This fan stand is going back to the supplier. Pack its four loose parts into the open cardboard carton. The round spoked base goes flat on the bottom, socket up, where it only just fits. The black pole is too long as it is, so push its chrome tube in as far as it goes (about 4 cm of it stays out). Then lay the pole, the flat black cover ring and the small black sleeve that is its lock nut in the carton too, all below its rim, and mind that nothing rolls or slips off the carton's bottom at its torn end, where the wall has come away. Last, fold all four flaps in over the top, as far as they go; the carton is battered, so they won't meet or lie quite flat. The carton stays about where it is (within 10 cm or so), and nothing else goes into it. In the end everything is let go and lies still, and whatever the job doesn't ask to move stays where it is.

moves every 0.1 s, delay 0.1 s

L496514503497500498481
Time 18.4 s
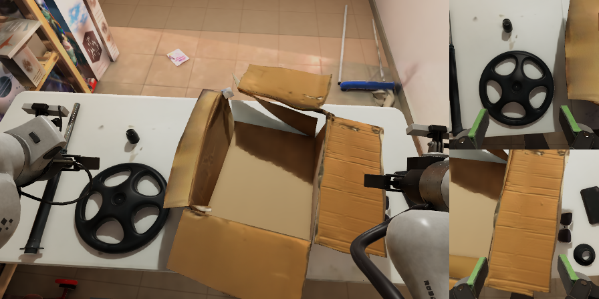C559 R593645317502589546600502492091e566600170 L413646331505589545600498494091e417598182

L493529505494499497481
L490537508493499496484
L491533509494499497493
L491532507494499496500
L491533507493499496500
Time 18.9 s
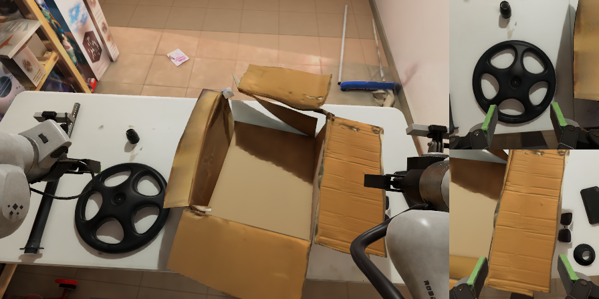C559 R593645317502589546600502492091e566600170 L409661333509593536600492496072e416591191

L491534507493500496500
L492533506494500497500
L492532506494499496500
L491533505494499496500
L491534505493500496500
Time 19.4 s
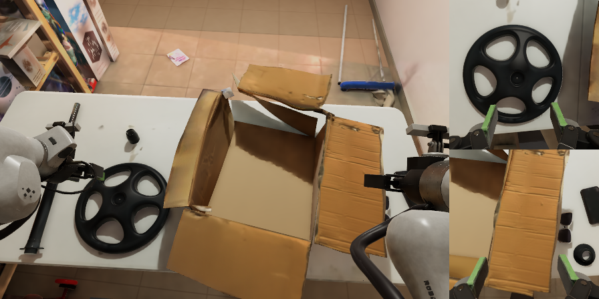C559 R593645317502589546600502492091e566600170 L405677335514596525599486499072e414582205

L491533505493499497500
L492533504493499496500
L491533503494499496500
L491532502494499496500
L495519502497500498500
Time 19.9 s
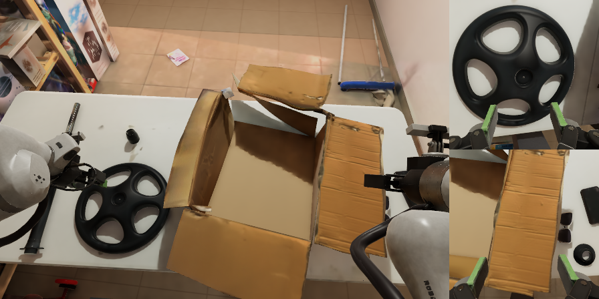C559 R593645317502589546600502492091e566600170 L400697336520597511598479504072e410575227

L496515502497500498500
L496515501497500498500
L494520500496500498500
L497515503
L498510502498500498500
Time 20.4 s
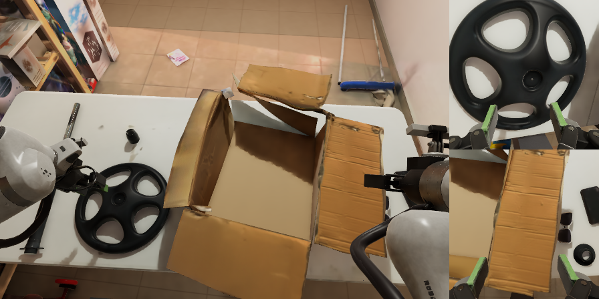C559 R593645317502589546600502492091e566600170 L398706336523597505597477506072e410573239

L497508500
L497508501498500499500
L499507502
L498507501499500499500
L498508501
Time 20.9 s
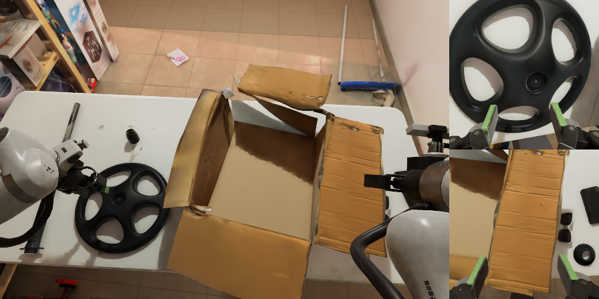C559 R593645317502589546600502492091e566600170 L396710336525597503597475507072e410574245

L498506501499500499500
L500503501
hold
hold
hold
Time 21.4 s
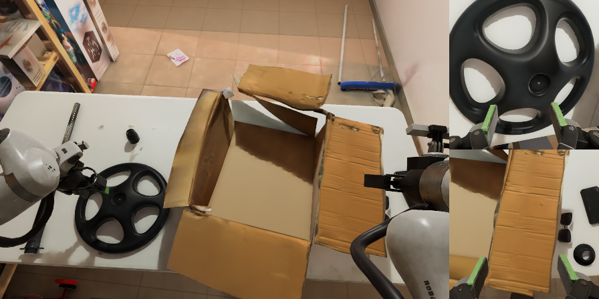C559 R593645317502589546600502492091e566600170 L396712336525597502596475507072e411574249

L501514500
L502526501
L501526502
L501519503
L500512502
L499516500
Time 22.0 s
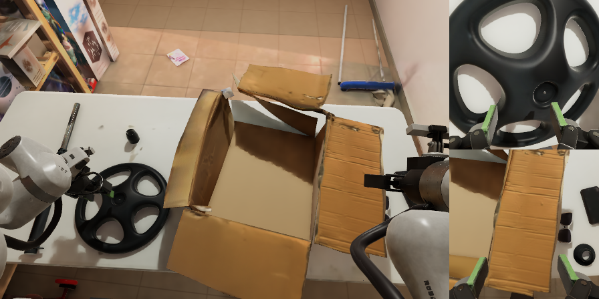C559 R593645317502589546600502492091e566600170 L397721336526597502596474507072e412575258

L499515500
L501510502500499500500
L500505501
L500505501
L500507501
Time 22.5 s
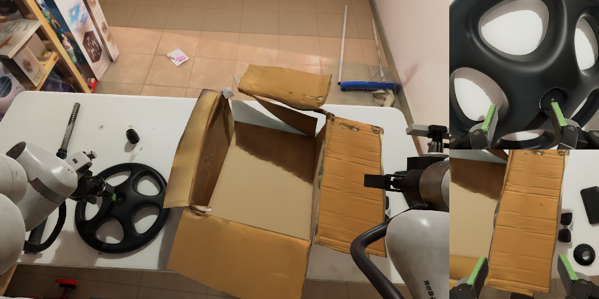C559 R593645317502589546600502492091e566600170 L396727336526597502596474508072e414577265

L500509501
L500509501
L500505501
L499503501500500500460
L499501501500500500460
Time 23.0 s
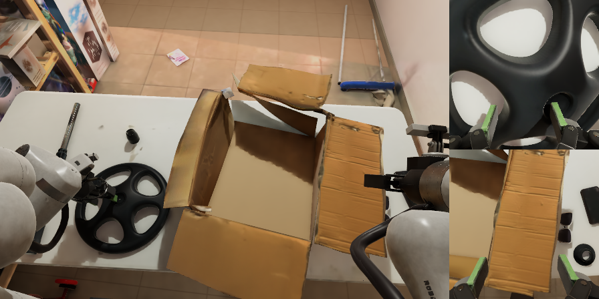C559 R593645317502589546600502492091e566600170 L397730336526597502596474508071e415578268

L499501501500500500460
L499501500500500500460
L496502500500500501460
L496502500500500501460
L496502500500500501460
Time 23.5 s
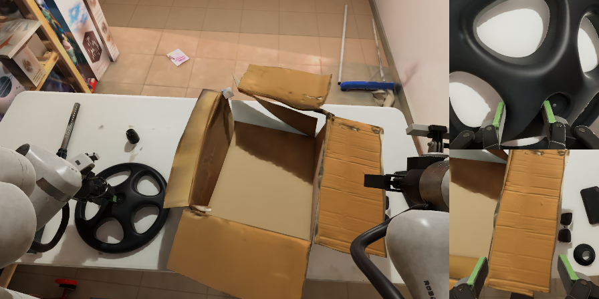C559 R593645317502589546600502492091e566600170 L397730336527596501596473508052e415577267

L496502500
L496502500
L496502500
L495487500
L494472501
L494456501
L498449502
L496448501500501500490
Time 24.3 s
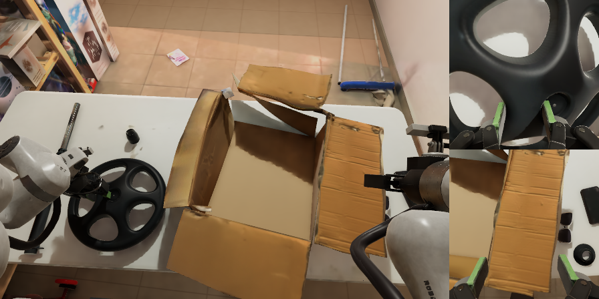C559 R593645317502589546600502492091e566600170 L395719337526597501596474507052e412575257

L495446502500502500490
L498441502
L500441500500502499490
L506443499
L509443499500502500490
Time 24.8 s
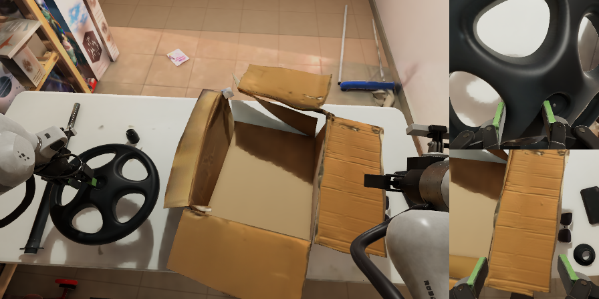C559 R593645317502589546600502492091e566600170 L394692337526597501596474504052e409574234

L519447502
L528452502500502500490
L535470505
L536484507
L534492508500501500490
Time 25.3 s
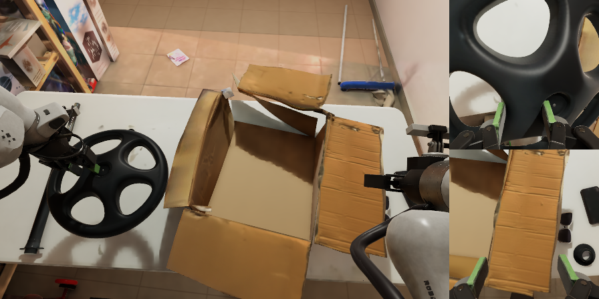C559 R593645317502589546600502492091e566600170 L407672337526597499597474500052e409575224

L534493508
L535493510
L535495510501500499490
L535496509
L535495509501501500490
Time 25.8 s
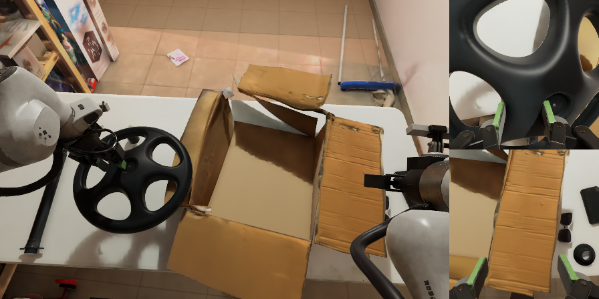C559 R593645317502589546600502492091e566600170 L425672340526597498597474499052e411575226

L535494509
L535495510501501499490
L535495510
L535495510
L536494510500501500490
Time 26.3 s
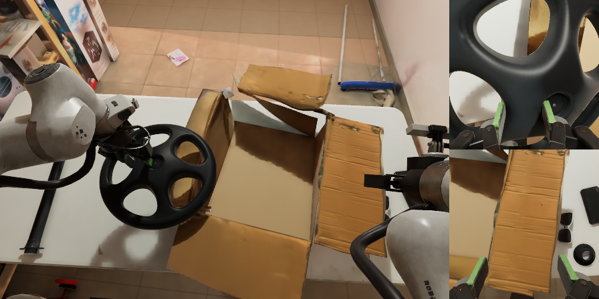C559 R593645317502589546600502492091e566600170 L443672343526597498597474496052e412574230

L537494510
L536494510
L536494510501500499490
L536494509501501499490
L536495510
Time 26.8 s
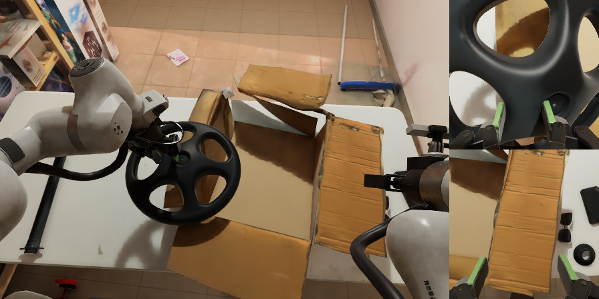C559 R593645317502589546600502492091e566600170 L459673346525597497597475494052e416573236

L536495510501501500490
L536494510
L536493509
L537494510501501499490
L536495510
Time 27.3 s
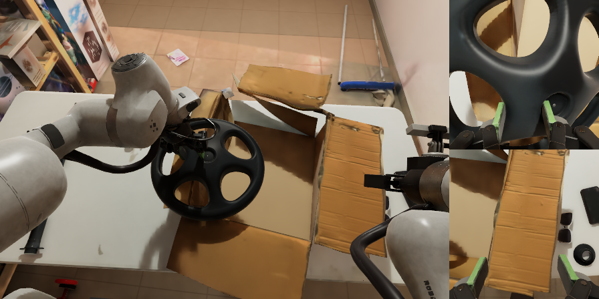C559 R593645317502589546600502492091e566600170 L479673350525597497597475492052e421573245

L537494510
L537493510500501499490
L537493509
L536494509
L535494509501500499490
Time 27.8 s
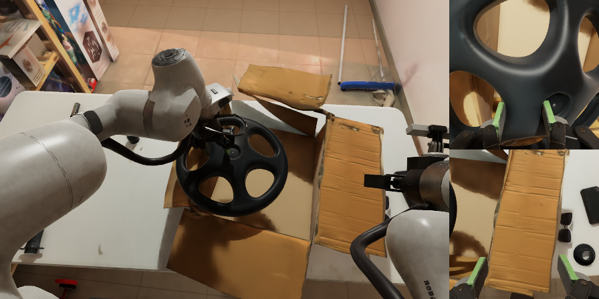C559 R593645317502589546600502492091e566600170 L498673353525597496596475490052e427574254

L531493508
L525494508501501499490
L520494507
L515494506
L514493504
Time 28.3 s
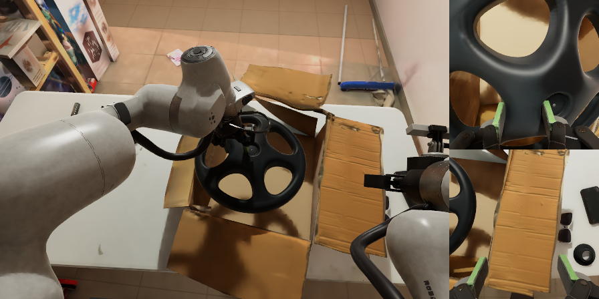C559 R593645317502589546600502492091e566600170 L511674356525597496596474488052e432576261

L512493503
L510493503
L509493504
L508493503
L509493503500501500490
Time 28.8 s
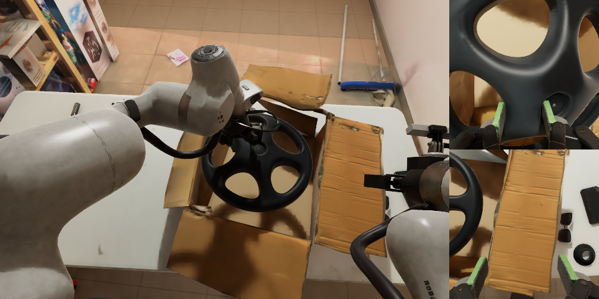C559 R593645317502589546600502492091e566600170 L515674357525597496596474488052e434577263

L509494503
L506493503
L503493503
L501493501
L501493501
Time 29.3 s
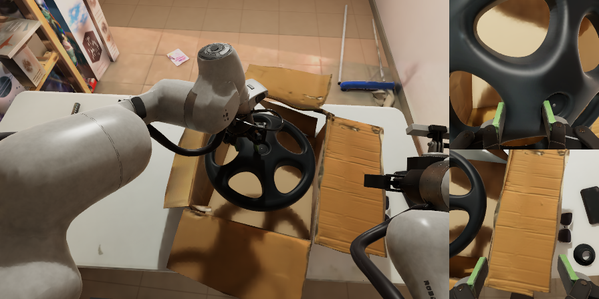C559 R593645317502589546600502492091e566600170 L517674357525597495596475487052e435578264

L501493501
L501493501
L501494501
L501498500
hold
hold
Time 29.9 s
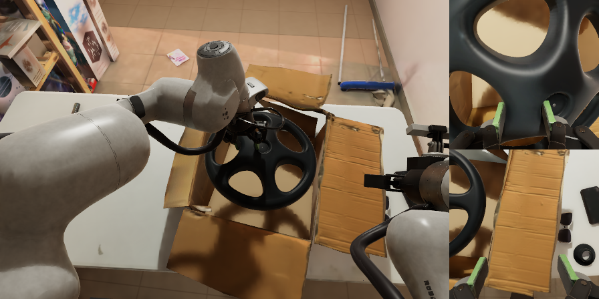C559 R593645317502589546600502492091e566600170 L518672357525597495596474487052e435578264

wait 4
L502515501
L504529501500499499490
L506540500
L506537498
L506532497
L507532497
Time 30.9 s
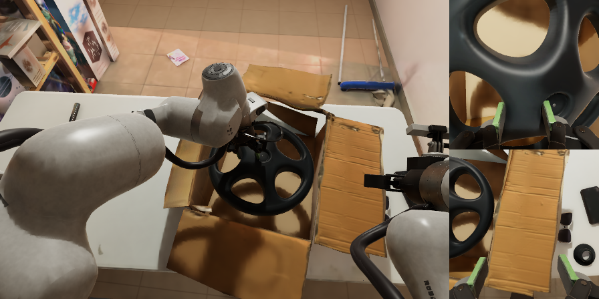C559 R593645317502589546600502492091e566600170 L520688357526597496596474488053e439580269

L507535497
L507535498
L506533497
L506533497
L506535497
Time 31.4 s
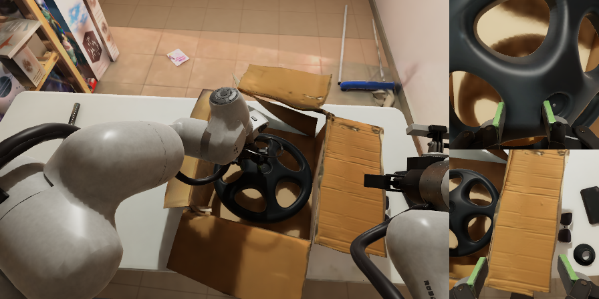C559 R593645317502589546600502492091e566600170 L523704356526596496596474488053e443584275

L506533497
L504520498
L503514498
L503513498
L503519497
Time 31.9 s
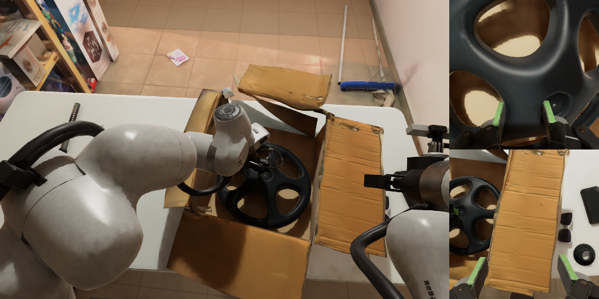C559 R593645317502589546600502492091e566600170 L525718355526596496596474488053e448589281

L503518498
L503511499
L501504499
L500505498
L500507498
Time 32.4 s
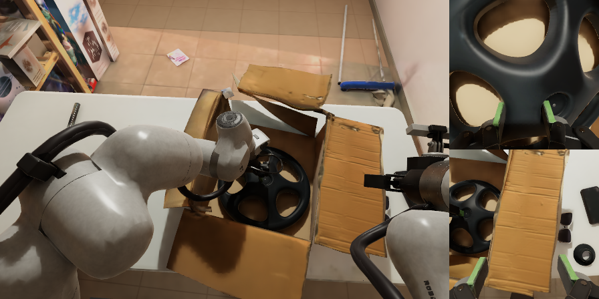C559 R593645317502589546600502492091e566600170 L527725355526596496596474488053e450592284

L500508498
L500506498
L501504499
L501505499
L500504498
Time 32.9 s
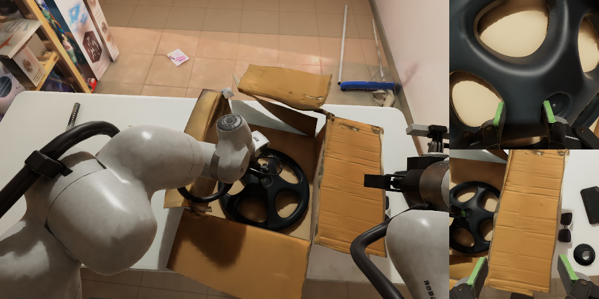C559 R593645317502589546600502492091e566600170 L527728355526596496596474488053e451594286

L499503498
L499503498
L499503498
L499503498
L499503498
L499503498
L499503498
L499502498500501500514
L499502498500501500514
L499502498500501500514
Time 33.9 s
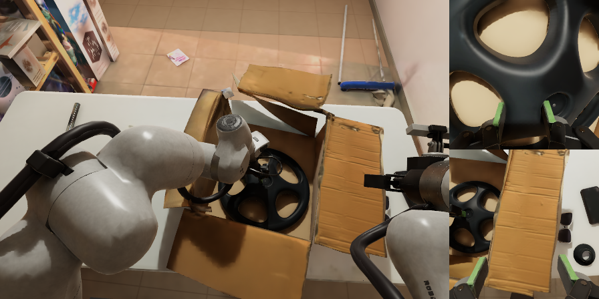C559 R593645317502589546600502492091e566600170 L527728355527596496596473488055e451594286

L499501499500499500508
hold
hold
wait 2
L498478499
L496456499
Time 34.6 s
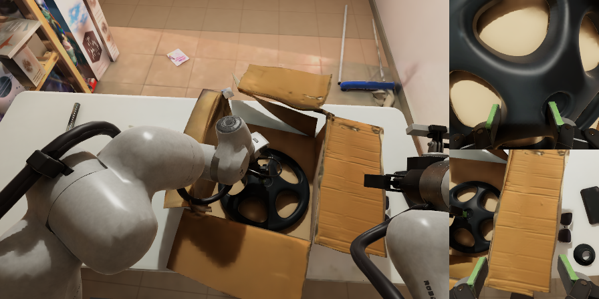C559 R593645317502589546600502492091e566600170 L527728355527596496595473488066e450593284

L485443498502498503488
L474450497503497504488
L471459496504497505491
L473457496504497504500
L470455497504497505500
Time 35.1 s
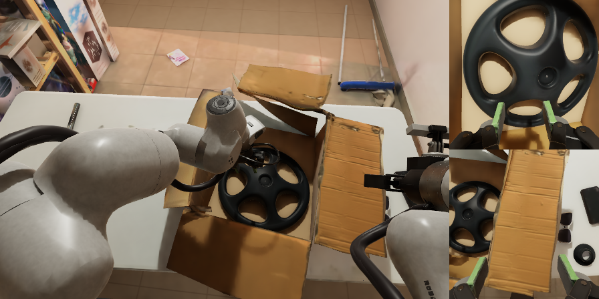C559 R593645317502589546600502492091e566600170 L517702354522597502597478490054e441582270

L466458496504497505500
L465472497504497504500
L467483498503497503500
L468489498503498503500
L467491500503498503500
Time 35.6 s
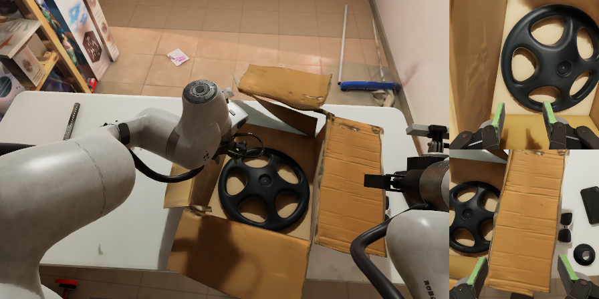C559 R593645317502589546600502492091e566600170 L502687353516598509599485494054e431575257

L465494499503498503500
L464499499502498503500
L465499500503498503500
L465498499503498503500
L464499499503498502500
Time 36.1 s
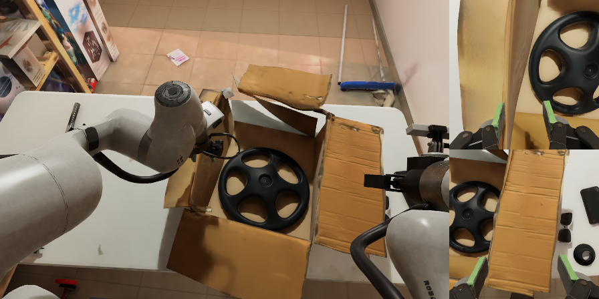C559 R593645317502589546600502492091e566600170 L482684354509599515600491498054e424573248

L464500500503498502500
L465499500503498502500
L466499499503498503500
L465500499503499502500
L464502500503499502500
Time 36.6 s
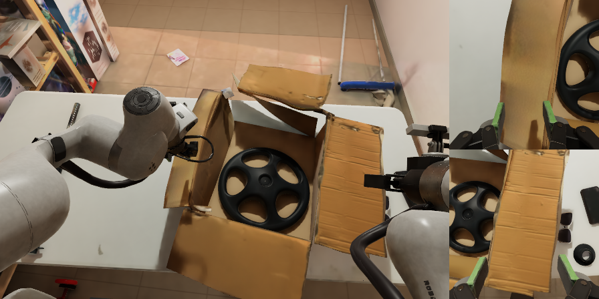C559 R593645317502589546600502492091e566600170 L463684354503598520600496501054e419573240

L464502500
L466502500502499502500
L466503500
L466505499502499501500
L465505499
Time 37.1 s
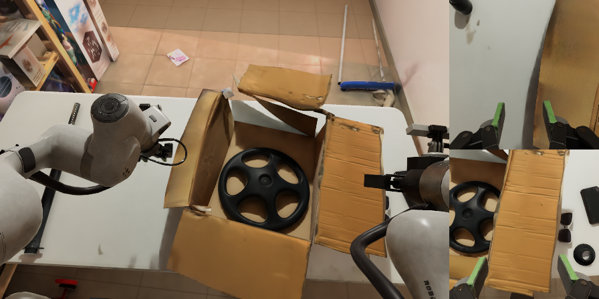C559 R593645317502589546600502492091e566600170 L445685355500597523600499504054e416573236

L466506500501500501500
L466506500
L467508501
L466509500
L466509501
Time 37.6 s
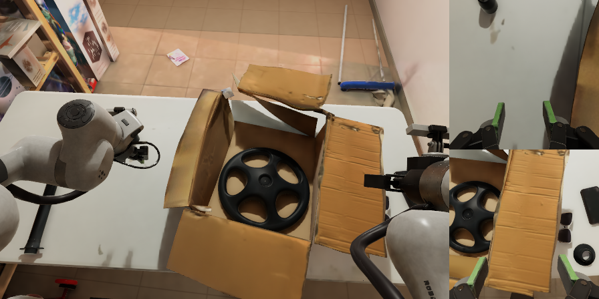C559 R593645317502589546600502492091e566600170 L426689355499597524600500504054e414573234

L467509501
L467510501
L467511501
L466510501
L467509502
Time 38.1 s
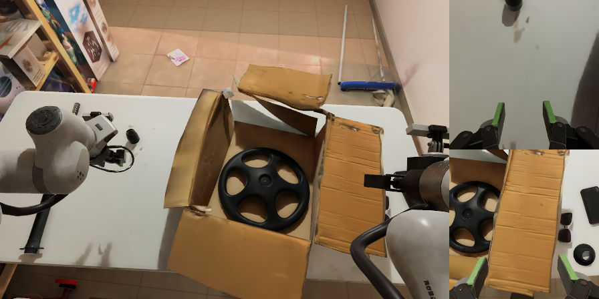C559 R593645317502589546600502492091e566600170 L408694355499597524600500504054e412573237

L467509502
L467510502
L466510502
L466509502
L466509502
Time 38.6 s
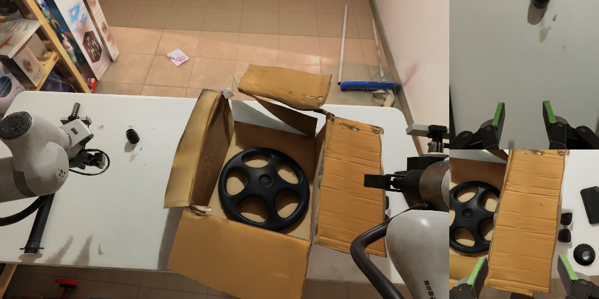C559 R593645317502589546600502492091e566600170 L391698355499597524600500504054e411573243

L467510501
L467510502
L467510502
L466509503
L466510502
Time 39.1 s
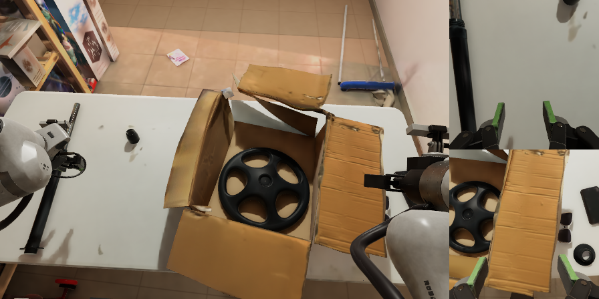C559 R593645317502589546600502492091e566600170 L373703355499597523600500504054e410574251

L467509502
L467510502
L466509502
L465510502
L467509502
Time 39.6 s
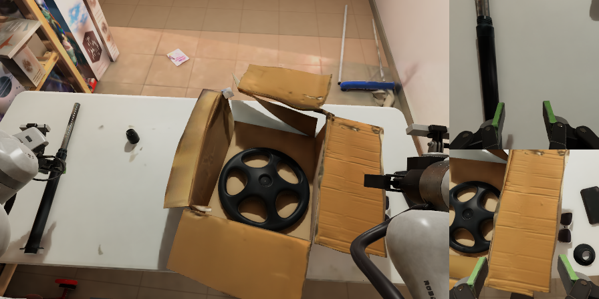C559 R593645317502589546600502492091e566600170 L355708355499597524600500504054e410577263

L473507502
L481505502
L484504502
L485504502
L487504502
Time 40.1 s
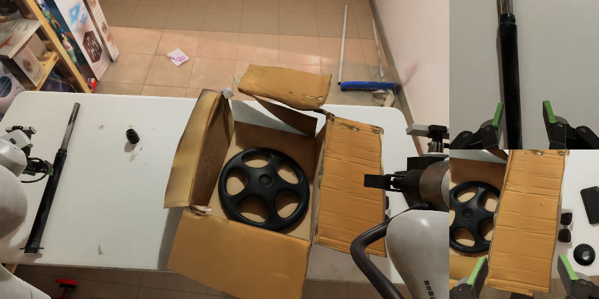C559 R593645317502589546600502492091e566600170 L343711356499597524600500504054e409580272

L490503502
L492502501
L493502501
L493502501
L493502502
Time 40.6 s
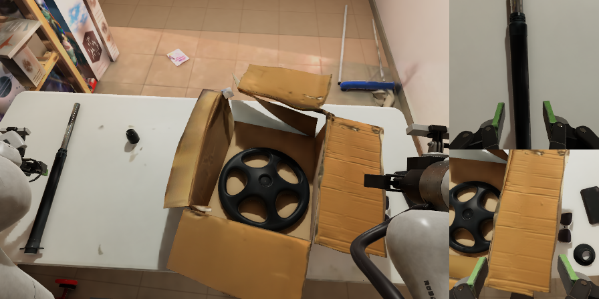C559 R593645317502589546600502492091e566600170 L338713356499597523600500504054e408582276

L493502502
L496501502
hold
hold
hold
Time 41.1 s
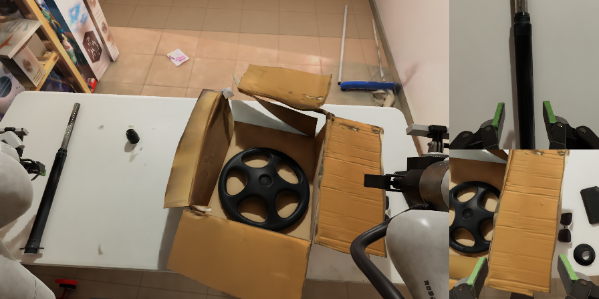C559 R593645317502589546600502492091e566600170 L336714356499597523600500504054e407583278

hold
hold
hold
L501514498501500500500
L502529496
L501539495
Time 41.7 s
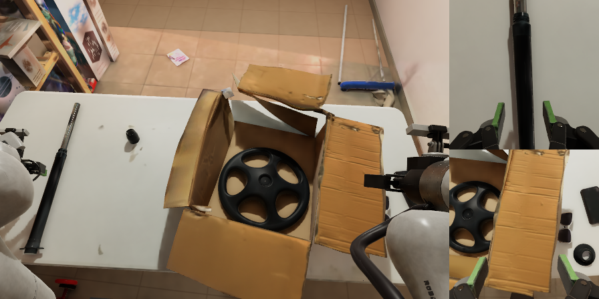C559 R593645317502589546600502492091e566600170 L337717356500597524600499504054e407583279

L501533498501499501500
L500517501
L499514499
L499514500
L499516500
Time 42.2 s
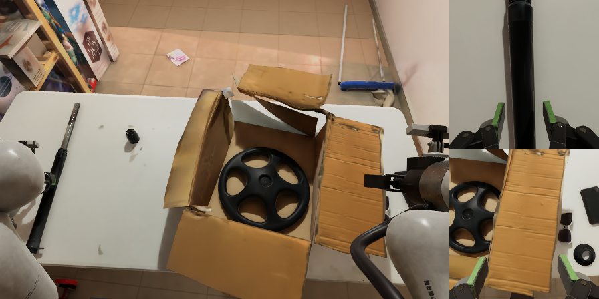C559 R593645317502589546600502492091e566600170 L337730354499597525600500505054e405589287

L499513501
L500508501
L499505500
L499505501
L499506501
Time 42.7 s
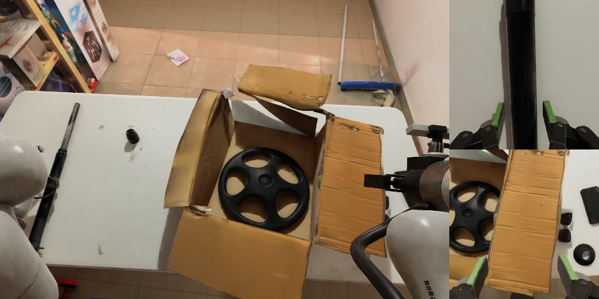C559 R593645317502589546600502492091e566600170 L337736354499597525600500505054e403592291

L499508500
L499507500
L499503501500500501460
L499501500500500501460
L500500500500500500460
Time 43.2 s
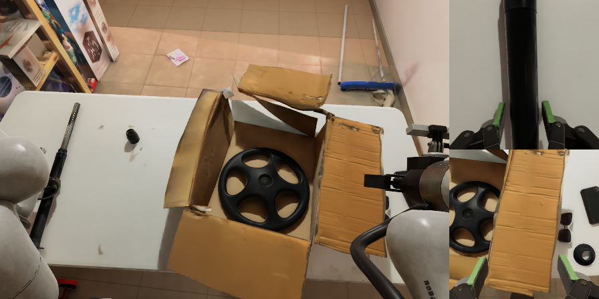C559 R593645317502589546600502492091e566600170 L337739354499597525600500505047e402594292

L500500500500500500460
L500499500500500500463
L500499500500500500463
L500499500500500500463
L500485500
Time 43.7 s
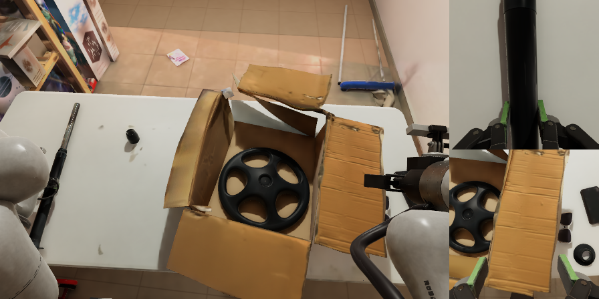C559 R593645317502589546600502492091e566600170 L337739354499597525600500505037e402593292

L501470500
L506460500
L512462498
L514470497
L514471498
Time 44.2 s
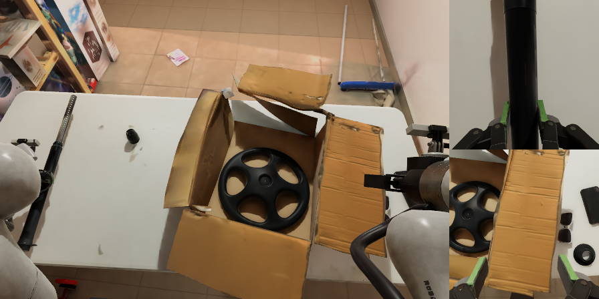C559 R593645317502589546600502492091e566600170 L340725354499597525600500504037e406586283

L508482499
L502493498
L499501499
hold
L499497502
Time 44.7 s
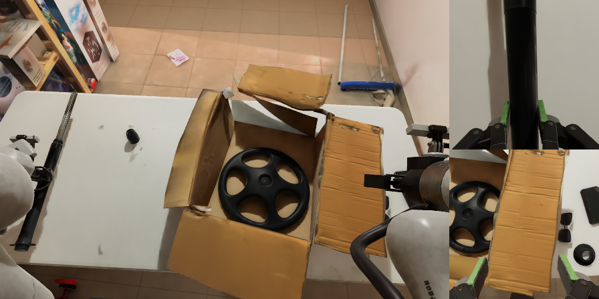C559 R593645317502589546600502492091e566600170 L343720353499597524600500505037e408582277

L499498502
hold
hold
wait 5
R492504513499497501460 L510488498500503500490
R485507525498494502460 L519477496500507500490
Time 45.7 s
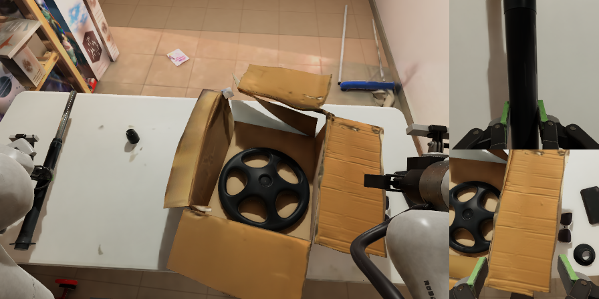C559 R593646318501589546600502492090e567599171 L343719354499597525600500504037e408582275

R480509534498493502460 L526469494500508500490
R483507533498493502460 L523472492500507500490
R483507529498493502460 L521475493499507500490
R482508530498493503460 L522474495499507500490
R482508531498493502460 L522472494499507501490
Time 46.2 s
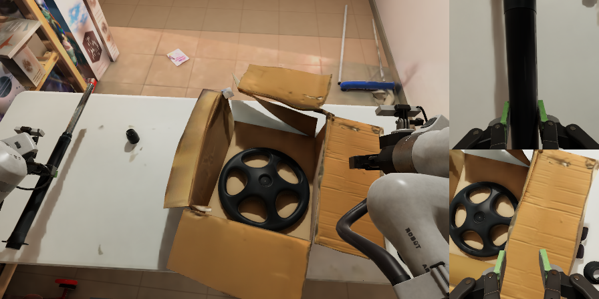C559 R585650331494590542600505504048e573587184 L354706352502597526600500491037e409576259

R483507531498493502463 L523473493500507501490
R483507530498493502473 L524474493500507500490
R482508531498493503483 L524477493499508500490
R482508531498493503494 L526479493499508501490
R482507531498493503500 L528480493500508501490
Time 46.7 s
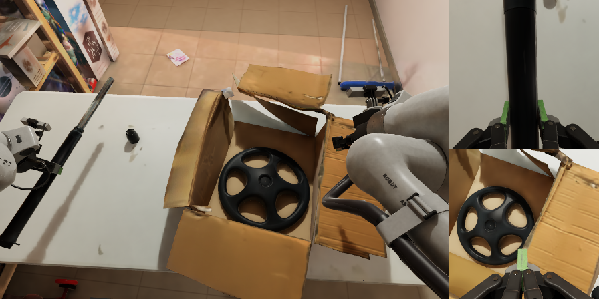C559 R576654347486592537598509516000e578577204 L366692349506597525597500476037e408574239

R483507530498493502500 L529483491500508500490
R483508530498493502500 L529485490499507500490
R482507531498493502500 L530488491499507501490
R482508531498493503500 L532491491500508501490
R482508531498493503500 L533494489500508501490
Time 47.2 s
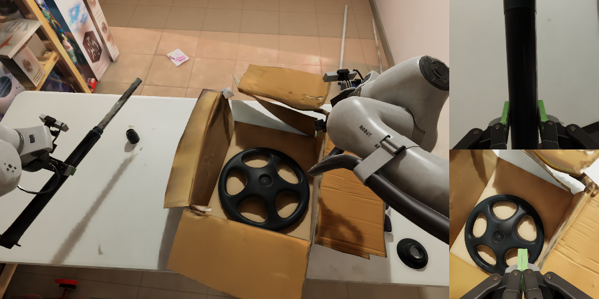C559 R565659364478592531595513529000e578573227 L384683344510597523592500460037e409575224

R483507530498493502500 L533496489500508501490
R482507530498493502500 L533497489500507501490
R482507530498493502500 L532498490500507500490
R483508530498493503500 L532500489500507500490
R483507531497493503500 L533500490500507501490
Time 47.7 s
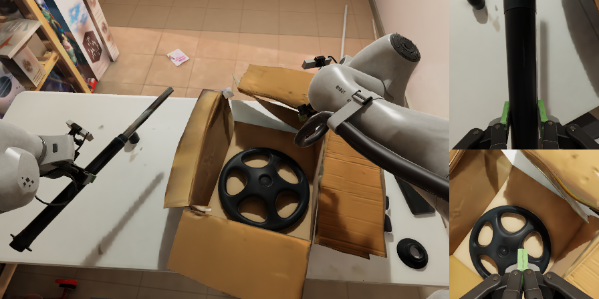C559 R556664380471592525590517541000e573575247 L401682338513597521585500447037e409578213

R482507531497493502500 L534500490500507501490
R483507531498493502500 L533499490500507501490
R482508530498493502500 L533499489500507500490
R482507530498493503500 L533499489500506500490
R482507531498493502500 L534499490500506500490
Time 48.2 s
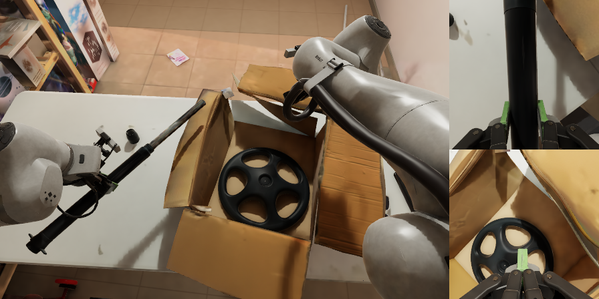C559 R547668395465592517583522551000e567581266 L419682332516597519576500435037e407581207

R482508530498493503500 L534499491500507501490
R481508529497493503500 L534499491500507500490
R482508529497492503500 L533500491500507500490
R478514516497491502500 L530499502500504500490
R476518503497492502500 L526499512
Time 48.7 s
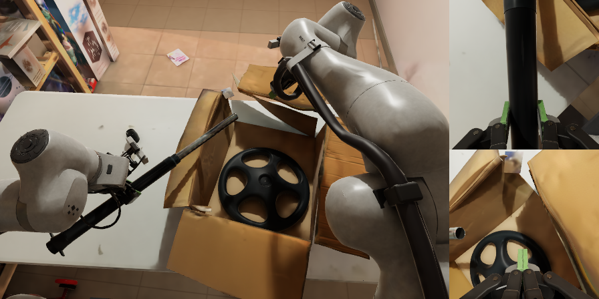C559 R538673409460591508574528561000e564593283 L436683327519597517567500426037e404583204

R478517496498493502500 L522499518500500501490
R486509498499495502500 L515501512
R491508496499497502500 L506500505
R492507494499497501500
R492507493
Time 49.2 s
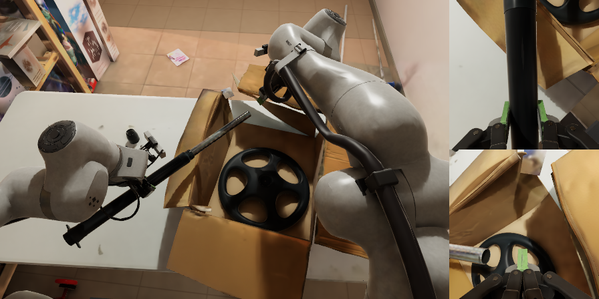C559 R529681408457590501567532567000e562598288 L445683331518597516566500425037e405580212

R494505494500498501500
R495505495
R496504496
R495504496500499501500
R495504495499498501500
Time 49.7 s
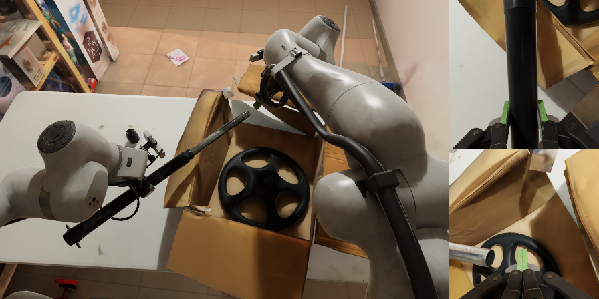C559 R526683406456590499565533568000e562597288 L444683332518597517566500425037e405580212

R496503496
R498501499
hold
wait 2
L507500506
L513500511
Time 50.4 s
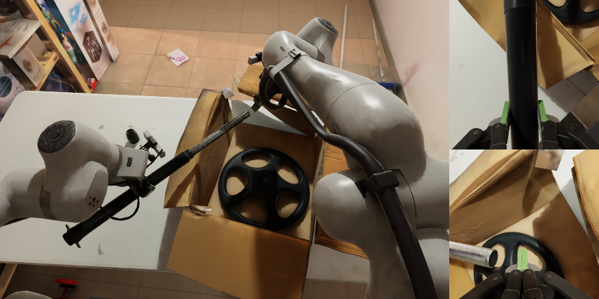C559 R525684404456590498564534569000e561597288 L445682332518597517566501425037e406579213

L522500519
L526501523
L527501525
R498500497 L529501526
R497499497 L529500526
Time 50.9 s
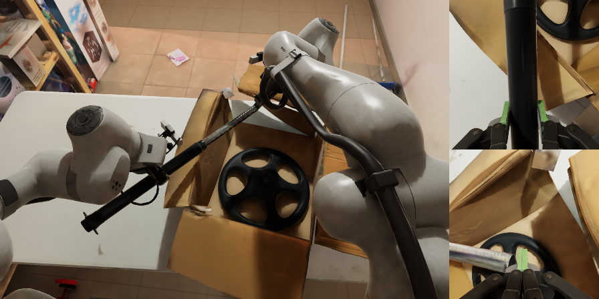C559 R526685405456590498564533569000e561598288 L455683341518597517566501425038e410575225

R497499497 L529500526
R497499497 L529500526
R497499497 L529500526
R497499497 L529500527
R497499497 L529500527
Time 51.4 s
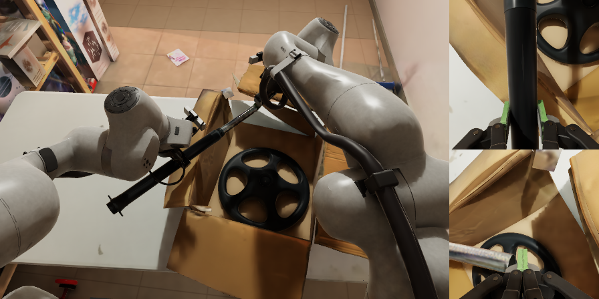C559 R526685405456590498564533569000e561598288 L469683353518597517566501425038e418573241

R498499497 L529500527
R498499497 L528500525
R498499497 L518500516
R498500497 L515499513
R498500497 L514499512
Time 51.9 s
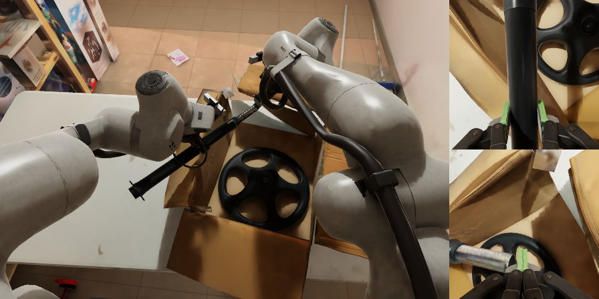C559 R526684405456590498564533569000e561598288 L481683363518597517566501425038e425574253

R498500497 L517500515
R498500497 L515500514
R498500497 L510500510
R498500497 L508500508
R498500497 L508500508
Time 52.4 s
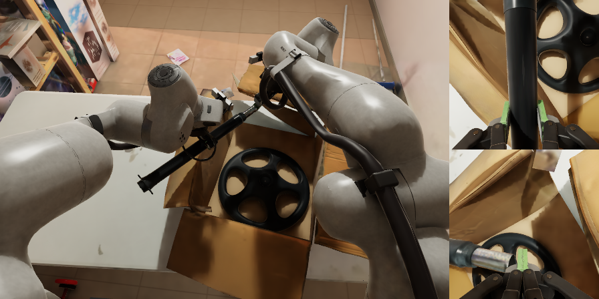C559 R526684405456590498564533569000e561598288 L486683368518597516566500425038e428575258

R498500497 L508500508
R498500497 L507500507
R498500497 L506500506
R498500497 L506500506
R498500497 L505500505
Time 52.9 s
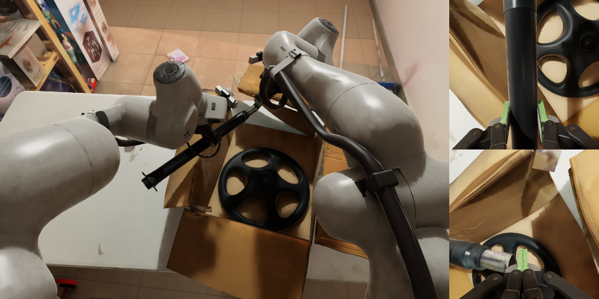C559 R526684405456590498564533569000e561598288 L489683370518597516566500425038e429576260

R498500497 L504500504
R498500497 L502500503
R498500497 L502500502
R498500497 L502500503
R498500498 L502500503
R499500498 L501500502
L501500502
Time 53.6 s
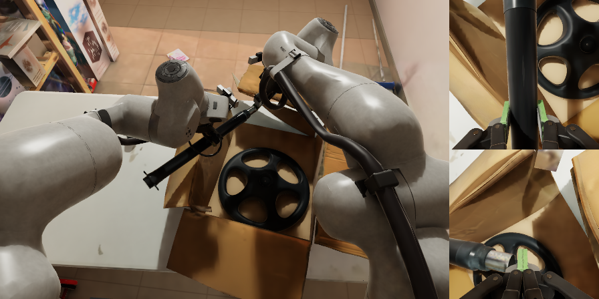C559 R525685405455589498564534569000e561598288 L490683371518597516566500425038e430576261

hold
L503500504
L505500506
L505500506
L505500506
L505499505
L505499505
L505500505
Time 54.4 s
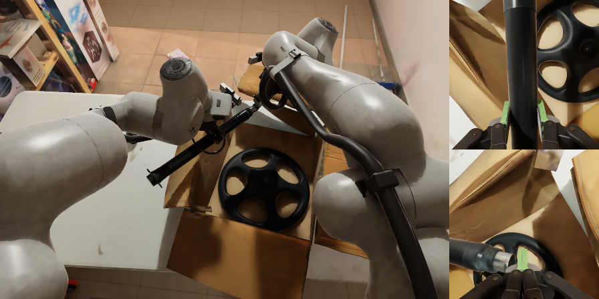C559 R525684405455589498564534569000e561598288 L492683373518597517566500425038e431577263

L505500506
L505500505
L505500505
L505500505
L505500505
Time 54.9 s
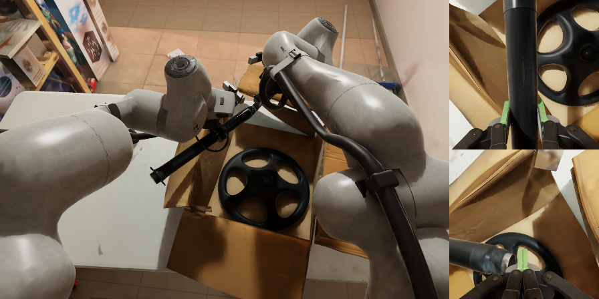C559 R525685405455589498564534569000e561597288 L494683375518597517566500425038e432577265

L505500506
L505499506
L505499505
R498500498 L506500506
R497500497 L507500507
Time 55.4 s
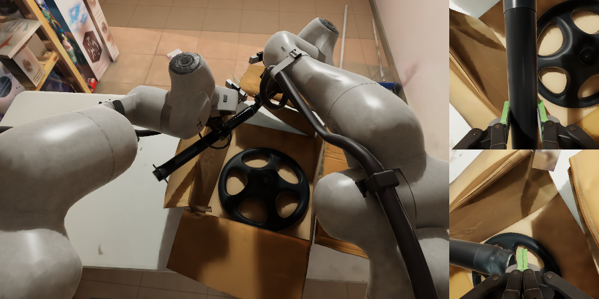C559 R526684405456590498564533569000e562597288 L496683376518597516566500425038e433578266

R496500497 L507500508
R495499496 L500500500500500500490
R494499495 L500500500
R494499495 L500500500
R496499497 L502499502
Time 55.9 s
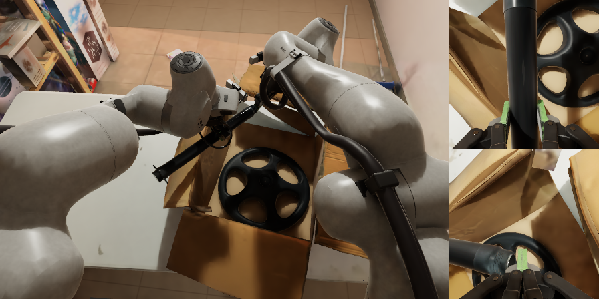C559 R526685405456590498564533569000e562598288 L496683376517597515566500425038e434578267

R497499497 L502500502
R508494505 L500500500
R520488512 L498500498
R529489500500504499500 L501501500500495500490
R531495486501508497500 L505502501500490501490
R524499473501508496500 L509501505501489502490
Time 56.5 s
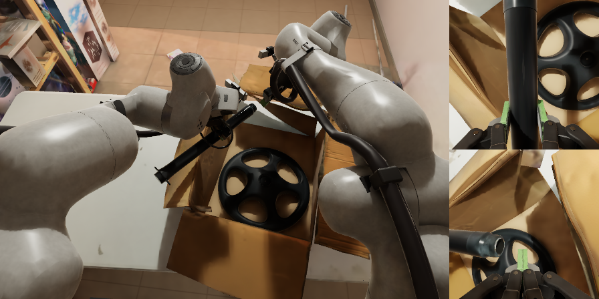C559 R534681406456590499567534566000e564597288 L496683377517597517570500429038e434578267

R524497474502508496500 L510503506501489502490
R527499476501508496500 L507503507500489502490
R527500474501508496500 L507502507500489502490
R524497474501508497500 L508502506500489502490
R526497475502509497500 L508502506501489502490
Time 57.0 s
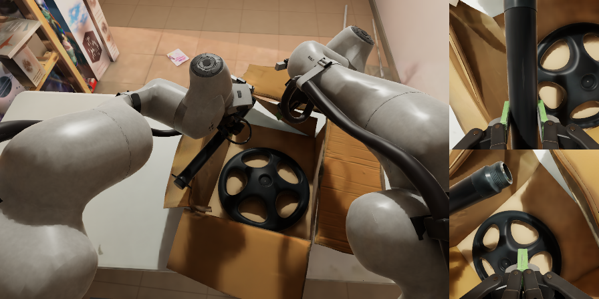C559 R545680391461592505577530556000e567584272 L502683380511597522583503445038e437580270

R527498475502509496500 L507503506501489502490
R526498474501508496540 L507503506500488502490
R525498474501508496540 L507503506500488502490
R527499476501508497540 L507502507500489503490
R527499476501508496540 L506510504501491502490
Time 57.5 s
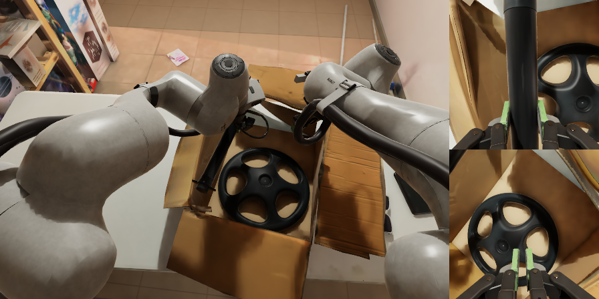C559 R557679377467594511586525544018e571577256 L507684383504597525593505464038e442583273

R527499476501508496540 L504517503500491502490
R528498476502509496540 L503522502500492501490
R528499476502509497535 L500525501500496501490
R530500477501508497525 L498527499
R529500478501508497516 L495530496
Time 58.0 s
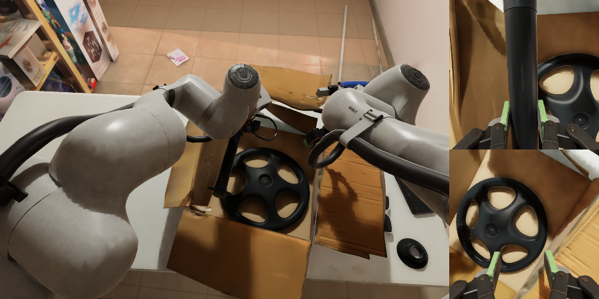C559 R570679364474595517593521531065e575574241 L510693385500597526597507476038e446586277

R529499478501508496506 L496530497
R529500477501508496500 L497529497
R530500478501508496500 L497530497
R531501480501508497500 L497530497
R530500479501508497500 L496529497
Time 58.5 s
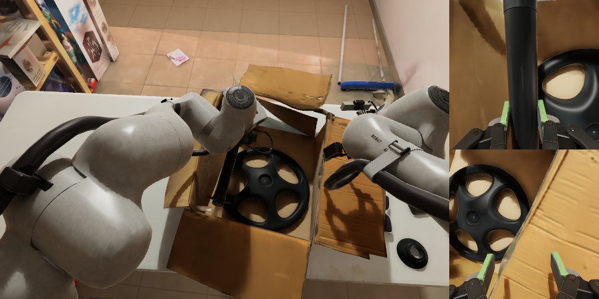C559 R585679351481596520597516517076e578573228 L509708383500597526597506476038e449590281

R530500479501508497500 L496529497
R530500479501508496500 L496526497
R530501479501508496500 L497524497
R530501479501508496500 L497522497
R530500479501508497500 L497519497
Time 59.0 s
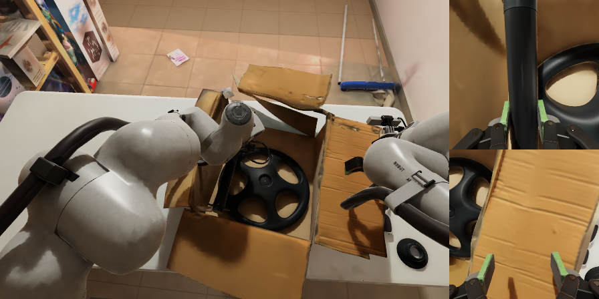C559 R599680339489597522599511503076e577574216 L509721382500597526597506476038e453594285

R530500479501509497500 L497517498
R530500479501508496500 L497515498
R530501478501508496500 L496512498
R530502478501508496500 L497510498
R530502479501507497500 L497507499
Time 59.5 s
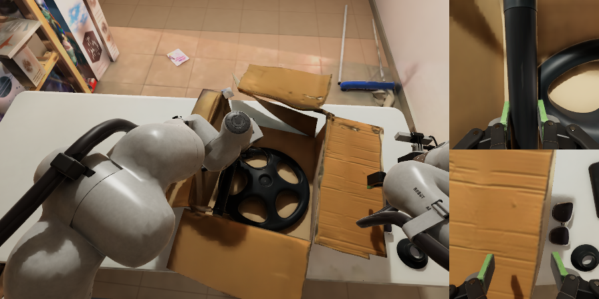C559 R613681327497597524599506488076e574576208 L509729381500597526597506476038e455597287

R529506480501506497500 L497506499
R529508480501506497500 L497506499
R529511480501505497500 L497505499
R528513481501504498500 L497504499
R527516483501502499500 L497504499
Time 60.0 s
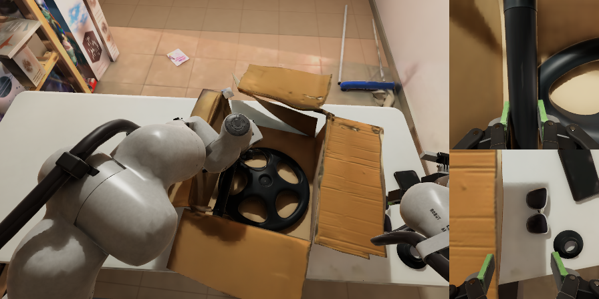C559 R627685316503597524597502477076e571577204 L509730381500597526597506476038e456598288

R526519483501502498500 L497505499
R525522485 L497505499
R524523485 L497505499
R525523486 L497505499
R525523486 L498505499
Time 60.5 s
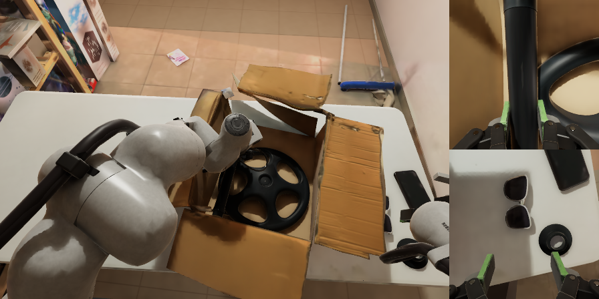C559 R639696307505597525597501475076e574576208 L509731381500597526597506476038e456598288

R524524486 L498505499
R523524487 L498505499
R522522489 L498505499
R520518490 L498505499
R517515492 L498505498
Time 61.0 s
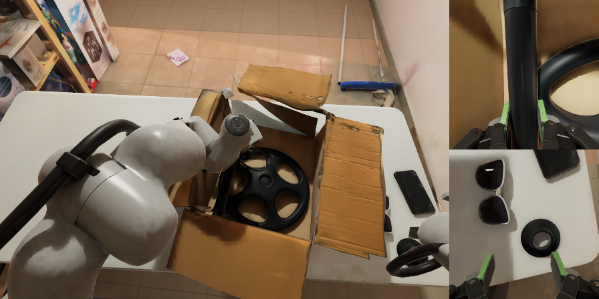C559 R648707299505597524597501475076e581574217 L509731381500597526597507476038e456598288

R514512494 L498505498
R512509495 L498505498
R509505497 L498505498
R508504497 L498505498
R508504498 L498505498
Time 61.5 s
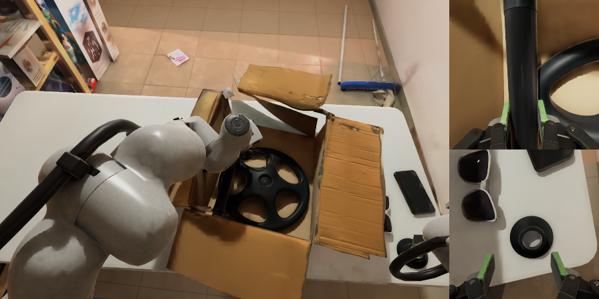C559 R653714296505597525597501475076e586574223 L509731381500597526597507476038e456598288

R509505497 L498505498
R508504498 L498505498
R508504498 L498505498
R508505497 L498505498
R507503498 L498505498
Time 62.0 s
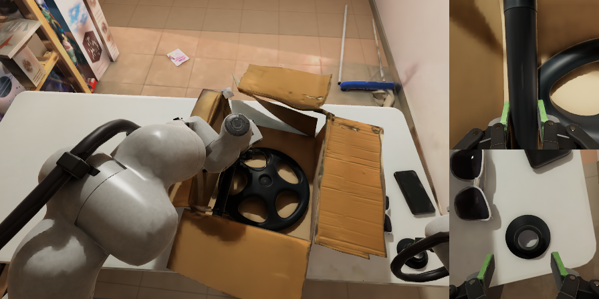C559 R655716294505597525597502475076e588575225 L509731381500597526597507476038e456598288

R505500500 L498505498
R504498501 L498505498
R503499500 L498505498
R503499500 L498505498
R503499500 L498505498
R503499500 L498505498
L498505498
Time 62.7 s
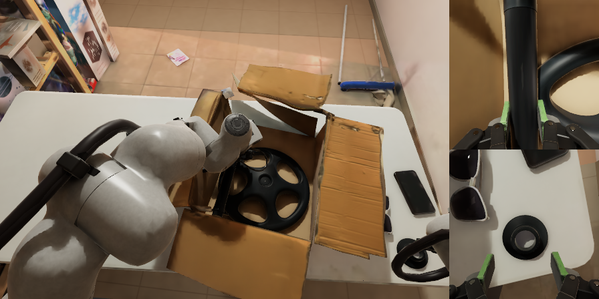C559 R656717294506597525597501475076e588575226 L509731381500597526597507476038e456598288

L498505498
L498505498
L498505498
L498503498500500501514
L498502498500500501513
L498501498500500501513
L498500499499500501507
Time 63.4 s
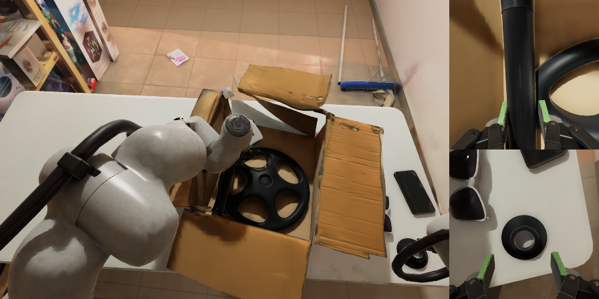C559 R657717294506597525597501475076e588575227 L509731381499596526597507476047e456598288

L498500499
L498500498
L498502497
L497502497
L498501499
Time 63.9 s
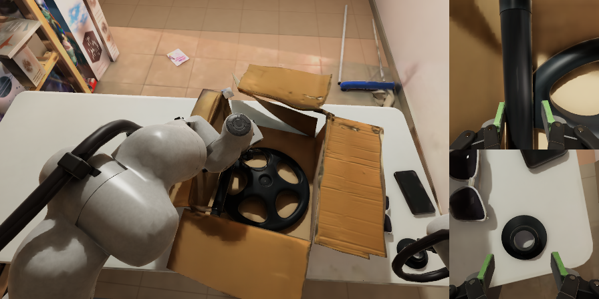C559 R657717294506597525597501475076e588575227 L508731381499597526597508476050e456599288

hold
hold
hold
hold
R501515501
R502529502
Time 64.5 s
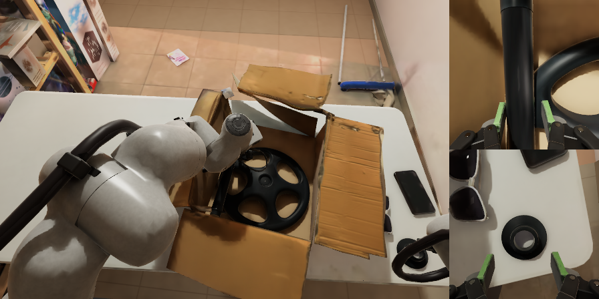C559 R657717294505597525597501475076e588575229 L508731381499597526597508476050e456598288

R503524503
R505521505e470511591
R504522505e472516583
R502526504e481520573
R500523507e490518552
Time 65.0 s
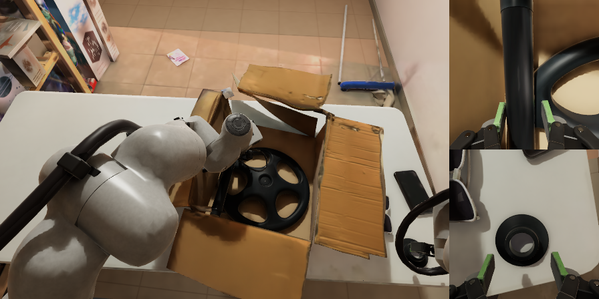C559 R658727293506597524597501474076e585577253 L508731381499597525597508476050e456598288

R499518505e498514532
R500510503
R500508500
R500510500
R499509502
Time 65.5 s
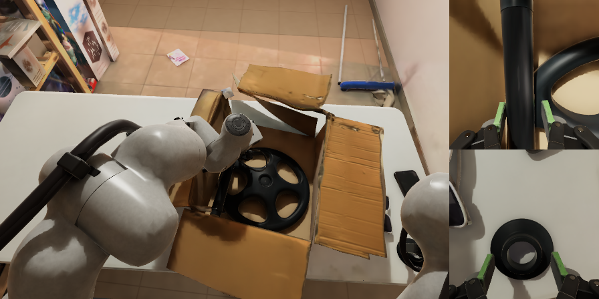C559 R658734294506597525597500475076e583583269 L508731381499597525597508476050e456598288

R499508502
R500508501
R499506501
R499503501500501501460
R499501501500501501460
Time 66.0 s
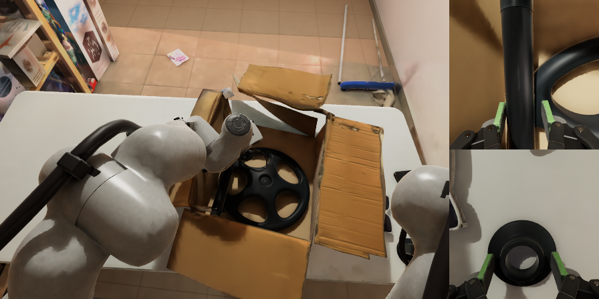C559 R658738295506597524597500475075e583586273 L508731381499597525597508476050e456598288

R499501501501500501460
R499501500501500500460
R499501500501500500460
R498501500500500500460
R498501500500500501460
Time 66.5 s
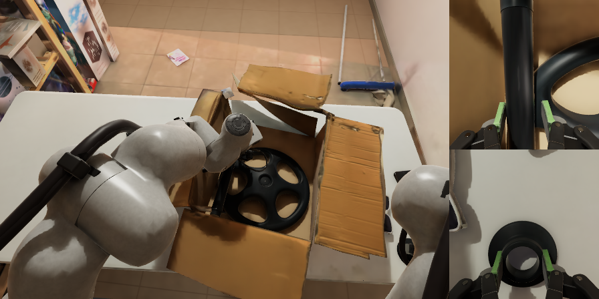C559 R658738295506597525597500474053e583586274 L508731381499597525597508476050e456598288

hold
hold
hold
hold
R497479500 L500485500
R496457501 L500470500
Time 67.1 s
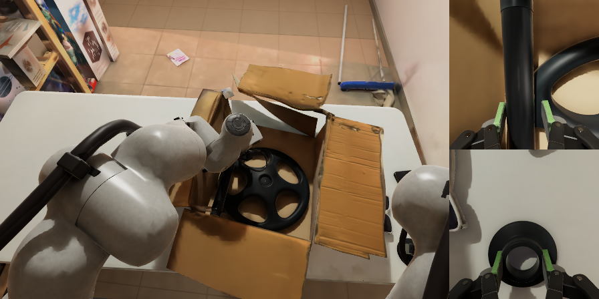C559 R658737295506597524597501474053e584585270 L508730381499597526597508476050e455598287

R487442507 L499457499500499500500
R478447508e522476358 L498457499499498499500
R474444511e500489374 L498456500498498499522
R470426524501499497490e478494376 L497451502497497499522
R477430521503499494490e473496393 L499469501498498500519
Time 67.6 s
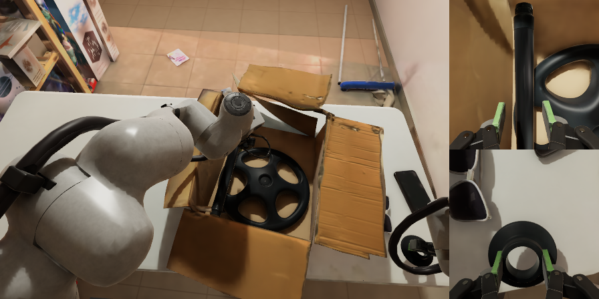C559 R652723296500597523596506475053e586576239 L507708382499597524598506479057e449589280

R478422514502500492490e458502400 L498470501498498500510
R477422510500500492490e450507415 L497466502498497499500
R472429510498500494490e453512432 L482452508497496499500
R472448508 L468456508496496499500
R473473513 L463483510497497499500
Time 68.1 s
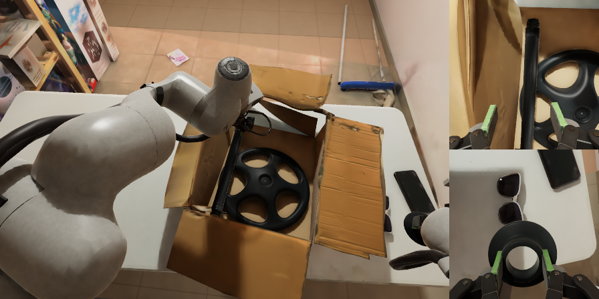C559 R640691304506597525597501476053e571578203 L502687383499598520599504484072e443584275

R475478514 L467498511498498499500
R473480512 L470502508498498499500
R471484512501499501490 L468499510499498499500
R469488514 L466498510499498500500
R468491515 L467501508498498500500
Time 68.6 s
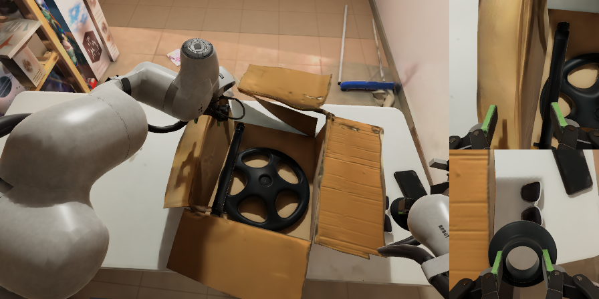C559 R626681311505597525597501477053e567581196 L484684389500599517599502488072e437582274

R468494515 L468503509498498499500
R467497515 L466503510499498499500
R468500514 L466503510499498499500
R467500515500499500490 L468505509
R468500516 L469507509499499500500
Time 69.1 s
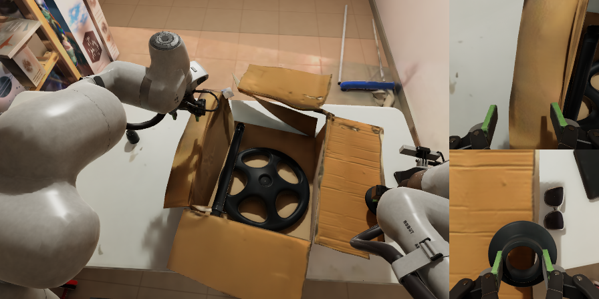C559 R609679319505597525598501478053e567581196 L466685394500599514600501492072e433582276

R468500516 L468509509499498500500
R468499516 L469511510
R467499516 L468512510
R468499516 L469514510
R468500517 L470515509
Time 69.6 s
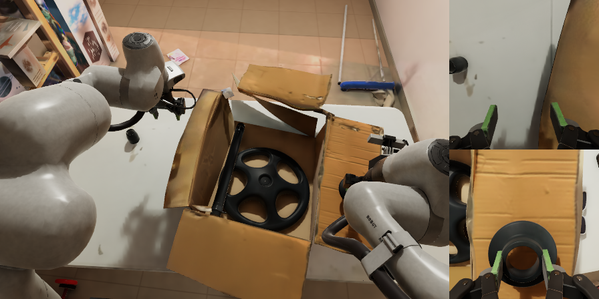C559 R593679327505597525598501479053e568579199 L449690398500599512600500493072e430583279

R468500517500499500490 L470516509
R467500516 L470517508500500499500
R468499516 L470518509
R468499516 L470517509
R468499516 L471516509
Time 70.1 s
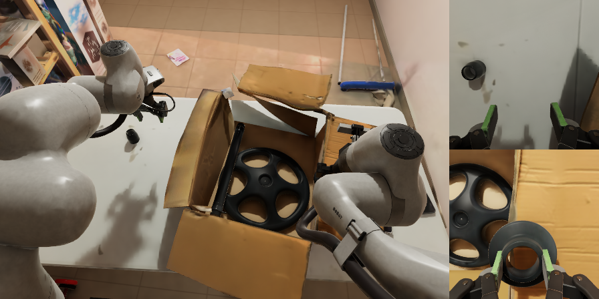C559 R576679335505597525598500480053e568576207 L433698402501599512600499493072e427586284

R468500516 L471516509
R467500516500499501490 L470517509
R467500516 L470518509
R469502516 L470517509
R469505516 L470517509
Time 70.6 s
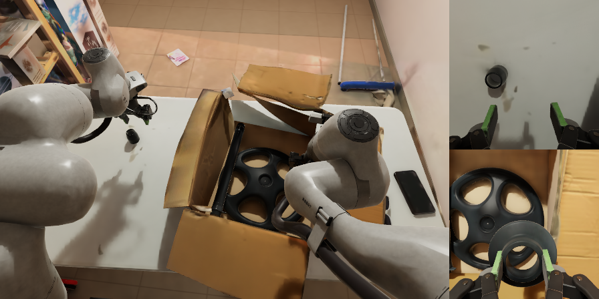C559 R559680343503597525598501481053e567574217 L417707405501599512600499493072e424590291

R469507516 L470517510
R473515514500499499490 L477514508
R477522512 L483510507
R480526511 L488507505
R484528510 L492504504
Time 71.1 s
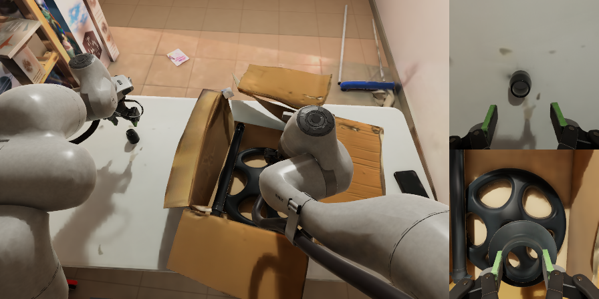C559 R545688350504597524598501482053e566573230 L405714408501599512600499493072e420594296

R488529508 L497503503
R490532507 L502500502
R490533507501499500490
R491531507
R492528506
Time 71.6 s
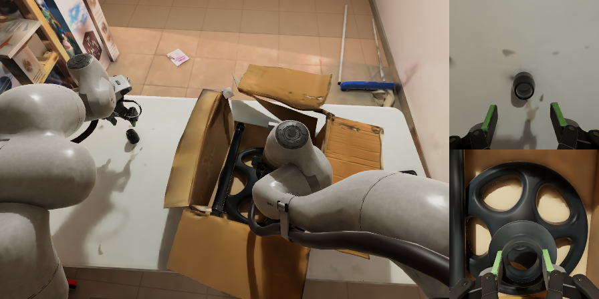C559 R538704353503597524599501483053e566575246 L404714409502599512600499493072e420595297

R495517505
R498514503
R500513502
R500515502
R499512502
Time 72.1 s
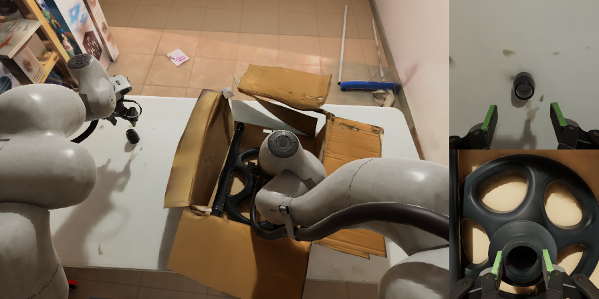C559 R536714354503597525599501483053e567577256 L403714409501599512600499493072e420595297

R499508502
R499506501
R500507502
R501507502
R500507501
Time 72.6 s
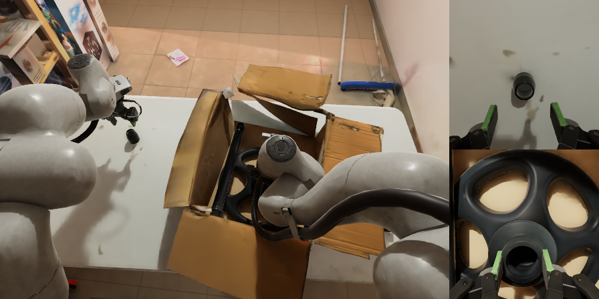C559 R536718354503597525599501483053e567579261 L403714409501599512600500493072e420595297

R500505501
R500502502
hold
hold
hold
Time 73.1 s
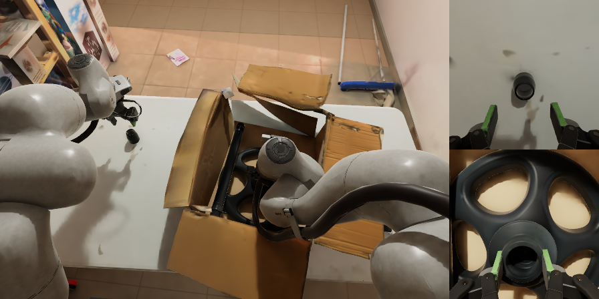C559 R536720354503597525599501483053e567580263 L403714409501599512600500493072e420595297

hold
R500500501500500500518
R500501500500500500518
R500501500500500500518
R500500500500500500512
hold
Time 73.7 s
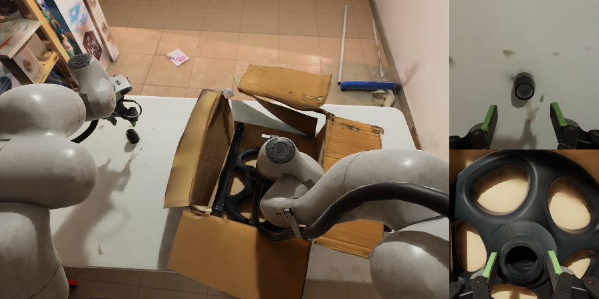C559 R536720355503597525599501483069e567580263 L403714409501599512600500493072e420595297

hold
hold
L500515501499499501500
L501528501
L501525502
L501518502
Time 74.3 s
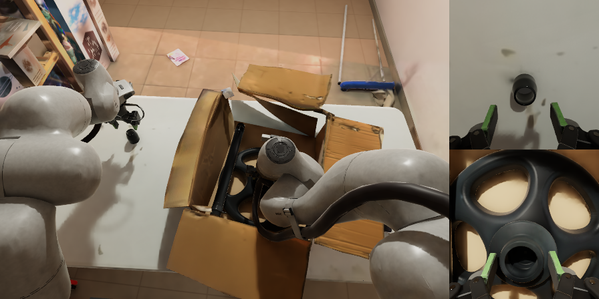C559 R536720355503597525599501483070e567580263 L404722409500599511600501494072e420598300

L500512500
L500518500
L501517501
L501511501
L501507501
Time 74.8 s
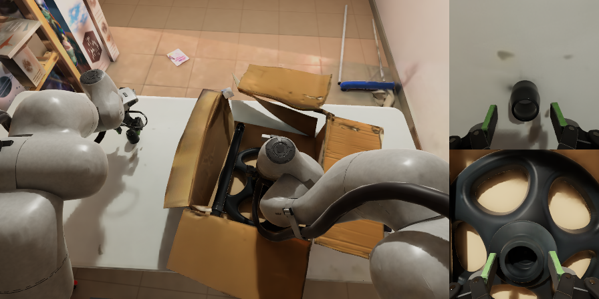C559 R536720355503597525599501483070e567580263 L403730409500599511600501494072e421602303

L500507501
L501508501
L501507501
L501507500
L500505501
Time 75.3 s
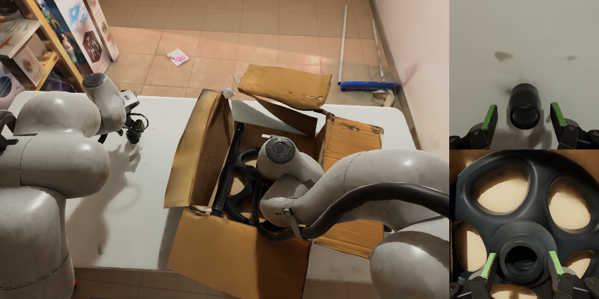C559 R536720354503597525599501483070e567580263 L404734409500599511600501494072e421604305

L500502501500501500460
L500501501500501500460
L501500500500500500460
L501500499500500500460
L501500500500500500460
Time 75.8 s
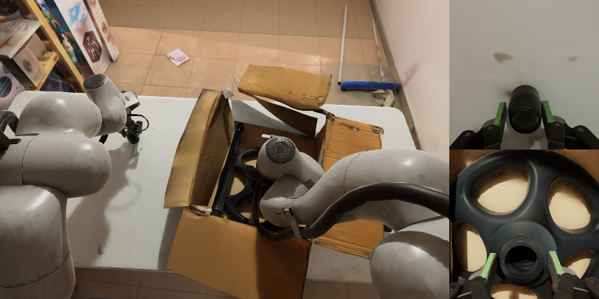C559 R536720354503597525599501483070e567580263 L404735409500599511600501494048e420605306

L500500500500500500460
L500500500500500500460
R501478501501499500500 L502478498500500500460
R503456502 L504456497
R513445508505495501460 L516446488500501499490
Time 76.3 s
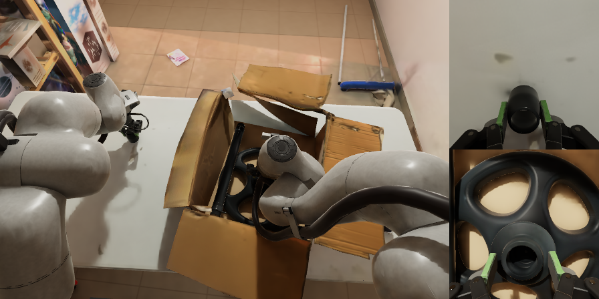C559 R536715355503597526599501484070e567579259 L404730410500599512600501494045e421602304

R518454513508491503460 L526456480499502500490
R526464520511489505460 L534469476500503500490
R526462522511488504460 L534467477500503500490
R525461523511488504460 L531463476500503500490
R526467523511488504464 L530464476
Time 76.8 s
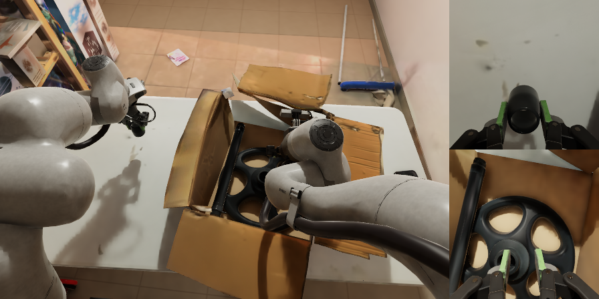C559 R548691364493591542600507502032e567574242 L419708400501599512599500489045e424588288

R517484516507492503474 L518481486
R515492516506494502484 L514485489499502500490
R516492520507492502494 L514484489
R526490526508492503500 L524475484500502500490
R525494527508492503500 L525473482500502500490
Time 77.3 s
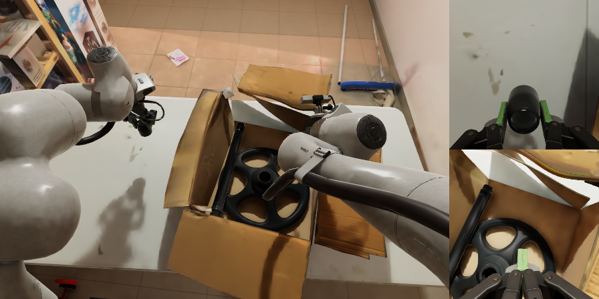C559 R559682374482583552598509519000e570574241 L430696393501599511599500486045e425582278

R522497527508491503500 L521478483
R524501527508492503500 L521479485500502500490
R525499528508492503500 L524479483
R524499528508492502500 L525481481500502500490
R525501526507492502500 L525483482
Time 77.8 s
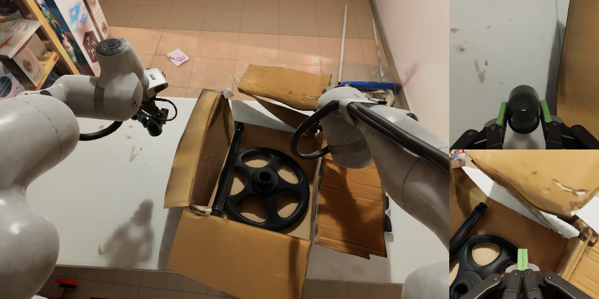C559 R572680386470574560593509534000e572576251 L442684385502599511598500482045e424577266

R526501527507492502500 L527486482500502500490
R526500527508492503500 L527489481500503500490
R525500527508493503500 L528490480
R526501527507493502500 L528493481500502500490
R525501527507492502500 L529495480
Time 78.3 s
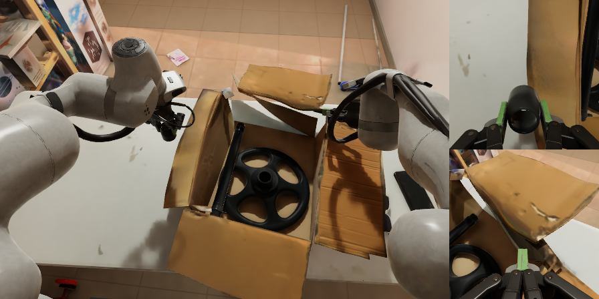C559 R585679399458564565587508549000e575580263 L456677375502599511598500478045e424575258

R525500527508492502500 L529498480500502500490
R527502526508492502500 L529499480
R526502527507493502500 L529499481500502500490
R524502527506493502500 L529500481
R520508529505494501500 L529500481500502500490
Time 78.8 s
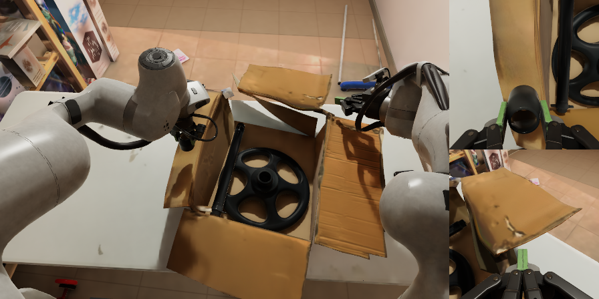C559 R598679412447553566579503561000e581588277 L472676365502599511597500475045e425574253

R516514529504495501500 L529499480
R513518531503496501500 L529499480500502500490
R509521528 L529499480
R506522525 L529500480500501500490
R501524524 L529500481500502500490
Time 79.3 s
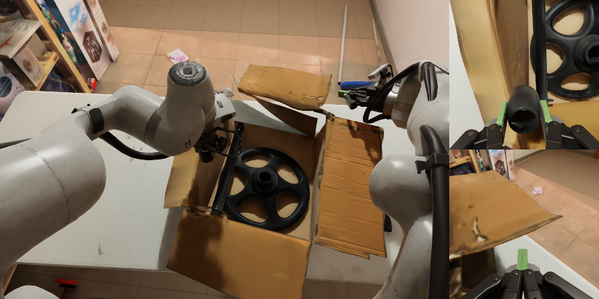C559 R605687426441548565575500567000e587602291 L488676355503599511596500471045e426574250

R500524518 L529500481
R500524511 L529500481500502500490
R499523506 L529500481
R499518505 L529505482500502500490
R499515504 L528510483
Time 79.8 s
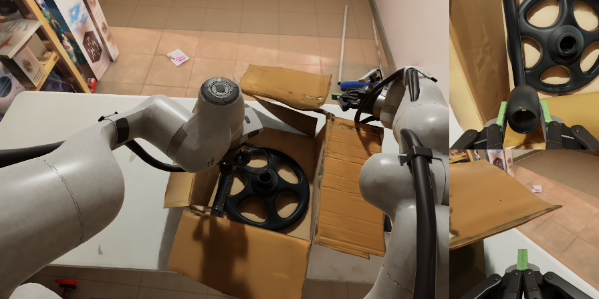C559 R605697432441548565575501567000e589611297 L501676345503599511595500468045e428574249

R500511503 L528513484500502499490
R500507502 L524519486500503500490
R500504501 L519525488
L517529490500502500490
L515531491
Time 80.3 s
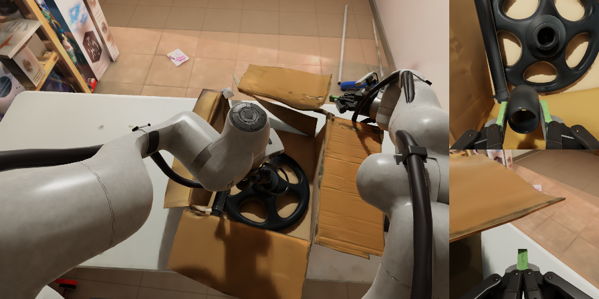C559 R604701433441548565575501567000e589613299 L515686336504599511593500464045e433575253

R501502500 L512531492500502499490
R501502500 L511533493
R500502500 L512533494500502500490
L512533493
L512532493501502500490
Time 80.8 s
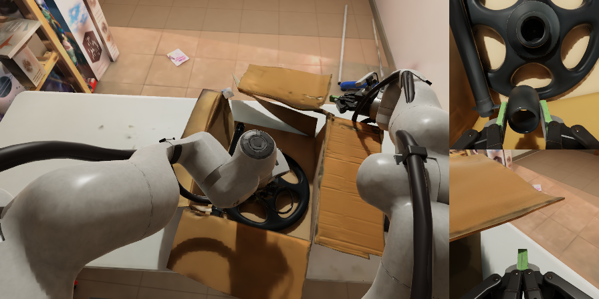C559 R604702433442548565575501566000e589613299 L521703332504599510592500461045e439578260

L509533495
L506534496
L504525498500501500490
L502522500
L501519501
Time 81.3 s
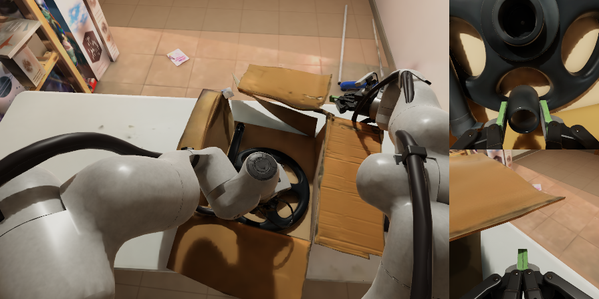C559 R604702433442548565575501566000e589614299 L525719329505599510591500458045e446582269

L500522501
L501514501
L501509502
L501508501
L500512500
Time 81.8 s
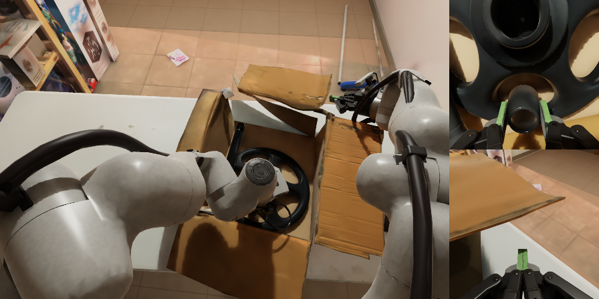C559 R604702433442548565575501566000e589614299 L525726329505599511591500458045e449585273

L501510501
L500506502
L501506500
L501508500
L501508501
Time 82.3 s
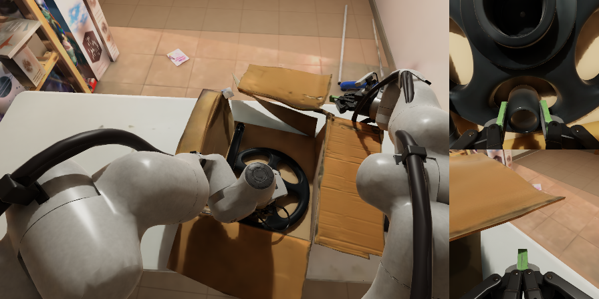C559 R604702433442548565575501566000e589614299 L525730329505599511591500458045e451587274

L500506501
L500502501
hold
hold
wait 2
L500500500500500500514
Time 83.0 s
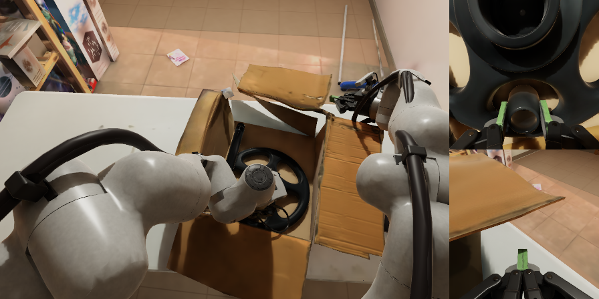C559 R604702433442548565575501566000e589614299 L525733329505599511591500458045e452588276

L500499500500500500510
L500499500500500500510
hold
hold
hold
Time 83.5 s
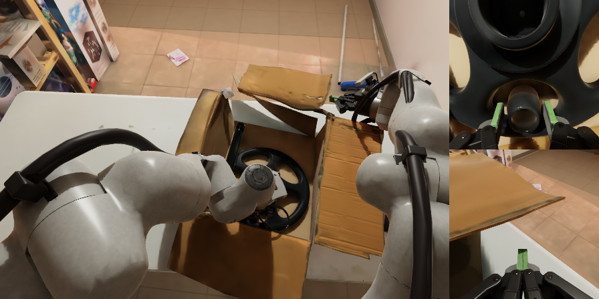C559 R604702433442548565575501566000e589614299 L525733330505599511591500458056e452588275

R495500505 L500485500
R489500510 L500470500
R486501514 L499460499
R487501514 L495463498499504497500
R489500514 L494468499499507495500
R489499513500501500500 L492470500499508494500
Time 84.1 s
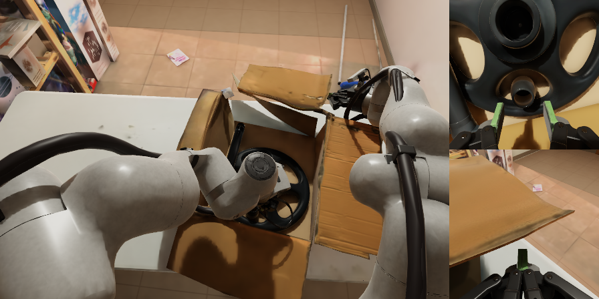C559 R598702438441549565574501567000e587616301 L524717330507599511589498455056e445581267

R493488509500500500500 L491465499500511492460
R496476505501498500500 L489462498499515490460
R500465503501493501500 L485460500499516489460
R500465502501490502500 L486460500499516489460
R498465501502489502500 L486464497499517488466
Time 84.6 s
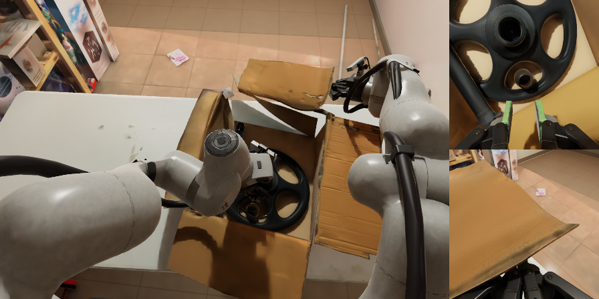C559 R595692442437548562570500571000e587616301 L519697330525597506575485435029e433575253

R496466499502489502500 L481468496499517488476
R492465494501488502500 L476475493499516489485
R493465492501488502500 L475479491499516489494
R492469488501487502500 L471487488499516489500
R491473486500486501500 L468491487499515490500
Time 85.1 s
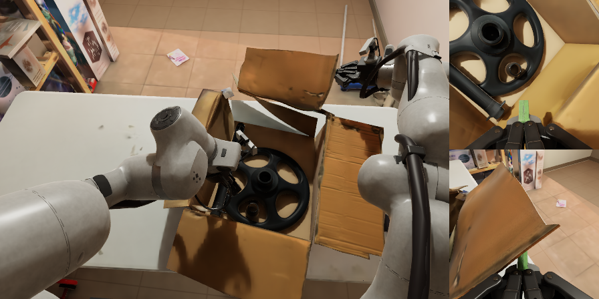C559 R592674439424544548553500585000e592618300 L508683327544589494547471417000e424573240

R494483490500491501500 L479496490499509494500
R494484489500492501500 L479497490500509494500
R491483484501490501500 L475499488500512492500
R492482485500490501500 L472499489499510492500
R493485485500491500500 L473497489500510493500
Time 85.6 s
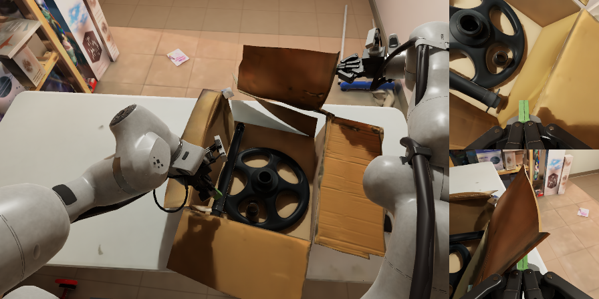C559 R587664432416543532536500593000e595619300 L494681321554582482524465410000e417573235

R490488480500490499500 L475497487500512492500
R491488482500492499500 L474499489500510493500
R491488481500494499500 L471498490500510493500
R488492478500494498500 L472498486500512493500
R489494480500495498500 L473498489499510494500
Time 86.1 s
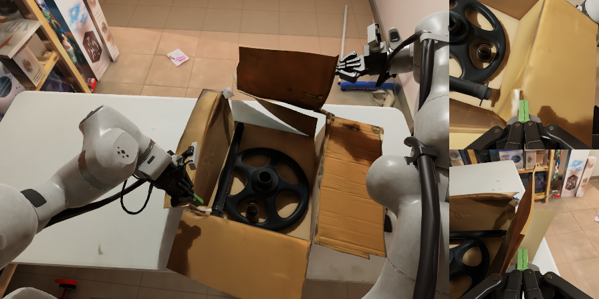C559 R583659423413545519522501598000e595617299 L482679315560574471501463407000e413573233

R489495479500496497500 L472500489500510494500
R488499475500495497500 L474501485500513492500
R490499478500496497500 L476501489499510493500
R489501478500498496500 L477507488499511493500
R488505475500499495500 L480511482500514492500
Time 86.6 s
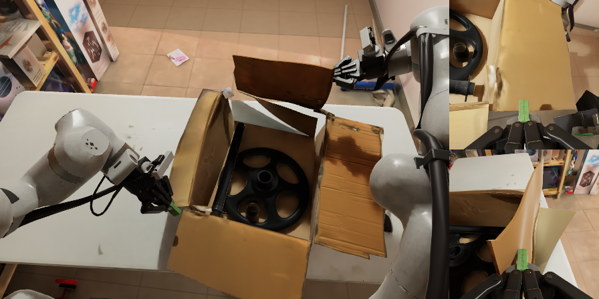C559 R576657412414550512514501599000e590605293 L468679308563565458478463410000e411573235

R489505479500499496500 L483511486499509494500
R489505482500502495500 L486514486500508495500
R490511480500503494500 L490517479501513493500
R489510479500502495500 L489519481499511494500
R489508481500503495500 L492523489499507496500
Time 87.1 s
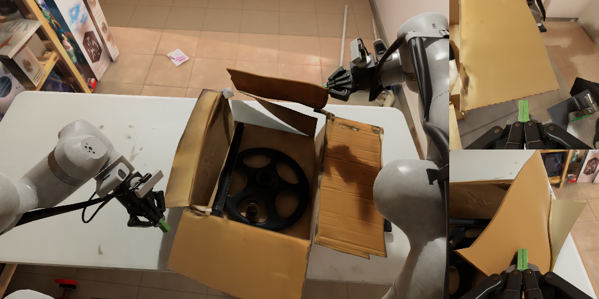C559 R571661402419558512516501599000e584594284 L461686298561557445455467417000e412573243

R493513484499505494500 L495526489500507496500
R491516481499506494500 L495531486500506496500
R489516482499506493500 L498535492500503498500
R492519482499506493500 L503533497
R493519485499505494500 L504529498
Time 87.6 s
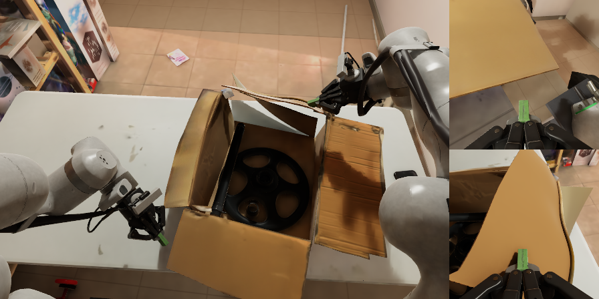C559 R567667394426565517524501597000e579586274 L459699293559553439446470422000e416574254

R493518487499505495500 L502516499
R495517490499504495500 L500503501
R495518490499504495500 L499498502
R495512493500503496500
R497509495500502497500
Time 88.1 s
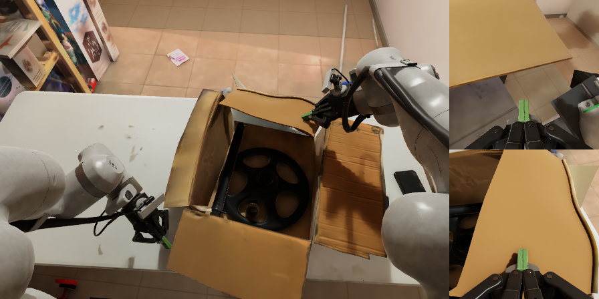C559 R564677388435573522533501594000e576582267 L460706292559553439446470422000e420575261

R498508495499502498500
R498509496
R498507497500501498500
R498506497
R498507496500501498500
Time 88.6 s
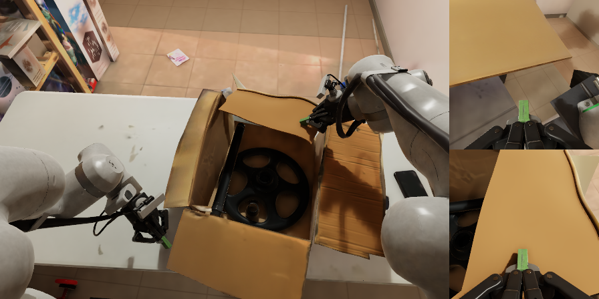C559 R563681387438575523536501593000e575581266 L460706292559553439446470422000e420575261

R498507496500501498500
R498504497
R498500498
hold
hold
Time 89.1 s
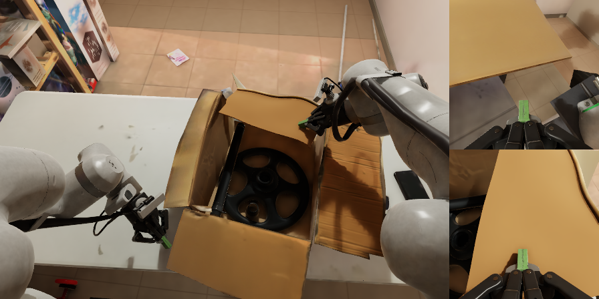C559 R562683386440577524537500593000e574581266 L460706292559553439446470422000e420575261

hold
hold
R500502498
R500505498
R500507498
R500500500
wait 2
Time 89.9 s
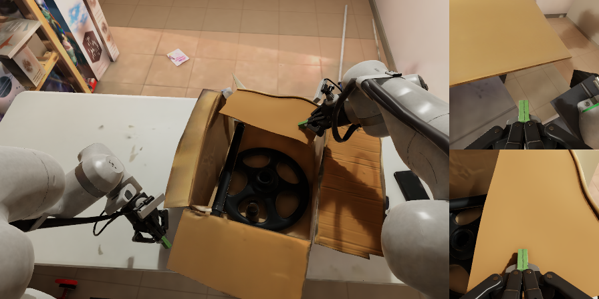C559 R562684386440577524537500593000e574581265 L460706292559553439446470422000e420575261

hold
hold
R512495493500501501500
R524489486
R531485481501501501500
R528491481502502503500
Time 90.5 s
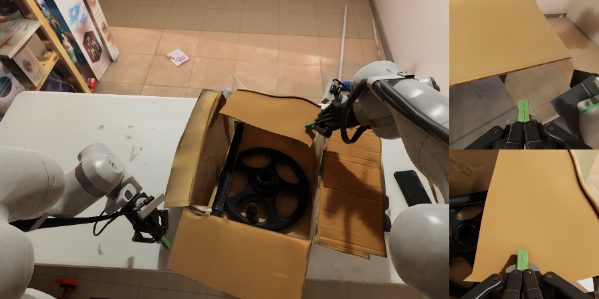C559 R569681382440576525538500592000e576579262 L460706292559553439446470422000e420575261

R526500481503504505500
R528504479504505506500
R528500479504506506500
R526499480504505505500
R527502481504505505500
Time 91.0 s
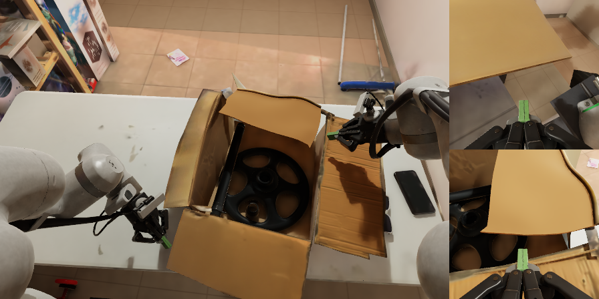C559 R584680372437570534546499589000e580577254 L460706292559553439446470422000e420575261

R528502481504505506500
R528500480504505506500
R527500481504505505500
R527501481504505505500
R527501481504506505500
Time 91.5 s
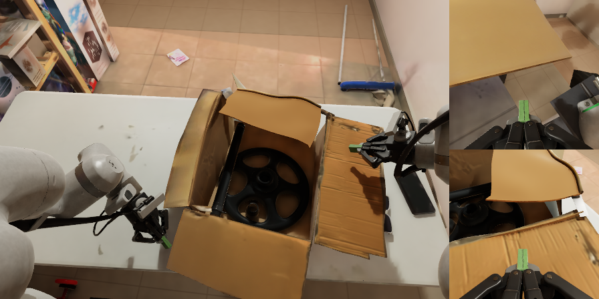C559 R598681362435562543554498584000e583576250 L460706292559553439446470422000e420575261

R528500481504506505500
R527500481504505505500
R527500481504505506500
R529502481504505506500
R529503481505505505500
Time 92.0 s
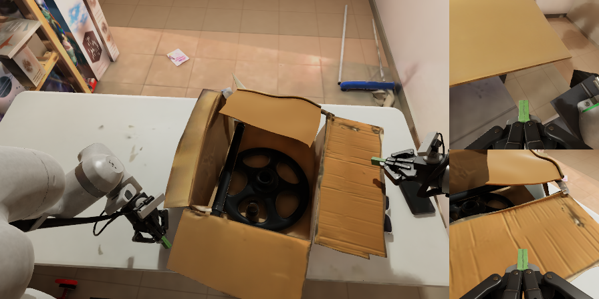C559 R614681350434552554563499578000e587576247 L460706292559553439446470422000e420575261

R528504482504505505500
R527504483504505505500
R522515486504504504500
R518525489503504503500
R513530492502503503500
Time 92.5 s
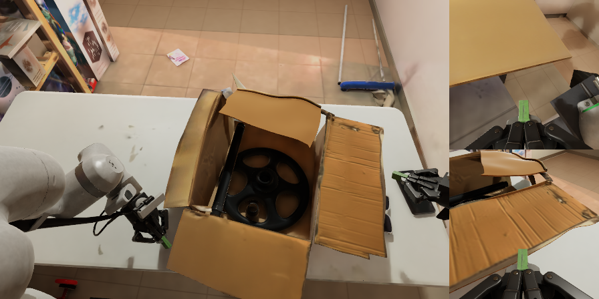C559 R627686341436543563570500572000e592578251 L460706292559553439446470422000e420575261

R506527497502502502500
R502522501
R498521503
R499517503
R501514502
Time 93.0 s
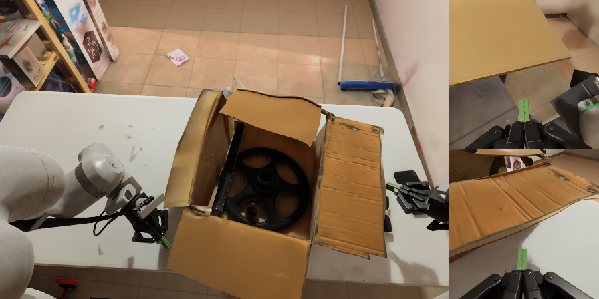C559 R628699339436541565571501570000e597583261 L460706292559553439446470422000e420575261

R501510501
R500508502
R500506502
R500507502
R501508501
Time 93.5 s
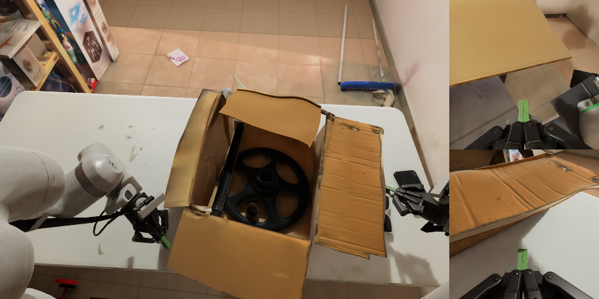C559 R628704339436541565571501570000e599586265 L460706292559553439446470422000e420575261

R501508501
R501505502
R501502502
R502500502
hold
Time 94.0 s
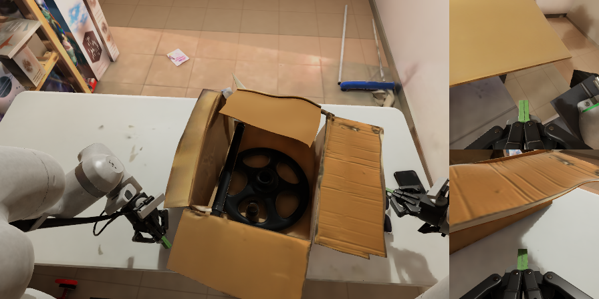C559 R628707339436541565571501570000e600587267 L460706292559553439446470422000e420575261

hold
hold
hold
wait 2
R492500508
R484500515
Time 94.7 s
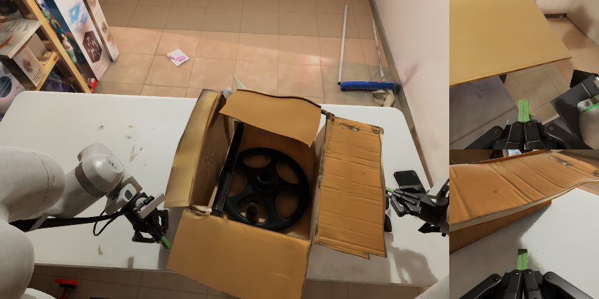C559 R628707340436540565572500570000e600587267 L460706292559553439446470422000e420575261

R479500520
R480499519
R488489512
R493482506
R498472501
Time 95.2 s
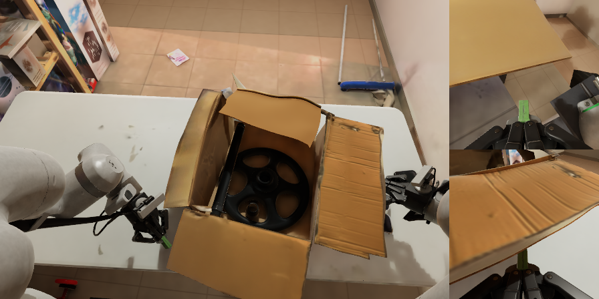C559 R620705349436540565571500570000e596585266 L460706292559553439446470422000e420575261

R498470498499499499500
R498468498499498499500
R497466499498498499500
R495465499498498499500
R493465499499497499500
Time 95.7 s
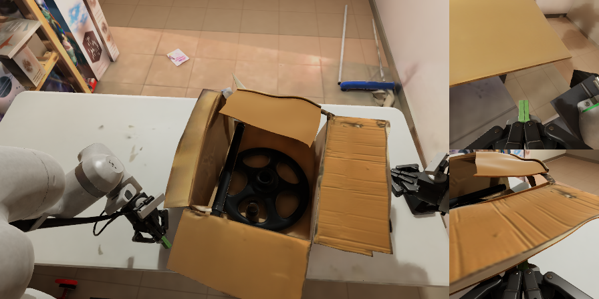C559 R619688349435541564570500572000e591579254 L460706292559553439446470422000e420575261

R490466500499497499500
R488468501
R483469503498498499500
R480472503498497498500
R477475504498496498500
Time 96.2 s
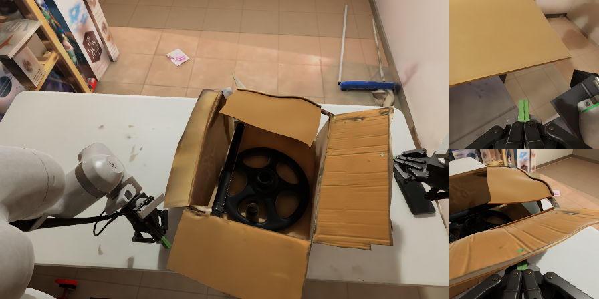C559 R613671350433543560566500575000e586575241 L460706292559553439446470422000e420575261

R474477505498496499500
R471481505498495499500 L508500492
R470484506498495498500 L516500484
R469487507498495498500 L522500480501500499500
R468488507498495497500 L521500481
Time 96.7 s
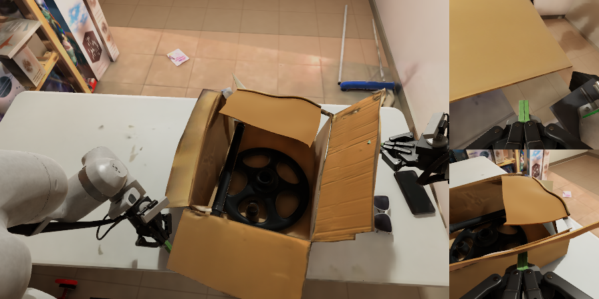C559 R599660354429546553559500580000e581573233 L463706288558553438445470422000e419575258

R467492507498496496500 L513491488
R467494507497496496500 L508482493
R466499506497496496500 L503472498502498500500
R467502507497495496500 L500471497501496500500
R467506507497496495500 L498468497502492500500
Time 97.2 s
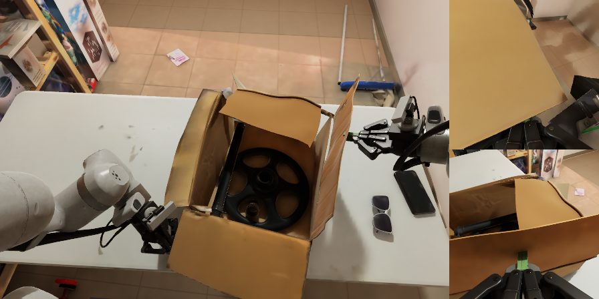C559 R581657358427553544552500586000e578573231 L469698284560553440446471421000e415574245

R467508508497496495500 L499464498503490499500
R468512508497497495500 L501463501504489499500
R470515508497498495500 L502464503504490499500
R472518508497498494500 L504468509504490500500
R473520508497498494500 L505468513504489500500
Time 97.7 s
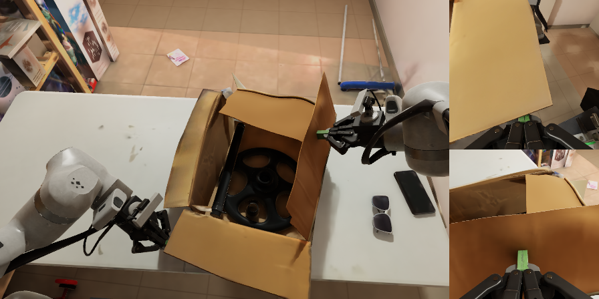C559 R564662362429561536546500589000e576573234 L469681286570556455461477411000e405578218

R476524507497498494500 L507470516505489500500
R478526507497498494500 L508473519506489501500
R482529506497498494500 L509476524506488502500
R485530506498498494500 L510478527506488502500
R490528504498498494500 L511483529506489502500e508504490
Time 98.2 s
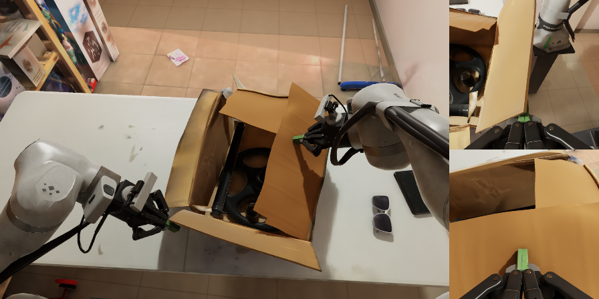C559 R552676366435570530542501591000e574574242 L472666297576561476481486403000e403585202

R493524503498498495500 L512486530506489502500e510501495
R496516502499499497500 L512490531505489503500
R497512502499500498500 L513493532505490503500
R498506501 L515498534504491503500
R499506500 L516502534503492503500
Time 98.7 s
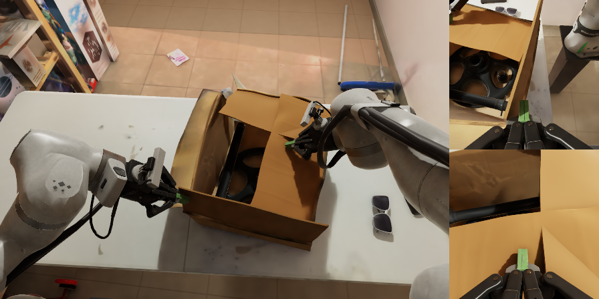C559 R549685367438574527540501592000e573575248 L478661313575566497500495400000e407584202

R499506500 L516507533502492504500
R499506500 L516510532502492504500
R499506500 L517515529502492504500
R499506500 L517517527501492504500
R499506500 L517520523500493504500
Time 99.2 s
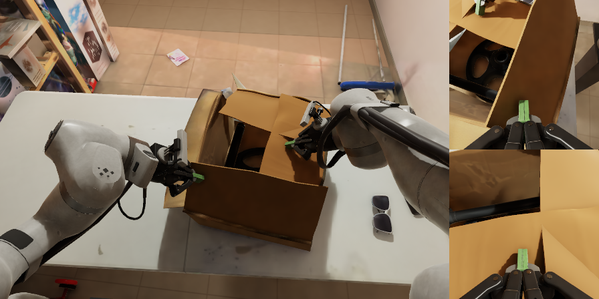C559 R549685367438574527540501592000e573575248 L486666329569572510515500401000e412577215

R499506500 L517522521500494503500
R499506500 L516526518500494503500
R499506500 L515525514500495503500
R499506500 L510517508500497502500
R499506500 L507513505500497501500
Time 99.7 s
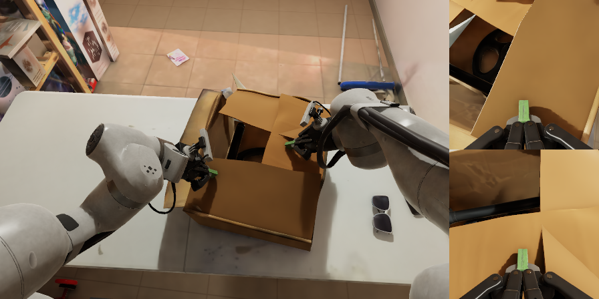C559 R549685367438574527540501592000e573575248 L494678338563576516524500403000e419574230

R499506500 L505512504500497501500
R499506500 L506514503500497502500
R499506500 L505511503
R499506500 L504508502500498501500
R499506500 L503506502
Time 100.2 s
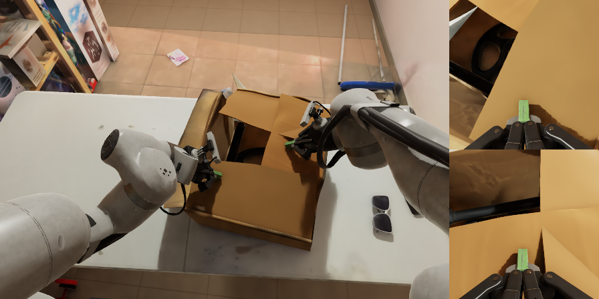C559 R549685367438574527540501592000e573575248 L496684339560578517528500404000e422573237

R499506500 L503506501500498501500
R499506500 L503506502
R499506500 L503507501500498501500
R499506500 L502506501
R499506500 L501503501
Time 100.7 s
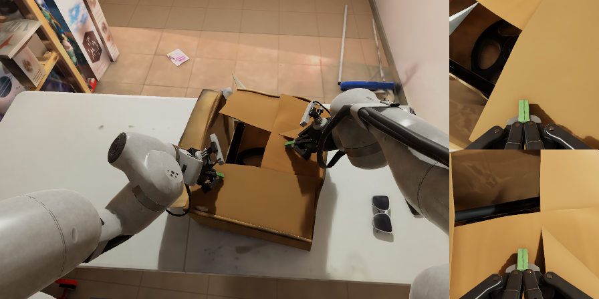C559 R549685367438574527540501592000e573575248 L498688340559579519530500405000e423573239

R499506500
R499506500
R499506500
R499506500
R499506500
R499506500
R499506500
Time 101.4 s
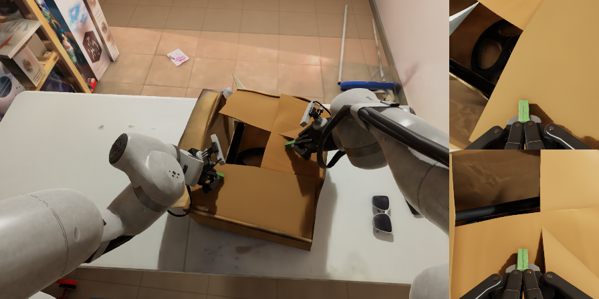C559 R549685367438574527540501592000e573575248 L498688340559579519531500405000e423573240

R509484494 L488487512
R518463488 L477473525500500499500
R523455482500500499540 L474477533500501496500
R520465479500500500540 L482492528501502494500
R517481481499500499540 L488506527502502494500
R512486489500500500540 L492501520501501496500
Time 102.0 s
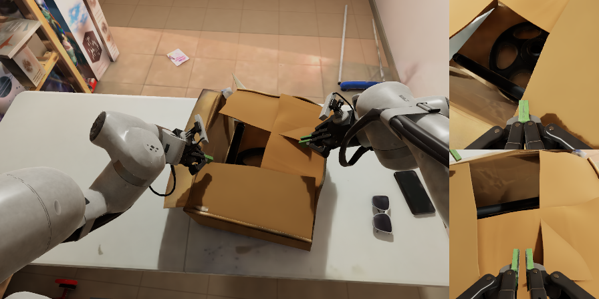C559 R557670361439574527540500592013e575573235 L489681351562576519530500405000e422573242

R511483489500500500540 L489497522501501495500
R510485487500500500540 L488500525502501494500
R513482485499500499540 L484503533502502493500
R513481485500500500540 L484504534502502493500
R512484487500500500531 L486500532502502493500
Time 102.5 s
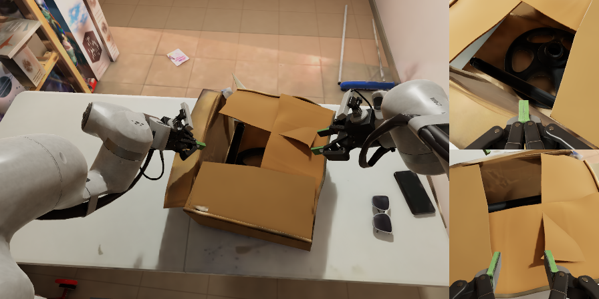C559 R564661354438574527540500592065e575573226 L482684367570568520527499404000e424575257

R511486489500500500521 L486501531502502493500
R507491492499500499511 L485501532501502493500
R502497497 L485500533502501493500
L485501532502501493500
L486501531502502493500
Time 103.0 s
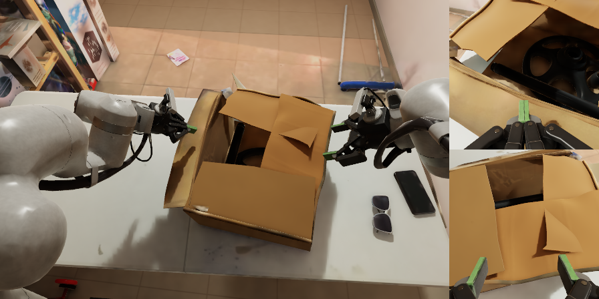C559 R567656351439574526540501592091e575573221 L475686383578559520525499403000e424580273

L486501532502502493500
L485500532502502493500
L485501531502502493500
L485501532502502493500
L484502533502502493500
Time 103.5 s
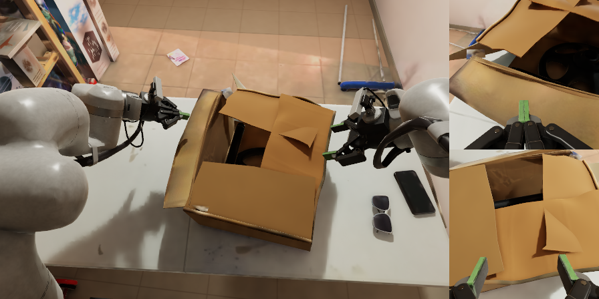C559 R567656351439575526540501592091e575573222 L468688400585548519522499402000e422589289

L487510529501502494500
L489516527501501494500
L492519524501501495500
L496523517501501496500
L499527510
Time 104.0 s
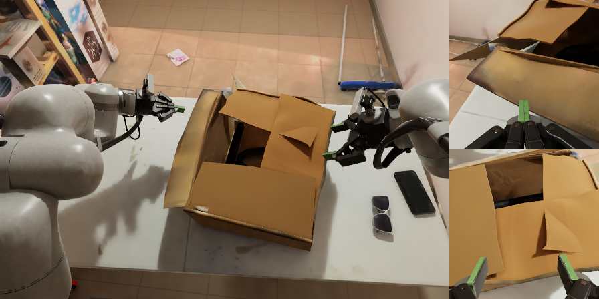C559 R567656351439575526540501592091e575573222 L463696413590540518520499402000e419602303

L502530507
L502526506
L501520504
L501516502
L501512502
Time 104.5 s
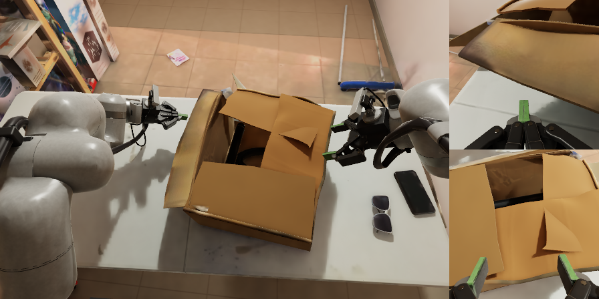C559 R567656351439575526540501592091e575573222 L463712416591539518520499402000e418613311

L501509502
L500507502
L499503502
L500501502
L500501501
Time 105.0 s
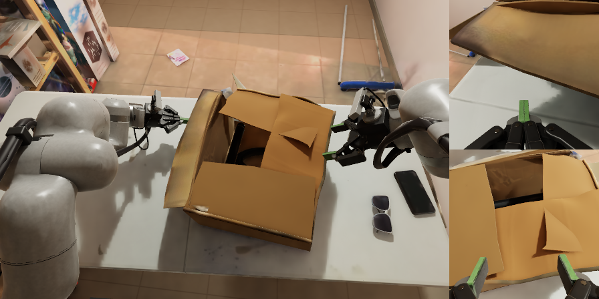C559 R567656351439575526540501592091e575573222 L464718416591539518520499402000e418617313

L500503501
L500504502
L500503502
hold
L499497501
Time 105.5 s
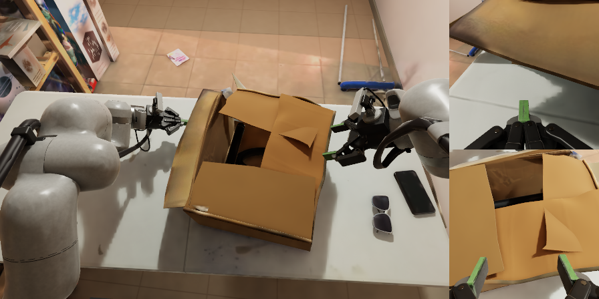C559 R567656351439575526540501592091e575573222 L465721416591539518520499402000e418619314

L498495501
L499496501
L499497500
hold
hold
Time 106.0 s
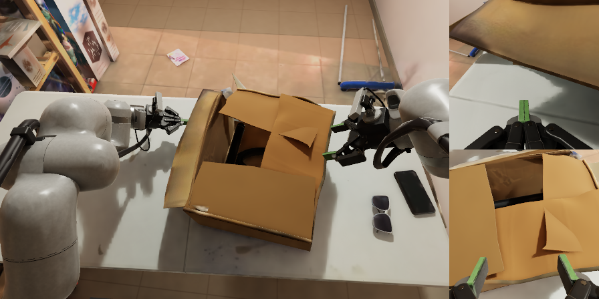C559 R567656351439575526540501592091e575573222 L464721417591538518520499402000e418619314

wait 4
L511499502
L522499504501500499500
L529499507
L527501508
L518494506
L513487505
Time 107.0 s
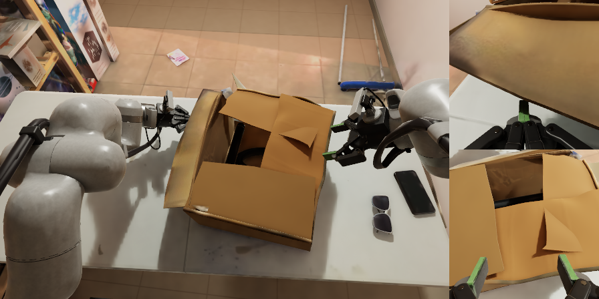C559 R567656351439575526540501592091e575573222 L475719418591537518519499402000e422618314

L505478503
L501475501
L497469501
L495466502
L494466503
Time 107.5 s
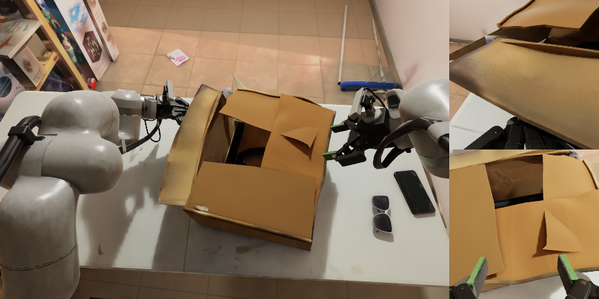C559 R567656351439575526540501592091e575573222 L476707420591537518520500402000e422613311

L495467502
L502467501
L508467501
L516470501499500503500
L519472501499499505500
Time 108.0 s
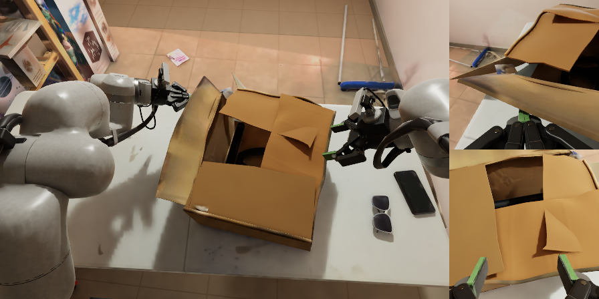C559 R567656351439575526540501592091e575573222 L476689421591538518519500402000e423605306

L526477501499497507500
L529482501498496508500
L533491499497497510500
L534495499497497511500
L531503499497497511500
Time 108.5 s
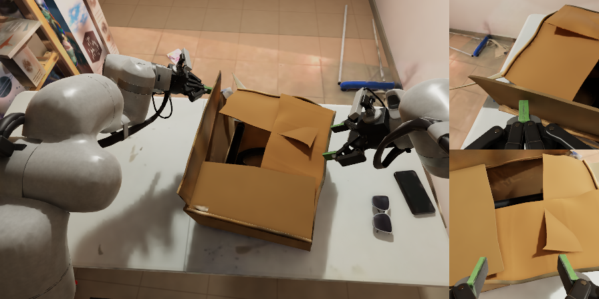C559 R567656351439575526540501592091e575573222 L491680421584551520524499403000e430598299

L527508499498498510500
L519509499498499508500
L513509500498499507500
L511509501498499506500
L511510501498499505500
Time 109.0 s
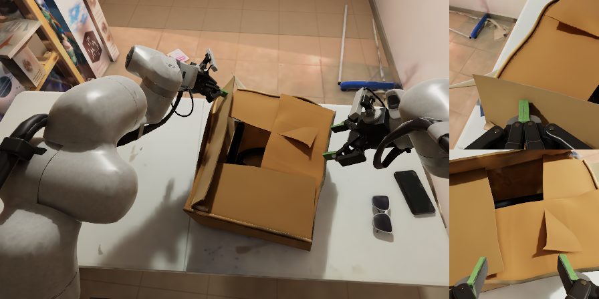C559 R567656351439575526540501592091e575573222 L502683419574564520526500404000e437598297

L509508501499500504500
L505506501500500503500
L504506501499499503500
L505508501499499503500
L506508501499500504500
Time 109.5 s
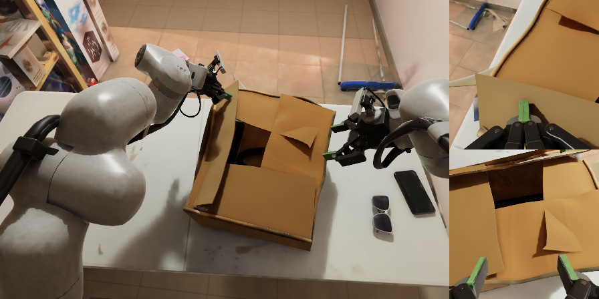C559 R567656351439575526540501592091e575573222 L505686419570569520527500404000e440599297

L505507501499500503500
L504505501
L503505501
L503504501
L503504501
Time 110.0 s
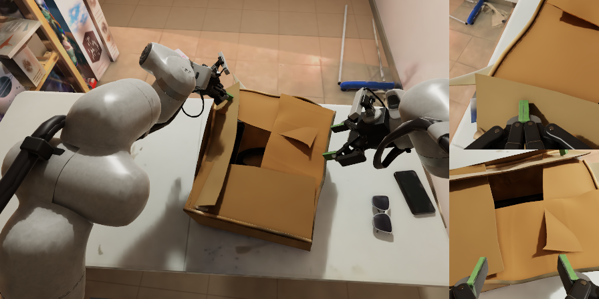C559 R567656351439575526540501592091e575573222 L506687419568571519527500404000e441599297

L503504501
L503504501
L503504501
L503504501
L503504501
L492483500
L480462499
L467449493500500501540
L462454487499500501540
L469469487499500500540
L475474491500500500540
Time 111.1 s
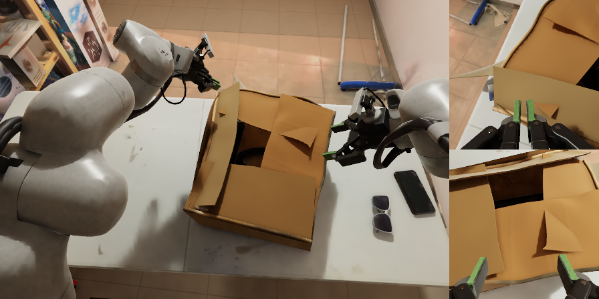C559 R567656351439575526540501592091e575573222 L493668416567572519528500404016e435591290

L478477492500500500540
L479477492500500500540
L488487495500500500540
L497498498500500500540
L503504501500500500535
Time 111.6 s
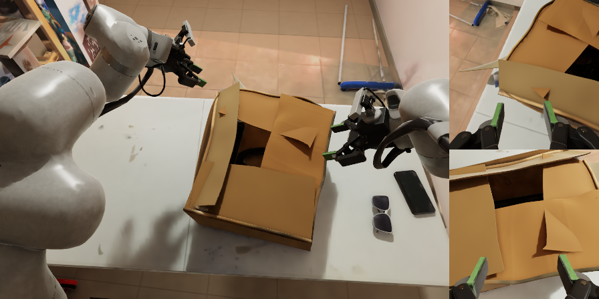C559 R567656351439575526540501592091e575573222 L483658413567571519527500404060e431586284

L502501502500500500526
L500499502500500500517
L500500501500500500509
hold
hold
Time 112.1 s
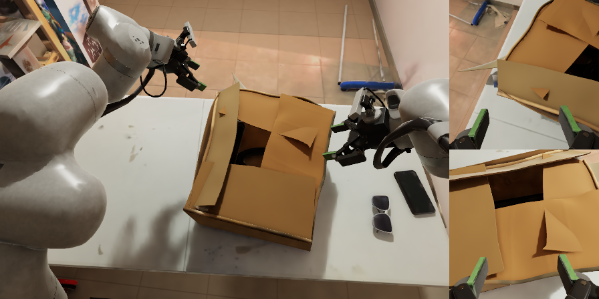C559 R567656351439575526540501592091e575573222 L484658413567572519527500404091e431586284

hold
hold
hold
hold
hold
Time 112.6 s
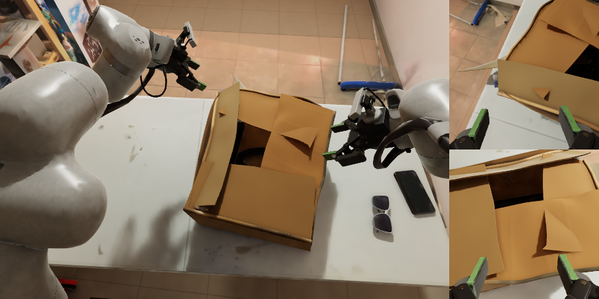C559 R567656351439575526540501592091e575573222 L484658413567572519527500404091e431586284

hold
hold
hold
hold
hold
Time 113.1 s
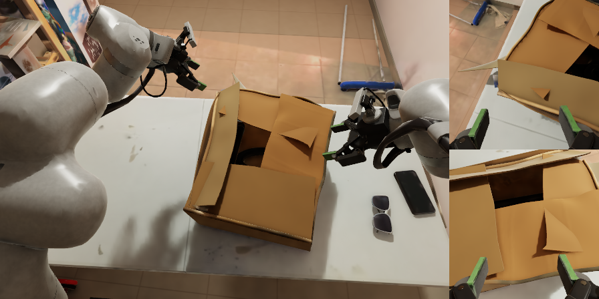C559 R567656351439575526540501592091e575573222 L484658413567572519528500404091e431586284

done
